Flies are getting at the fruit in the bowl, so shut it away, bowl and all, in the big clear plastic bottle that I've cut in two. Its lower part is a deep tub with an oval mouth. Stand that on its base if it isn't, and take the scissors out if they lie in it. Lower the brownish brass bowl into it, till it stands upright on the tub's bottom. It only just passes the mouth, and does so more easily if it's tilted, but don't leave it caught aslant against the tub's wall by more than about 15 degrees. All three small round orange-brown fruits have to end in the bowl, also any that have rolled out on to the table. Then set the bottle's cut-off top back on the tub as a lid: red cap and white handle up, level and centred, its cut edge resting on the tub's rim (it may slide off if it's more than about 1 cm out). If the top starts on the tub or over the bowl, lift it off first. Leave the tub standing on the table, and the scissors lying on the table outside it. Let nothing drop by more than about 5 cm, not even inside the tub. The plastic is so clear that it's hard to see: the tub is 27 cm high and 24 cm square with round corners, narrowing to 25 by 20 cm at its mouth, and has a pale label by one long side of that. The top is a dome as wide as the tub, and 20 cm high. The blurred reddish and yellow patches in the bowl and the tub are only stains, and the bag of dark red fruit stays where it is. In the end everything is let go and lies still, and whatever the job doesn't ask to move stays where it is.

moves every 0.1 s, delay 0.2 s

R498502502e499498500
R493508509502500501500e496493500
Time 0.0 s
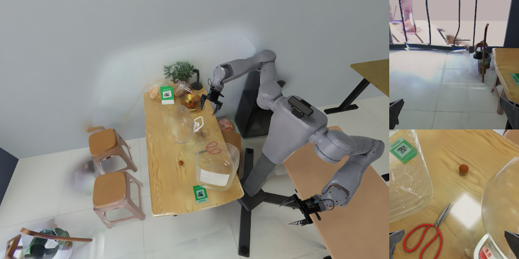C553 R523721452466582454419500559082e615666513 L613750305407527474473500596083e722702374

R486516520505501501500e492487499
R482525530508502501500e487481498
R479533540510501501500e482476496
R480540549512500501500e477473495
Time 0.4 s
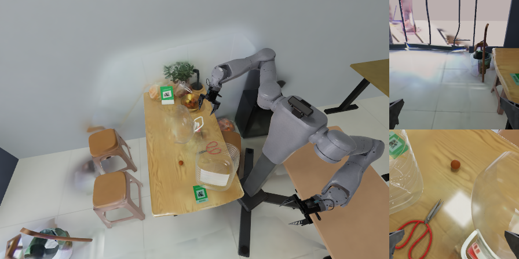C553 R517726459463584459420494559082e612661512 L613750305407527474473500596083e722702374

R482545558515499500500e473473493
R488548564516498499500e469474491
R493549569517496499500e466476489
R501548573518494498500e464480488
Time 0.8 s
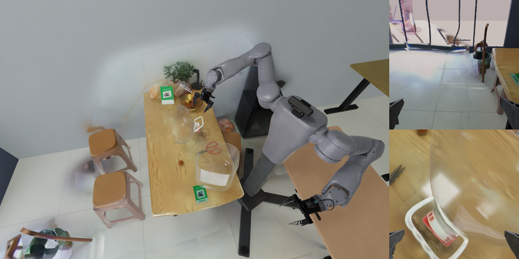C553 R508742480461588475419480555082e602652510 L613750305407527474473500596083e722702374

R509544574517492497500e464485487
R515539573516491496500e464489487
R521533570516490495500e466494487
R525527563514490494500e469498488
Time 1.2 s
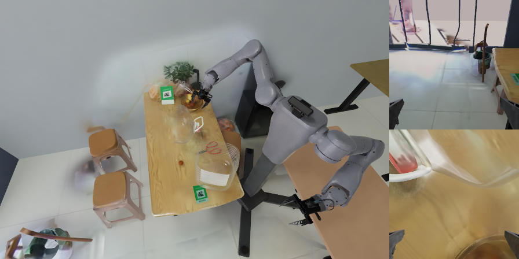C553 R509758509463592491413469539082e589646505 L613750305407527474473500596083e722702374

R526520555511490493500e472501489
R525514548509490493500e476503491
R523510539507492494500e481504493
R519507529505494495500e487504495
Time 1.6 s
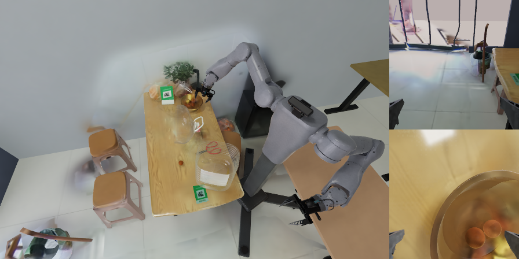C553 R518766531470595500406471520082e578645501 L613750305407527474473500596083e722702374

R513504517504497497500e492502497
R506502508e497501498
R503501502
hold
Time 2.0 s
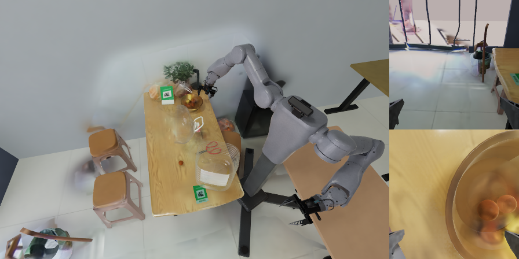C553 R523767538474596504404474513082e574646499 L613750305407527474473500596083e722702374

hold
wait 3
R498506500500500500464
R497511500500500500464
R496515499499500500478
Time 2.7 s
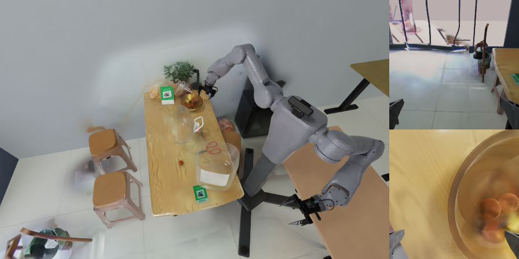C553 R523768539474597504404474513068e573647500 L613750305407527474473500596083e722702374

R495515499
R495515499
R495515498
R495515499
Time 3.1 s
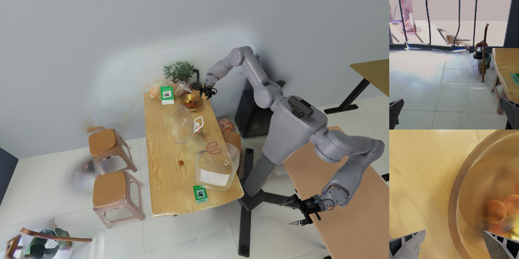C553 R522774539474597504404474514047e572651501 L613750305407527474473500596083e722702374

R495515499
R494515499
R495515498
R495515498
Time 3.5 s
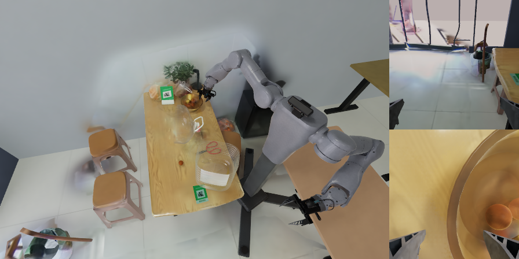C553 R520779539474597504404474514047e571656502 L613750305407527474473500596083e722702374

R495515499
R495515499
R495516499
R495515498
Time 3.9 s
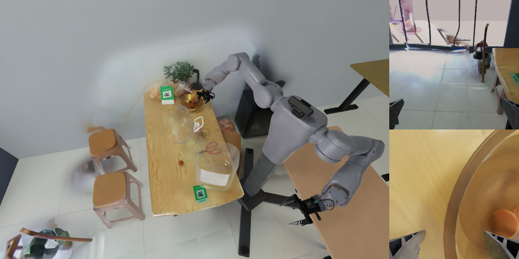C553 R519784539474597504404474514047e569661502 L613750305407527474473500596083e722702374

R497509498500500500460
R499504498500500500460
R499500499500499500468
R499500499500499500488
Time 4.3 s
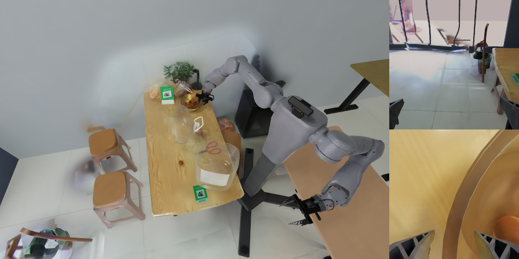C553 R518789539474597504404474514012e568666503 L613750305407527474473500596083e722702374

R498500499499500500494
R499500498499500500494
R499501498500500500494
R504498496
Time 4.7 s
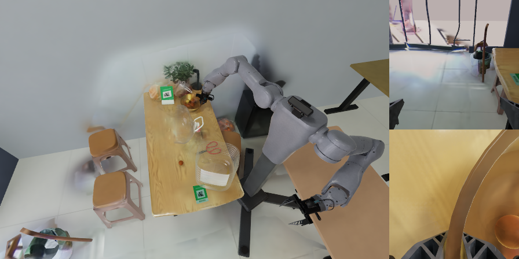C553 R518789539475597504404474513007e569665503 L613750305407527474473500596083e722702374

R510495495500499500494
R513492496
R513490499501499500494
R511489500
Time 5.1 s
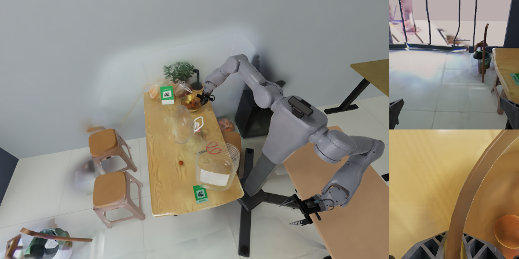C553 R521788536475597503404475512007e569663502 L613750305407527474473500596083e722702374

R512490500501499500494
R508492501
R509494500501499500494
R510495499501498501494
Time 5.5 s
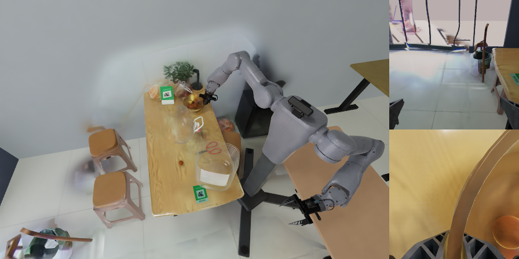C553 R525785535475597503404475511007e570658502 L613750305407527474473500596083e722702374

R513496498501498500494
R514496498501498500494
R513496498
R514497499502498500494
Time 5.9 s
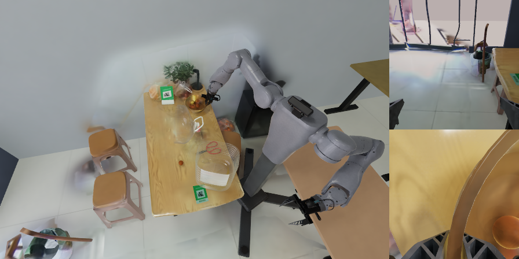C553 R530784532474597502404474507007e571655501 L613750305407527474473500596083e722702374

R513496499
R511497499
R517483493502493501494
R525470485503486501494
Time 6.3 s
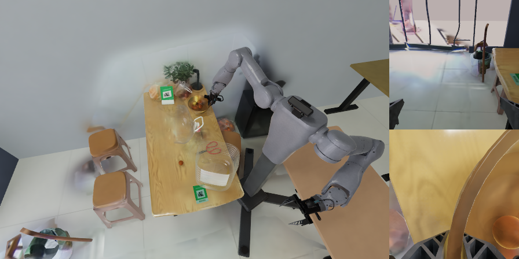C553 R535784530474597502404474505007e572650500 L613750305407527474473500596083e722702374

R520457484504484501494
R510449487505484502494
R504445488505483502494
R504446486505483502494
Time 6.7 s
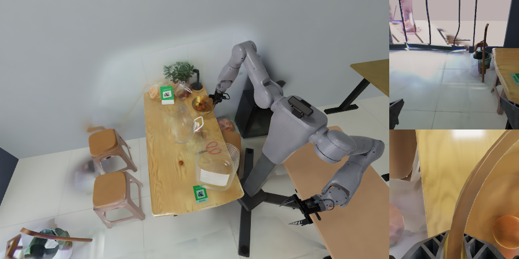C553 R543770523473596500405473481007e575637494 L613750305407527474473500596083e722702374

R503446486505483502494
R503446486505483502494
R503446486505483503494
R503446486505483503494
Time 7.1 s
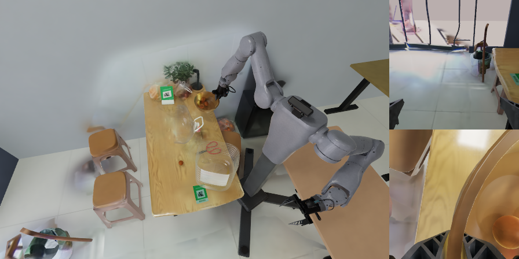C553 R546750515472596497414474455007e583621482 L613750305407527474473500596083e722702374

R503446486505483503494
R502445486505483503494
R502448486505484503494
R501451487505485504494
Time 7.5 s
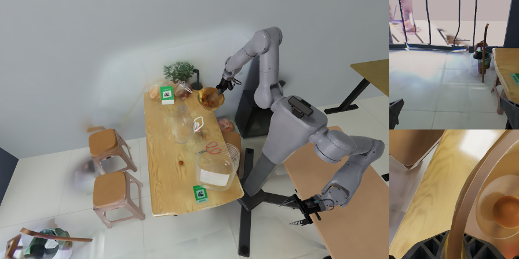C553 R549732508472596495427476436007e592611469 L613750305407527474473500596083e722702374

R499470494503492503494
R496487500502498502494
R498497501
R498498502
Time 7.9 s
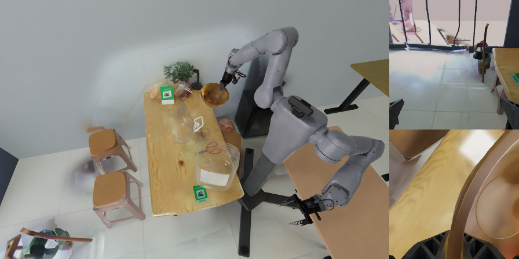C553 R550718504471595495440477423007e603606459 L613750305407527474473500596083e722702374

R499498502
R499498502
R499498501
hold
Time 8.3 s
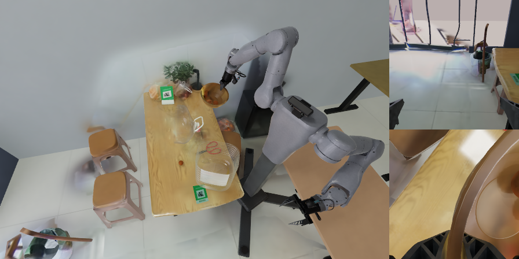C553 R550718504471595495440478423007e603606459 L613750305407527474473500596083e722702374

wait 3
R497499500500499501494e500500500
R491496500502496501494e499500499
R482492498505491501494e496499496
R474487495507485502494e494499492
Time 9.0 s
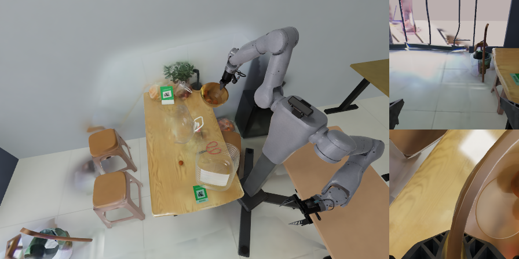C553 R548717504470595495442478422007e603606458 L613750305407527474473500596083e722702374

R465482491509481502494e492498489
R458480486511477502494e490498487
R452478477512473503494e489498485
R449477468512470502494e488499483
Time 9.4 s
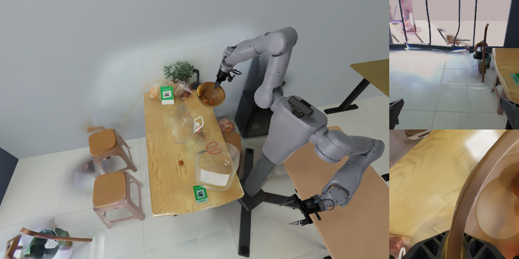C553 R537711501469595499461486409007e601605455 L613750305407527474473500596083e722702374

R447477458513467502494e486499482
R446479448513464502494e485500480
R450482436513462500494e485501479
R455486426513461499494e485502478
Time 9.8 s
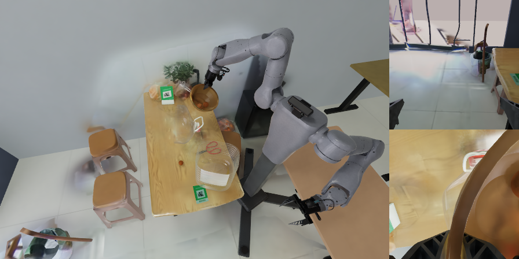C553 R516702487466594501505502400007e596605449 L613750305407527474473500596083e722702374

R462491417512459499494e485503477
R471496411511459498494e485504477
R481500407510459497494e485505477
R490504406510459496494e486506477
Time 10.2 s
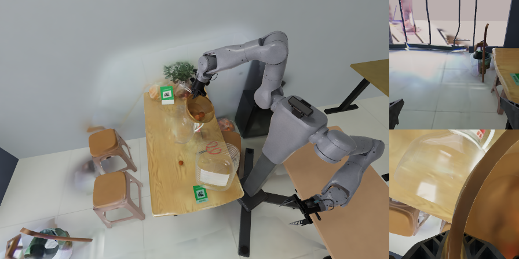C553 R497697452468595497565520426007e589606439 L613750305407527474473500596083e722702374

R500508407510461496494e487507477
R510511410508463496494e488507478
R518512415507464495494e489507480
R523513423507466495494e489508481
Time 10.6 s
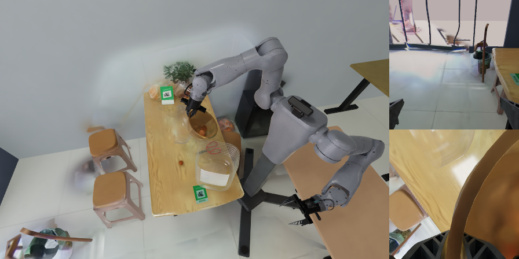C553 R496699418475597494593522469007e584608431 L613750305407527474473500596083e722702374

R526512430506469496494e491508483
R528511439505473496494e492507485
R528509448504476496494e493507487
R525508457503480497494e494506488
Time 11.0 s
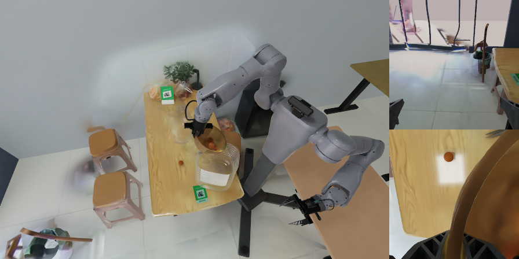C553 R506703385485599494596516522007e580611424 L613750305407527474473500596083e722702374

R521507467503484498494e495505491
R516505477502488498494e496504493
R510503487501493498494e498502496
R504501496e499501499
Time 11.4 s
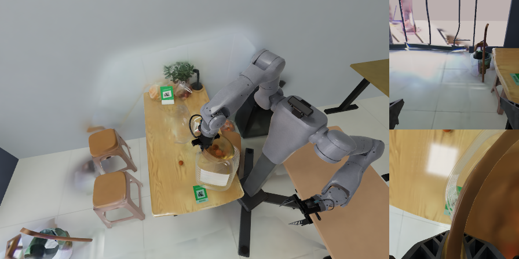C553 R515706370490599495589511545007e579613420 L613750305407527474473500596083e722702374

hold
hold
hold
hold
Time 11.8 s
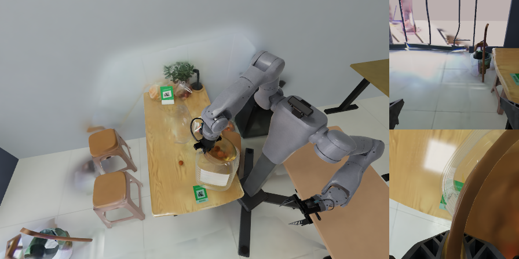C553 R516706369491599495588510547007e578613419 L613750305407527474473500596083e722702374

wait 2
R500506500500500501494
R501512500499500502494
R502516501
R503515501499500501494
R502515500
R503515501499500501494
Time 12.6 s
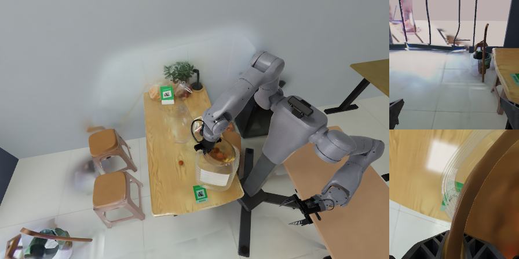C553 R516711369488599494588514546007e578614419 L613750305407527474473500596083e722702374

R502516501
R503514501499500501494
R502513500499500502494
R503514501499500503494
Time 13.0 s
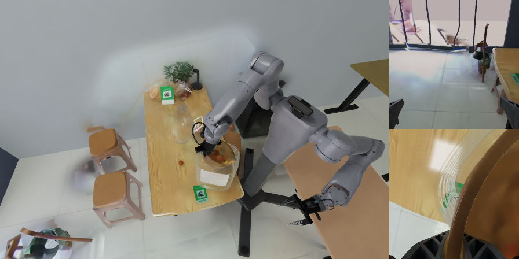C553 R516716369486599493587516546007e577614419 L613750305407527474473500596083e722702374

R503515501498500503494
R503516502498500503494
R502515501498500503494
R503515501499500503494
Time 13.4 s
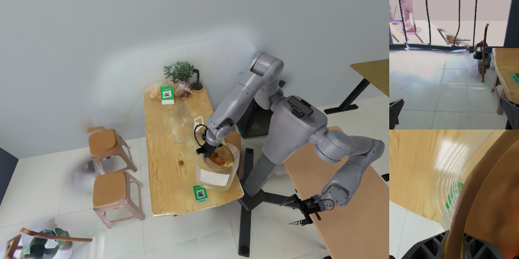C553 R517722369482598490587521545007e577614418 L613750305407527474473500596083e722702374

R503515502499500503494
R504515503499500503494
R504515503498499503494
R503515503498499503494
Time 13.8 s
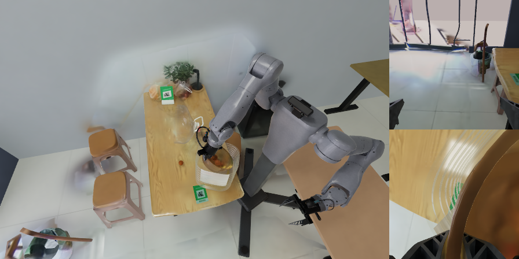C553 R517728370476596488585527544007e577615418 L613750305407527474473500596083e722702374

R503516503498500503494
R503511502
R503511502500500501494
R502512501
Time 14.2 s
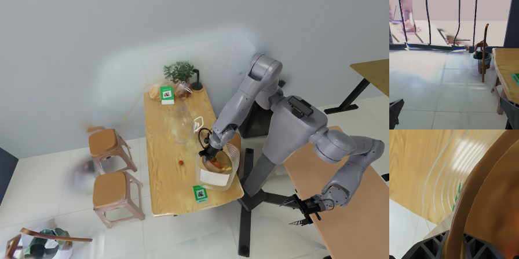C553 R518734371472595485584531544007e576616417 L613750305407527474473500596083e722702374

R503516502499500501494
R503516502499500502494
R503516504499500502494
R503510503
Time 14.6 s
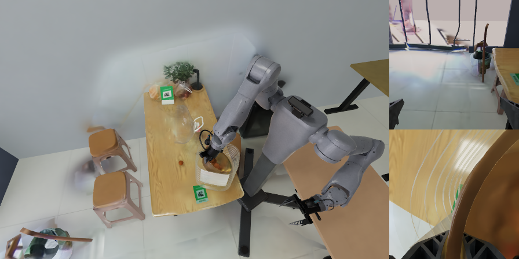C553 R518739371469594484583535544007e574617415 L613750305407527474473500596083e722702374

R503510502
R501513501
R502516502
R502516503
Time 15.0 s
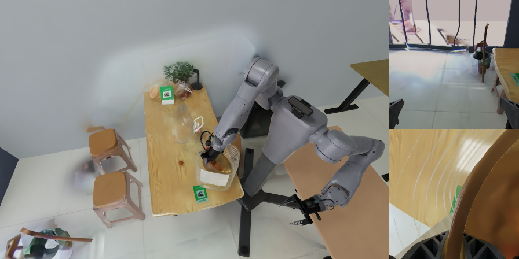C553 R519743372468593483583536544007e572619414 L613750305407527474473500596083e722702374

R501516503
R501510503
R501510503
R500513502
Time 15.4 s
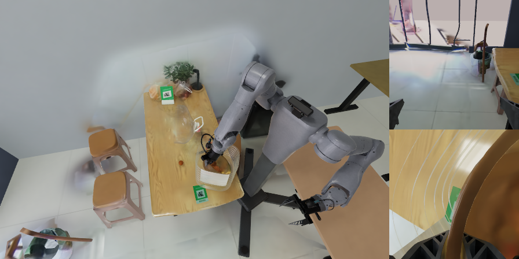C553 R520748372469594483583535544007e569622411 L613750305407527474473500596083e722702374

R502516503
R501515503
R501515503
R500510503
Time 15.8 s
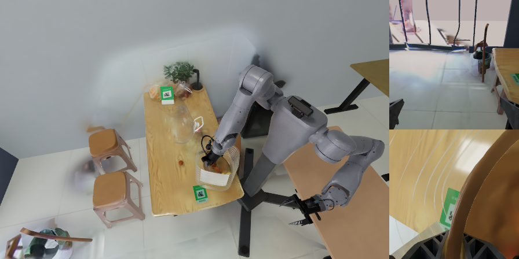C553 R521754373469593483583536544007e567624410 L613750305407527474473500596083e722702374

R500510502501500499494
R499512502
R500515502501500498494
R500516503
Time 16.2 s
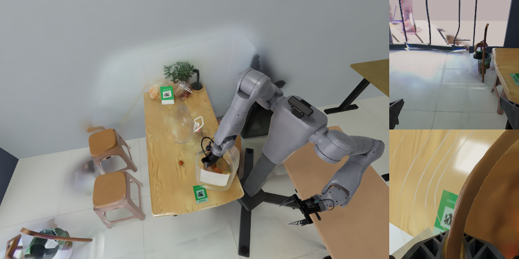C553 R521758373470594484583535544007e565628408 L613750305407527474473500596083e722702374

R500516502501500498494
R501516503502500498494
R500513502
R500514503502500497494
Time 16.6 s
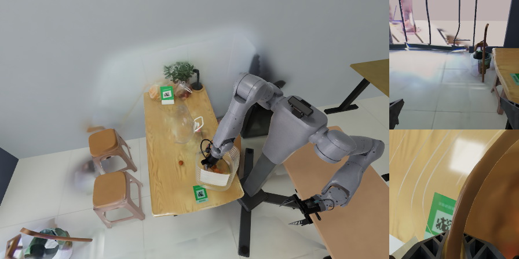C553 R521764374472595485584531544007e562632406 L613750305407527474473500596083e722702374

R499515503502500496494
R499515502502500496494
R500515502502500496494
R500515502502500496494
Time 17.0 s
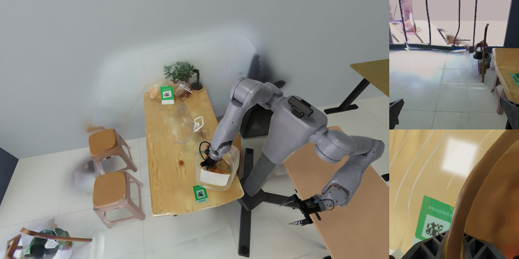C553 R521770375477597488585526545007e559636405 L613750305407527474473500596083e722702374

R500516503502501496494
R500511502
R500505502501500499540
R501503503501500500540
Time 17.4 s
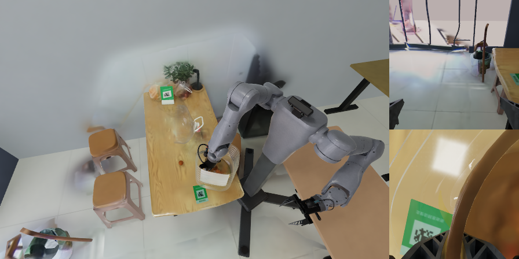C553 R521775375482598489586521545007e557640403 L613750305407527474473500596083e722702374

R500502502501500500540
R500501502501500500539
R500501502500500500525
R500501502500500500510
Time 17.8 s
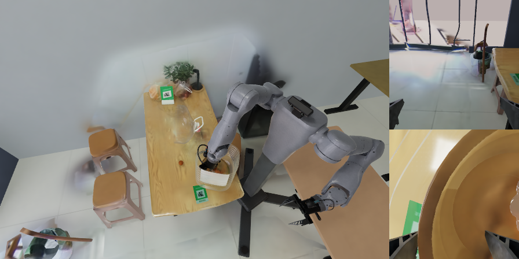C553 R521775375482598490587520546064e556641403 L613750305407527474473500596083e722702374

R501500501
hold
hold
R507481503501500498500
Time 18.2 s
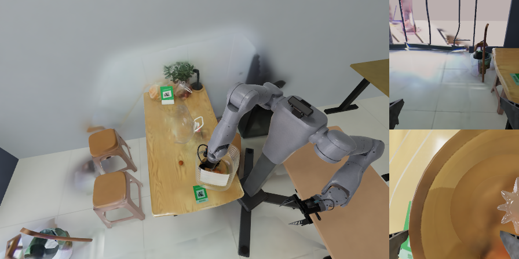C553 R521775375482598490587520546074e557639404 L613750305407527474473500596083e722702374

R513463506502500497500
R513448503501500497500
R514443503501500496500
R512441502501500496500
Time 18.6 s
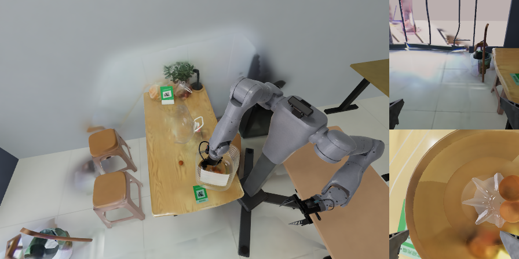C553 R527764378487599494587514546074e562631407 L613750305407527474473500596083e722702374

R510440501502500496500
R508440500502500497500
R506440500501500497500
R505440500501500497500
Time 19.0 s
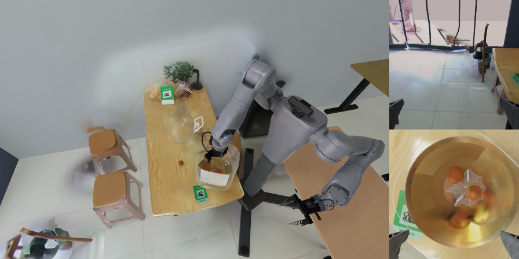C553 R533741381495600498588505546074e573618416 L613750305407527474473500596083e722702374

R502439498500500498500
R501439497
R499439497
R498443497
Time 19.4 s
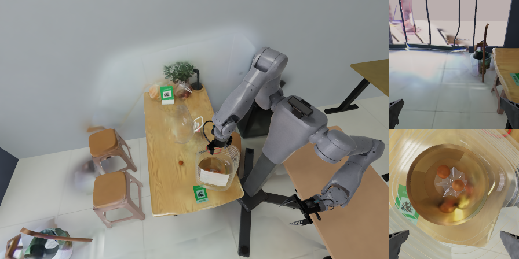C553 R536718382501600501589498546074e584610424 L613750305407527474473500596083e722702374

R498447497
R498469497
R497489497
hold
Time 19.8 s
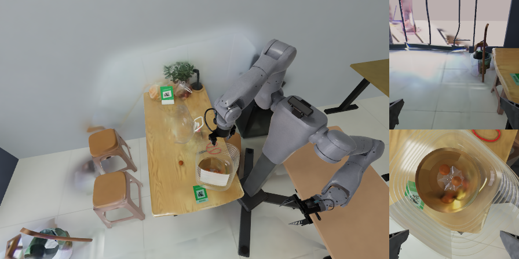C553 R536699381500600500589500546074e591607429 L613750305407527474473500596083e722702374

hold
R495501500500499501500e497501499
R482507501501497503500e490503497
R464516502502495507500e479506493
R449525504502492509500e470511491
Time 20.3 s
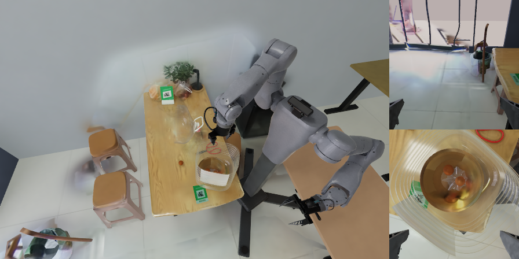C553 R533700382497600501587502548074e589607429 L613750305407527474473500596083e722702374

R439534506502489511500e463515489
R432543508503487511500e457521487
R431551509504485510500e453528486
R433559511504483510500e451534486
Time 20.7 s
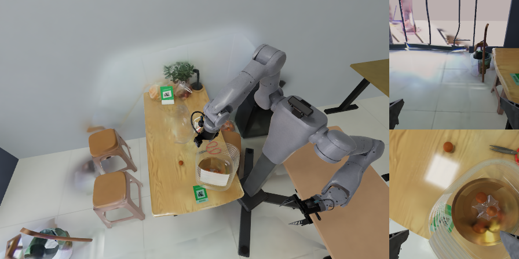C553 R507712384479598502577515563074e576613425 L613750305407527474473500596083e722702374

R442568513504481508500e452539488
R453574516504480504500e454544490
R466579519504479501500e457548492
R478581523504479498500e463550495
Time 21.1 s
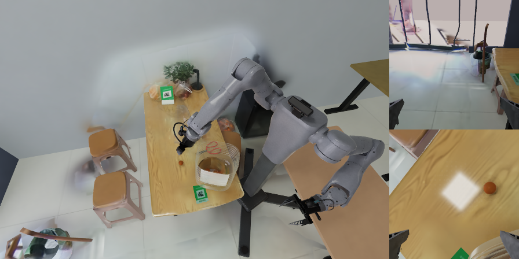C553 R482736388465594499552520583074e558627421 L613750305407527474473500596083e722702374

R492580526504480495500e468550497
R503575528504482494500e474547499
R511567528503485492500e480542501
R514555526503488492500e485536502
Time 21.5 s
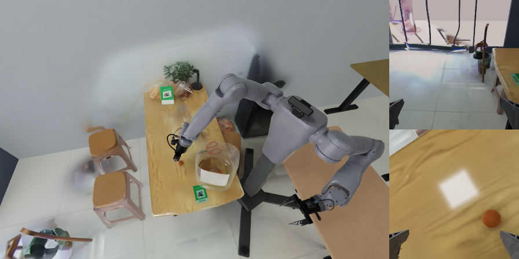C553 R476766396470595493524515596074e545645419 L613750305407527474473500596083e722702374

R513540522502491494500e490527502
R510524514501495496500e495516501
R504510507e498507501
R500503501
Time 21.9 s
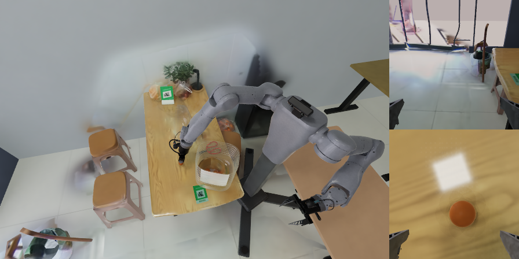C553 R481783404479598492512510599074e540656419 L613750305407527474473500596083e722702374

hold
hold
hold
hold
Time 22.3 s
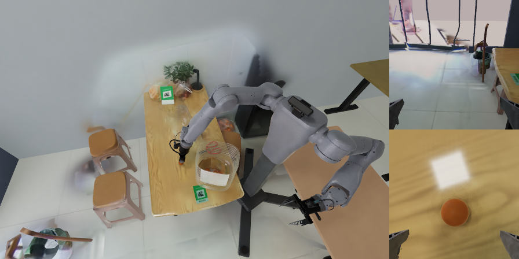C553 R481783405479598492512510599074e540658420 L613750305407527474473500596083e722702374

R499506499499500500482
R498512499498499500482
R498515499497499501490
R498515499
R498515499498500500500
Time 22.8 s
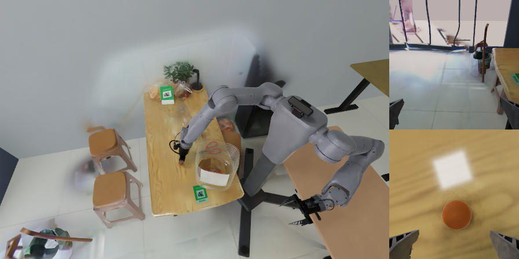C553 R480787404479597490511513599057e539661420 L613750305407527474473500596083e722702374

R498511499
R498511500498500501500
R498513499497499501500
R498515500497499500500
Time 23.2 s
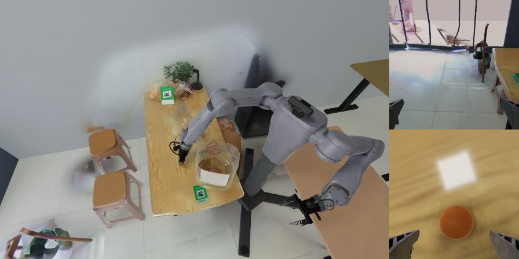C553 R479791403478597487510516598057e538666421 L613750305407527474473500596083e722702374

R497515500497500501500
R497515499
R499511500499500500500e497511507
R500505499499500500463e498505507
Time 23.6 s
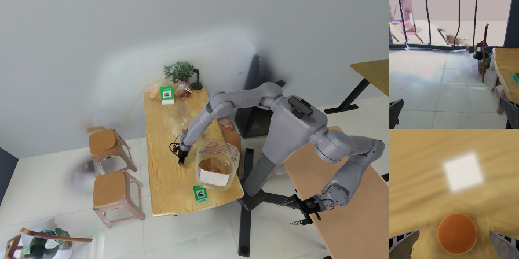C553 R478797403477596483509519598057e537670422 L613750305407527474473500596083e722702374

R499501501499500500463
R500500500500500500477
R500500500500500500488
R500500500500500500488
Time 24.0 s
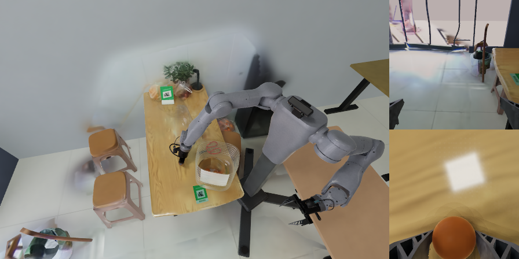C553 R478798403477596482509520598033e536670424 L613750305407527474473500596083e722702374

R500500500500500500488
R502477501
R505453503
R499438502502505498490
R498437502504509494490
R503442494500511498490
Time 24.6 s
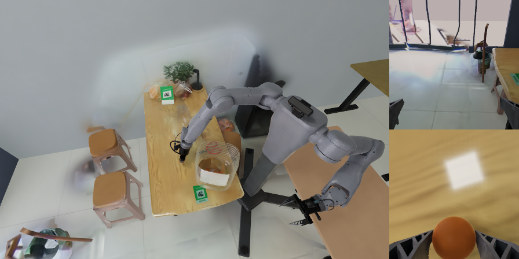C553 R480788404479596484511519598033e538662424 L613750305407527474473500596083e722702374

R508447490496513503490
R515450491495513503490
R515449490495513504490
R515449490495513504490
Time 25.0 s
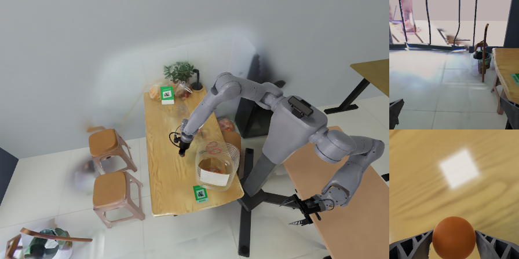C553 R484764402478597486531520593033e545641427 L613750305407527474473500596083e722702374

R516450489495512503490
R515450489495512503490
R515450489495513504490
R515449489495513504490
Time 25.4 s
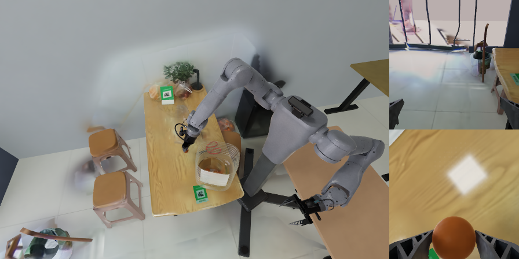C553 R490745399471595485548528583033e556625432 L613750305407527474473500596083e722702374

R515449490495512504490
R514449490494512504490
R515450490494512504490
R509469493497507503490
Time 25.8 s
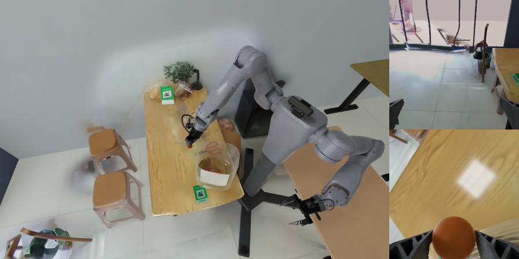C553 R496726395464592485562536570033e568615436 L613750305407527474473500596083e722702374

R503488496
hold
hold
hold
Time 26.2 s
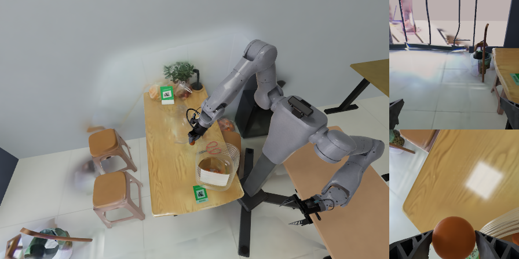C553 R499718393460591485565539565033e575611438 L613750305407527474473500596083e722702374

R504502498501500499490e498501500
R517509490504500495490e493503500
R534515481508499491490e486507500
R548516474509499488490e481510500
R558511472509501486490e479512500
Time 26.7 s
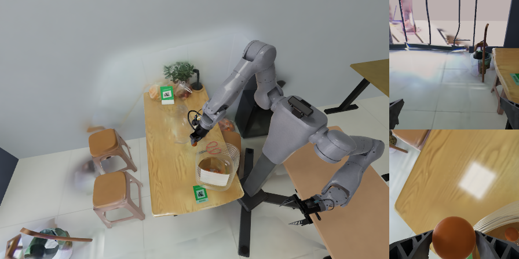C553 R504720392465593490567533567033e573612438 L613750305407527474473500596083e722702374

R563505474508502485490e479513500
R560498477507501485490e481512501
R550494483505502488490e484511501
R531494488502501493490e490507501
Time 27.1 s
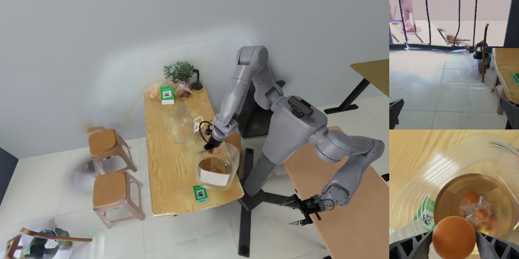C553 R530723381487599506573506568033e566616438 L613750305407527474473500596083e722702374

R513498494500500496490e496503501
R502500498
hold
hold
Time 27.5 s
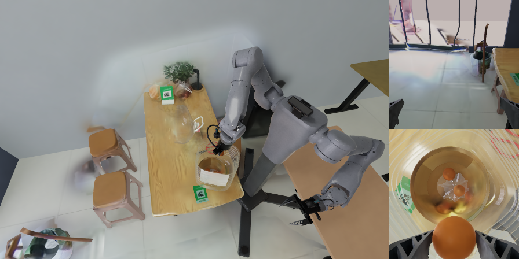C553 R538722378493599508574500567033e563618438 L613750305407527474473500596083e722702374

hold
R500506500500501499490e499501497
R502521500501503495490e495505486
R504542501502505490490e490512471
R504560502503508488490e487520458
R504573503504510488490e486529448
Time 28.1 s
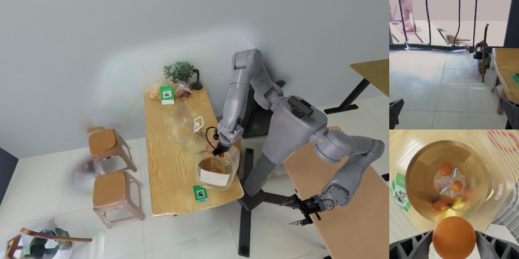C553 R540730377502600507577494564033e561621431 L613750305407527474473500596083e722702374

R502581503503511490490e487538443
R499585504501512493490e491545442
R496583503500512497490e496550444
R494577502499510501490e501552449
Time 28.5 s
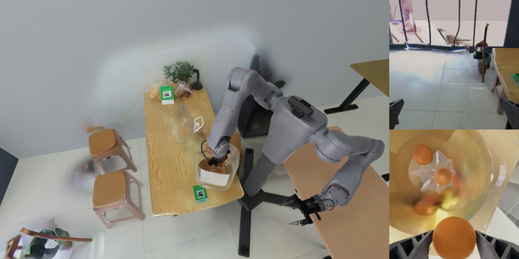C553 R541756376517598506584483552033e556632415 L613750305407527474473500596083e722702374

R494569499498507503490e505551457
R494557497498504504490e508545466
R495542495498502504490e509535475
R498525497499501503490e507521485
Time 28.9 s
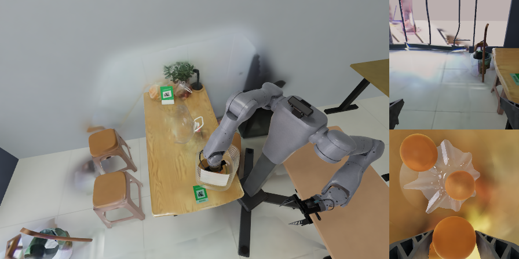C553 R537787374516599497591487539033e556651396 L613750305407527474473500596083e722702374

R499510500e504508494
R500502500
hold
hold
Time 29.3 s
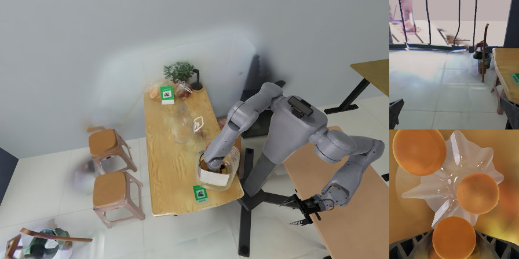C553 R537793374513599496592489538033e558659391 L613750305407527474473500596083e722702374

hold
R499500500500500501514
R499500500500500500512
R500500501500500500508
hold
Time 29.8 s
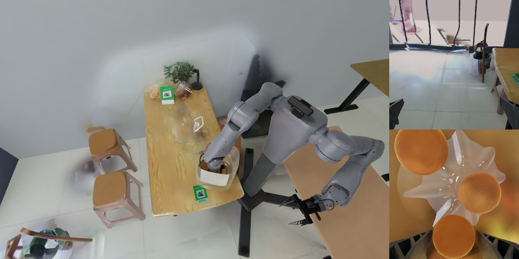C553 R537793374513599496592489538044e558658391 L613750305407527474473500596083e722702374

hold
hold
R500480500
R500460500
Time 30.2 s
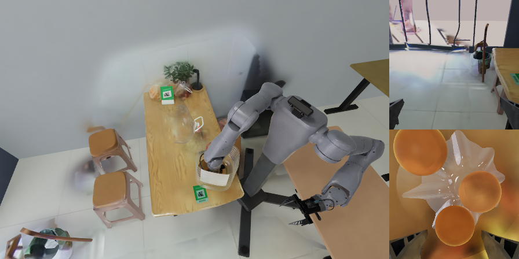C553 R537793374513599496592490538044e559656392 L613750305407527474473500596083e722702374

R499446499e507453517
R500441501e508450524
R501439502
R500439504
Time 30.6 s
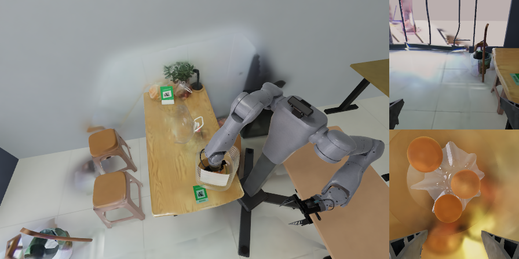C553 R537775375513599497592489538044e563643396 L613750305407527474473500596083e722702374

R500439504
R500439502
R499439500e522464530
R499439500e521468531
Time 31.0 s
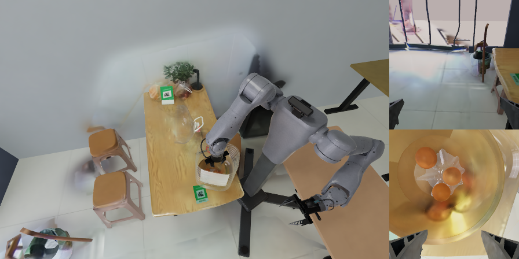C553 R538751377514599497592488538044e571626405 L613750305407527474473500596083e722702374

R500439497
R499439497
R498439497
R497439497
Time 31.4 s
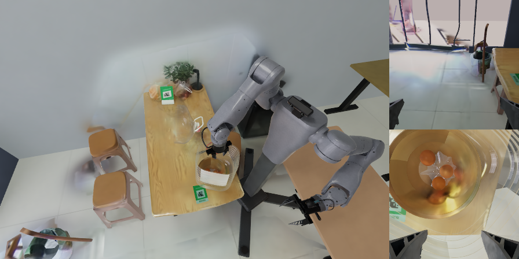C553 R538730378514599497592488538044e579616414 L613750305407527474473500596083e722702374

R497443497
R497448497
R498470498
R498490498
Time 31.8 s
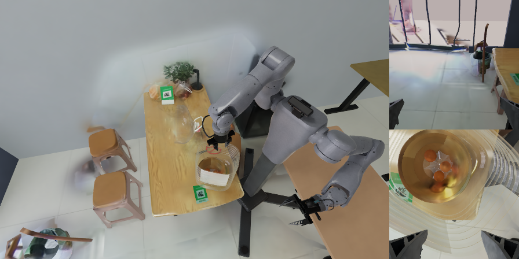C553 R538704378514599497592488538044e588610420 L613750305407527474473500596083e722702374

hold
hold
R500500503498502498500e497499504
R499501511494508494500e492498513
R498503522489517488500e485497525
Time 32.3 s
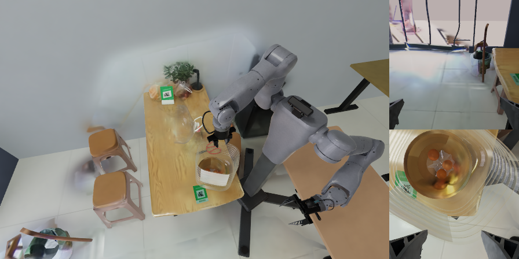C553 R538702378513599495592489537044e588609424 L613750305407527474473500596083e722702374

R498505530484524482500e479498537
R500508534480530477500e474501547
R503511534476536473500e472506556
R506513531473540469500e471512562
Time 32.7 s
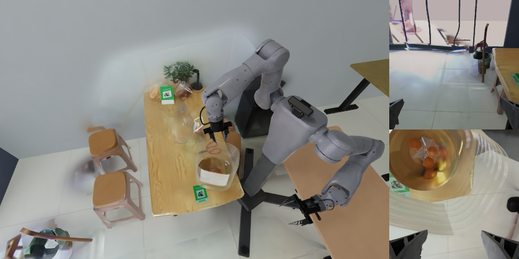C553 R537703388530590467596472511044e582609436 L613750305407527474473500596083e722702374

R507514528472542467500e472519564
R507516524472542466500e475526563
R508517520474541466500e479531560
R508518517477538467500e483534554
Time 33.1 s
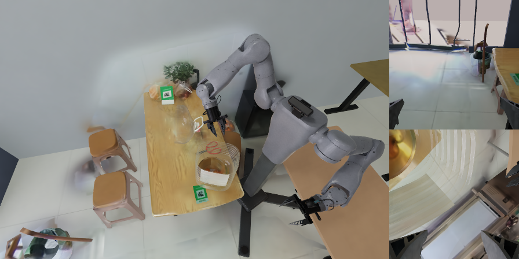C553 R539708399527552419569431479044e572615459 L613750305407527474473500596083e722702374

R508518514480534469500e487535547
R508518511484528473500e490532538
R507515507488521480500e494526527
R505509504493512488500e497516516
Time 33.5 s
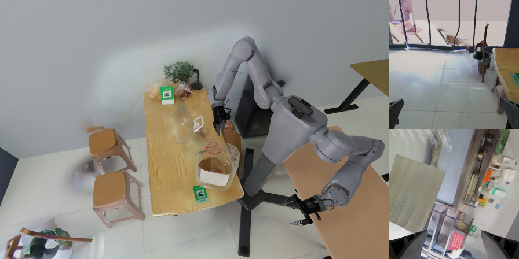C553 R541715405500523403527406478044e567626476 L613750305407527474473500596083e722702374

R503504501497505495500e499506506
hold
hold
hold
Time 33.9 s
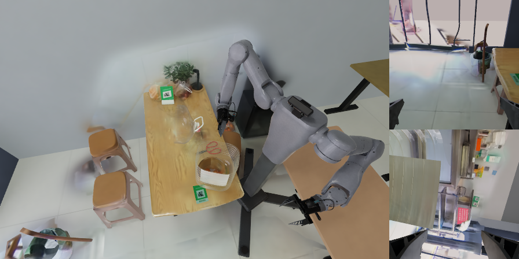C553 R542718406488515402510402484044e566632483 L613750305407527474473500596083e722702374

hold
R500501501501500500500e501499500
R500506505504500502500e504499502
R499513512507500504500e508499506
R497519518510502506500e511500510
R494525525513503508500e515501514
R493529530515503510500e518502516
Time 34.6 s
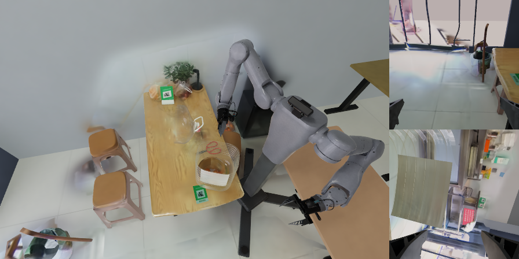C553 R542723411486524404514404474044e568632485 L613750305407527474473500596083e722702374

R490532536517504511500e520504519
R488535541519506511500e523506520
R486536546519507512500e524509522
R487536548519508513500e524513523
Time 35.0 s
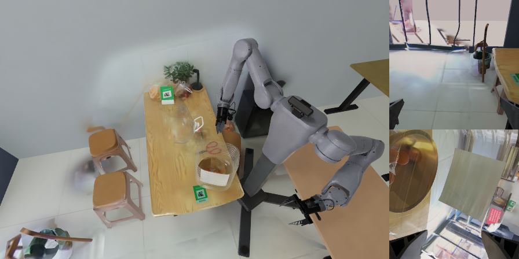C553 R540738426477545414525417449044e575634492 L613750305407527474473500596083e722702374

R486537550520509513500e525516523
R487535549519509513500e524519522
R487533547518510513500e523522521
R488531543516510512500e521525520
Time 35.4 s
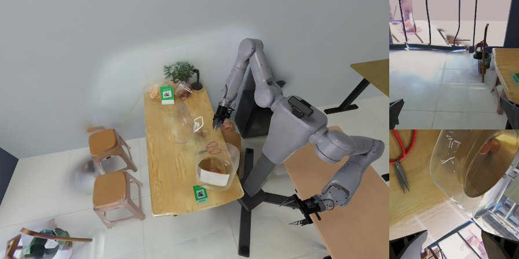C553 R536752444461562432531439427044e584638499 L613750305407527474473500596083e722702374

R489527538515510512500e519528519
R490524534514510512500e517529516
R491520527512509512500e514530514
R491517521510509512500e511531512
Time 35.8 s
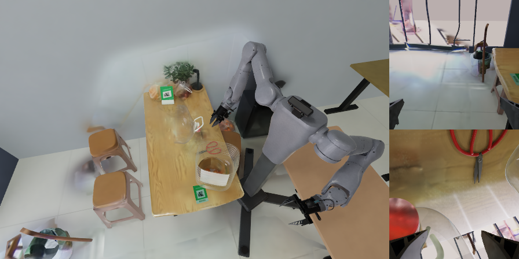C553 R532767465439568459527469409044e592649508 L613750305407527474473500596083e722702374

R492513515508509512500e508530510
R492510510506508511500e506529508
R493507506505507511500e504527506
R493504503504506510500e502525504
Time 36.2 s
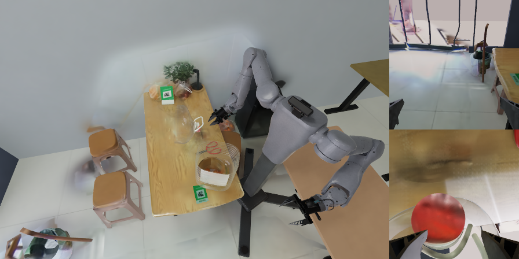C553 R530772473426562475520485403044e596659511 L613750305407527474473500596083e722702374

R495502500502505509500e500522503
R495500499501505508500e499519502
R496500498501504506500e499516501
R496499497500503506500e499513501
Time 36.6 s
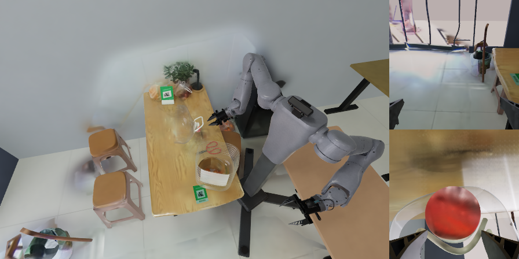C553 R528774474415551486512493401044e597669513 L613750305407527474473500596083e722702374

R497499498500502504500e499510500
R498500499e499506500
Re499503500
hold
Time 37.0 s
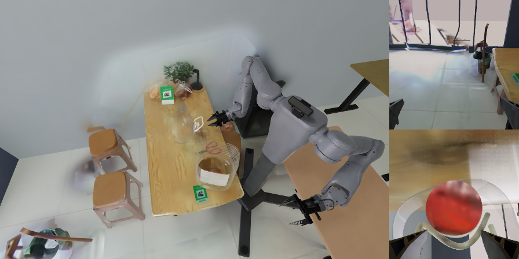C553 R527773474412547489510494401044e597673513 L613750305407527474473500596083e722702374

hold
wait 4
R494503499500500501539
R489506499500500501539
R486506497500500500525e501511500
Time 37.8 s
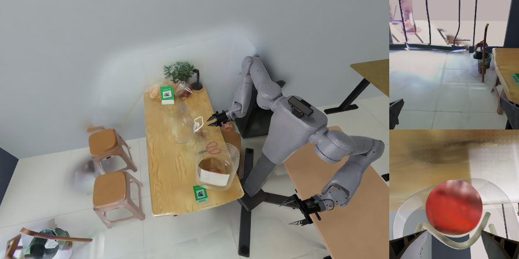C553 R526774474412546489509494401058e596674513 L613750305407527474473500596083e722702374

R486506497500500500506e504512501
R486505499
R486506498
R486506496
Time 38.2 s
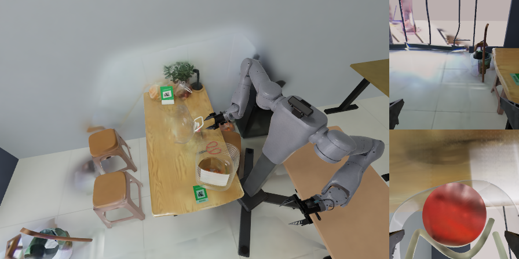C553 R521777474412546490509495401082e595678513 L613750305407527474473500596083e722702374

R488505497e500510499
R488506497e502511500
R486505499
R485505497
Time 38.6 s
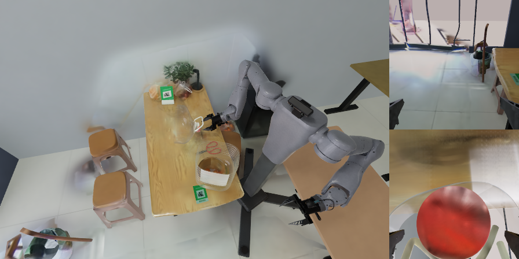C553 R517779473412547489509495401082e592681512 L613750305407527474473500596083e722702374

R486506496
R486506496
R485505497
R485505496e497511498
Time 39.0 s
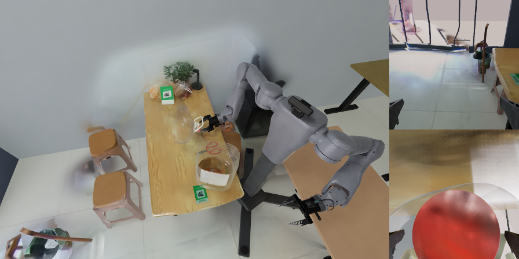C553 R512782472412547490509495401082e590684512 L613750305407527474473500596083e722702374

R487506497e499511498
R492502498499500501460
R497500499499500501460
R499500499500500500460
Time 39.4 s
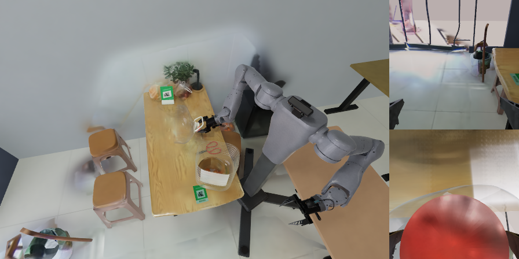C553 R507784471412546489509495401078e588687511 L613750305407527474473500596083e722702374

R500500500500500500460
R500500500500500500460
R500500500500500500460
R500479500498501498490
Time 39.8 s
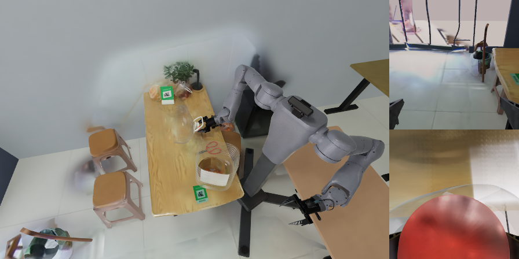C553 R507784471412546489510495401072e589686511 L613750305407527474473500596083e722702374

R500458500497502496490
R503455499494502491490
R506460505490505486490
R502458506489506486490
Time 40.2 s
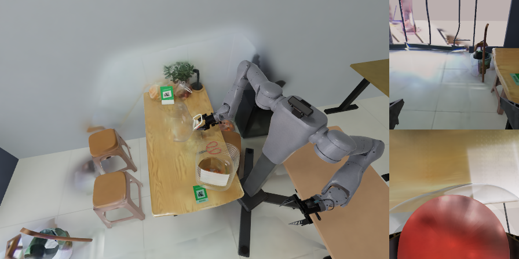C553 R506773470416553488507489401072e595680513 L613750305407527474473500596083e722702374

R499457504490506487490
R498458503490506488490
R497458502490506488490
R497458503490506488490
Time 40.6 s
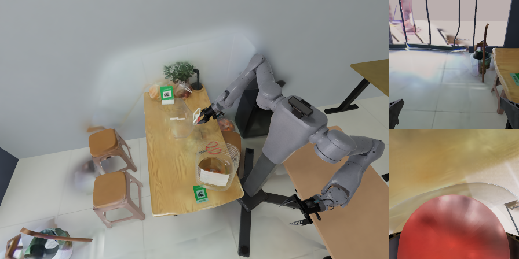C553 R508758470429569484494472404072e610673514 L613750305407527474473500596083e722702374

R496457501490505488490
R496458501490505488490
R495458502490505488490
R495459502490505487490
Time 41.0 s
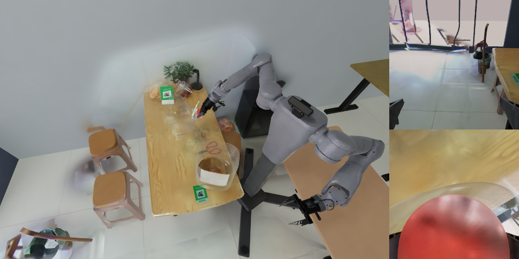C553 R509745470442579478481461410072e614672513 L613750305407527474473500596083e722702374

R495460501490505487490
R495461501490505487490
R496462501491505487490
R497462501491505486490
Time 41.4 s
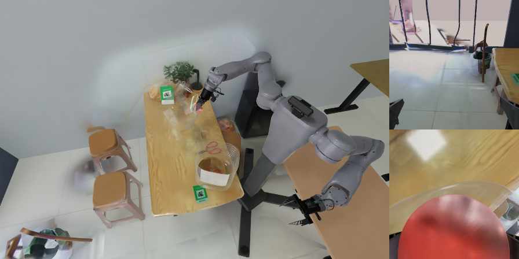C553 R509727470460585467463452421072e608669513 L613750305407527474473500596083e722702374

R497463500490505486490
R496465501490504487490
R497467500491504488490
R497481500495503493490e488487496
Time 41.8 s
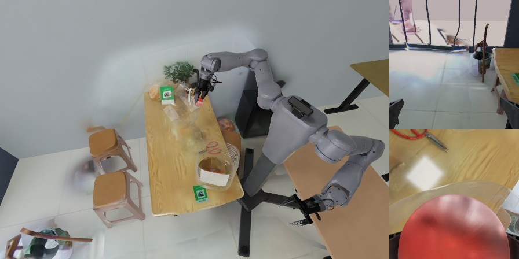C553 R509713470474587458449450430072e601664513 L613750305407527474473500596083e722702374

R497495500e496490498
hold
hold
hold
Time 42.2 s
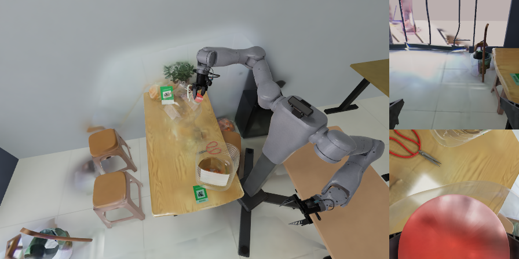C553 R508707470480586453442451435072e597660512 L613750305407527474473500596083e722702374

hold
R499496498e501498500
R499490492498502501490e501495499
R498481484495505500490e502489498
R498472476493507499490e502483496
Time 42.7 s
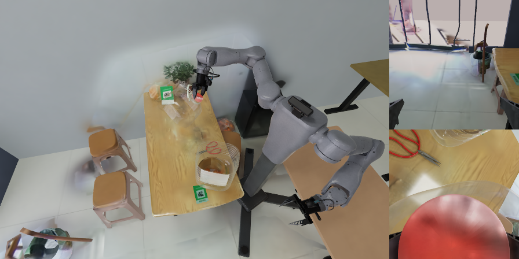C553 R508705469479585452442450436072e597659511 L613750305407527474473500596083e722702374

R497466469492508499490e501478494
R498461461491508498490e500473491
R499459453491509496490e498469488
R501461445491509494490e495466485
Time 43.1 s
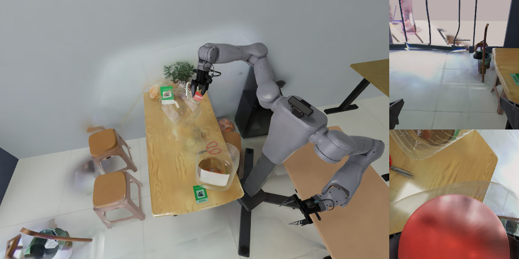C553 R506690456474578443434443452072e597651509 L613750305407527474473500596083e722702374

R504465438492508493490e492465481
R508472433494507490490e488465477
R513481427495506488490e484465474
R519492425497505486490e481467471
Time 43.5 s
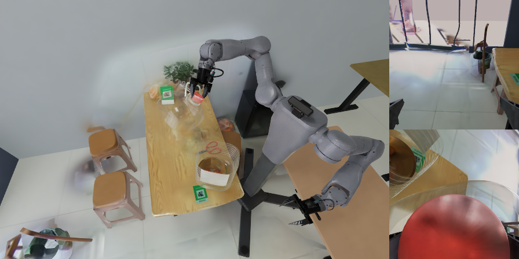C553 R507675434473572436424443468072e595640503 L613750305407527474473500596083e722702374

R526503426500504483490e479471469
R531512429502503482490e476474467
R536520434504502481490e475479467
R540526443506501481490e475484468
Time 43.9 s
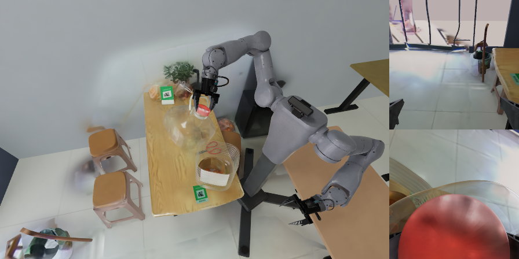C553 R516671399484573434410462479072e586627490 L613750305407527474473500596083e722702374

R541528452506500483490e477488470
R540528462507500484490e480491474
R536524472507500486490e483495478
R528519481506499490490e487497484
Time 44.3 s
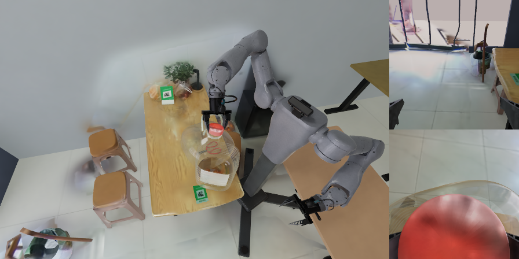C553 R532680378502580439403487480072e578621480 L613750305407527474473500596083e722702374

R517512490503499494490e492499490
R507505497e497500496
R502502500
hold
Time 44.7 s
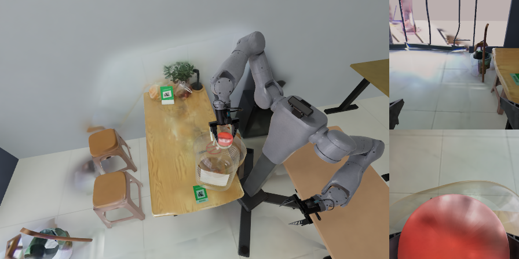C553 R540685373510582443402498479072e574620474 L613750305407527474473500596083e722702374

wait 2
R500501500
R500502501
R500503501
R500503501
R500503501
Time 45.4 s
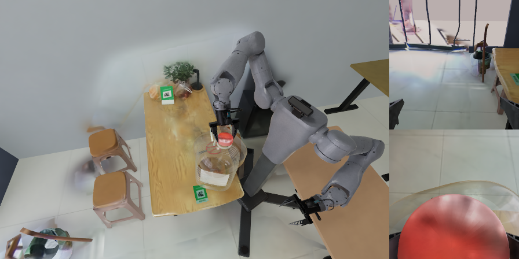C553 R540686373511582443402498479072e574620474 L613750305407527474473500596083e722702374

R499503501
R499503501
R499504501
R500504501
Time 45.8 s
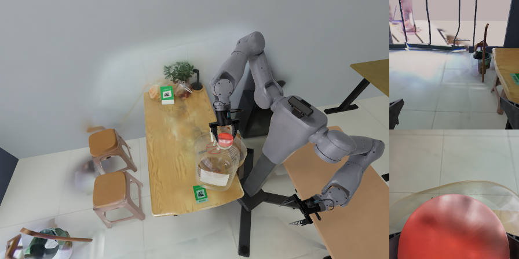C553 R540687373511582443402498479072e573620475 L613750305407527474473500596083e722702374

R500504501
R499503501
R499503502
R499503501
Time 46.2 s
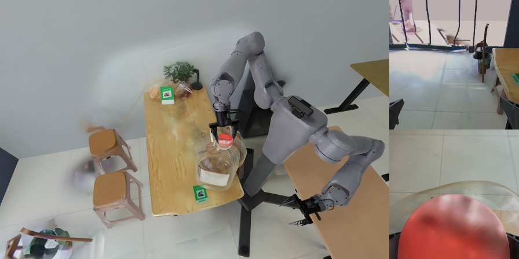C553 R540688373511582443402498479072e573620475 L613750305407527474473500596083e722702374

R500503501
R500503501
R500504501
R499503501
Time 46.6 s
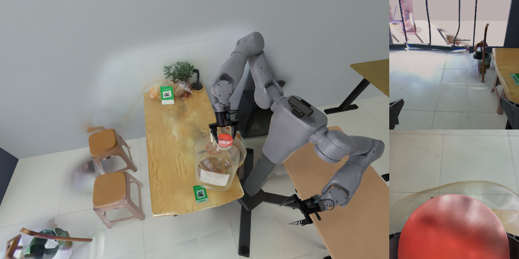C553 R540689374511582443402498479072e573621475 L613750305407527474473500596083e722702374

R499504501
R499504500
R500503500
R500503501
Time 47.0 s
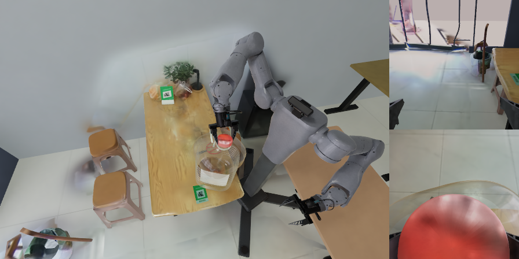C553 R540690374511582443402498479072e573621475 L613750305407527474473500596083e722702374

R500503501
R499503500
R499502500
R500503501
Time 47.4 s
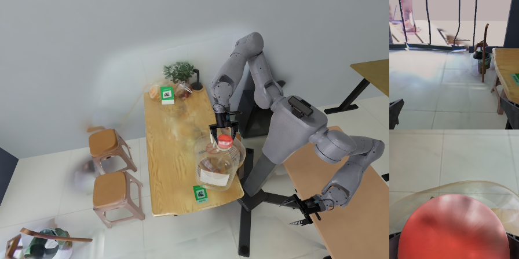C553 R540691374511582443402498479072e572621475 L613750305407527474473500596083e722702374

R500503501
R500503501
R500500500
hold
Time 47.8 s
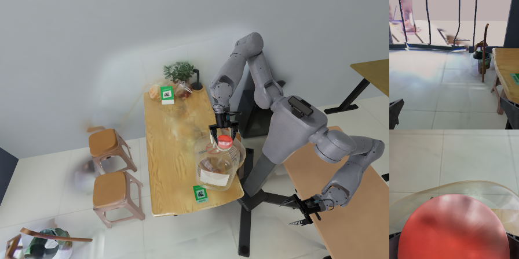C553 R540691374511581443402498479072e572621475 L613750305407527474473500596083e722702374

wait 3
R500500500500500500514
R500500500500500500512
R500500500500500500510
hold
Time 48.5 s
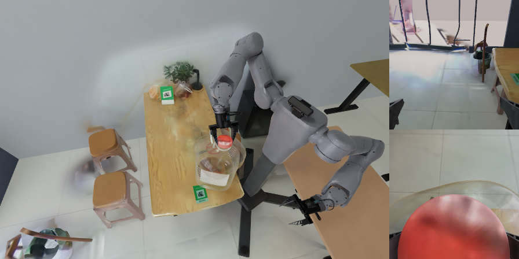C553 R540691374511582443402498479081e572621475 L613750305407527474473500596083e722702374

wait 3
R498480510
R496460519
R492448521
R492448522
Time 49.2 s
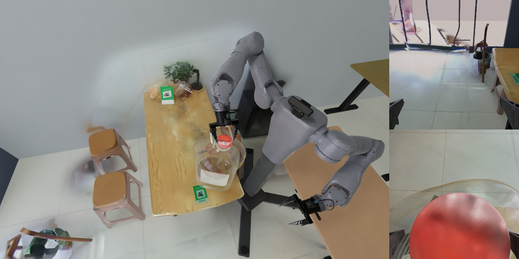C553 R540684378512582444402499478082e575621477 L613750305407527474473500596083e722702374

R494468513
R496489504
hold
hold
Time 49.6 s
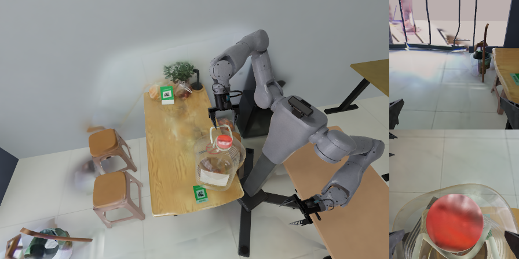C553 R538671383511581443402498478082e580620480 L613750305407527474473500596083e722702374

hold
hold
hold
hold
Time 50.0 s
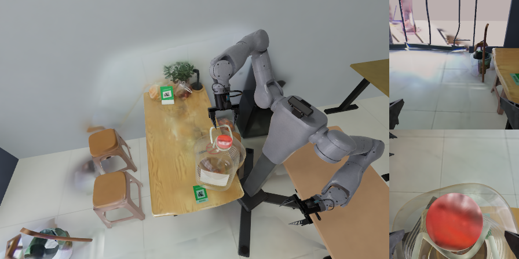C553 R538671383511582443402498479082e580620480 L613750305407527474473500596083e722702374

hold
hold
hold
hold
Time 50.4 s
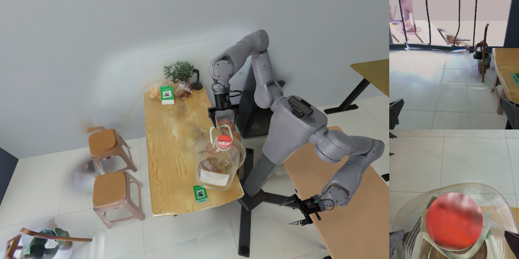C553 R538671383511582443402498479082e580620480 L613750305407527474473500596083e722702374

hold
hold
hold
hold
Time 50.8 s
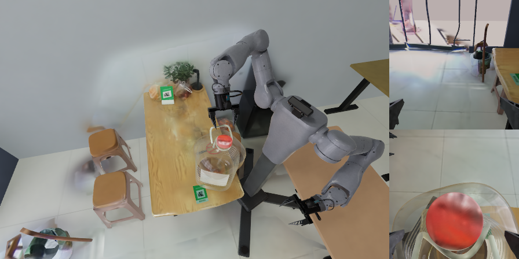C553 R538671383511582443402498479082e580620480 L613750305407527474473500596083e722702374

done
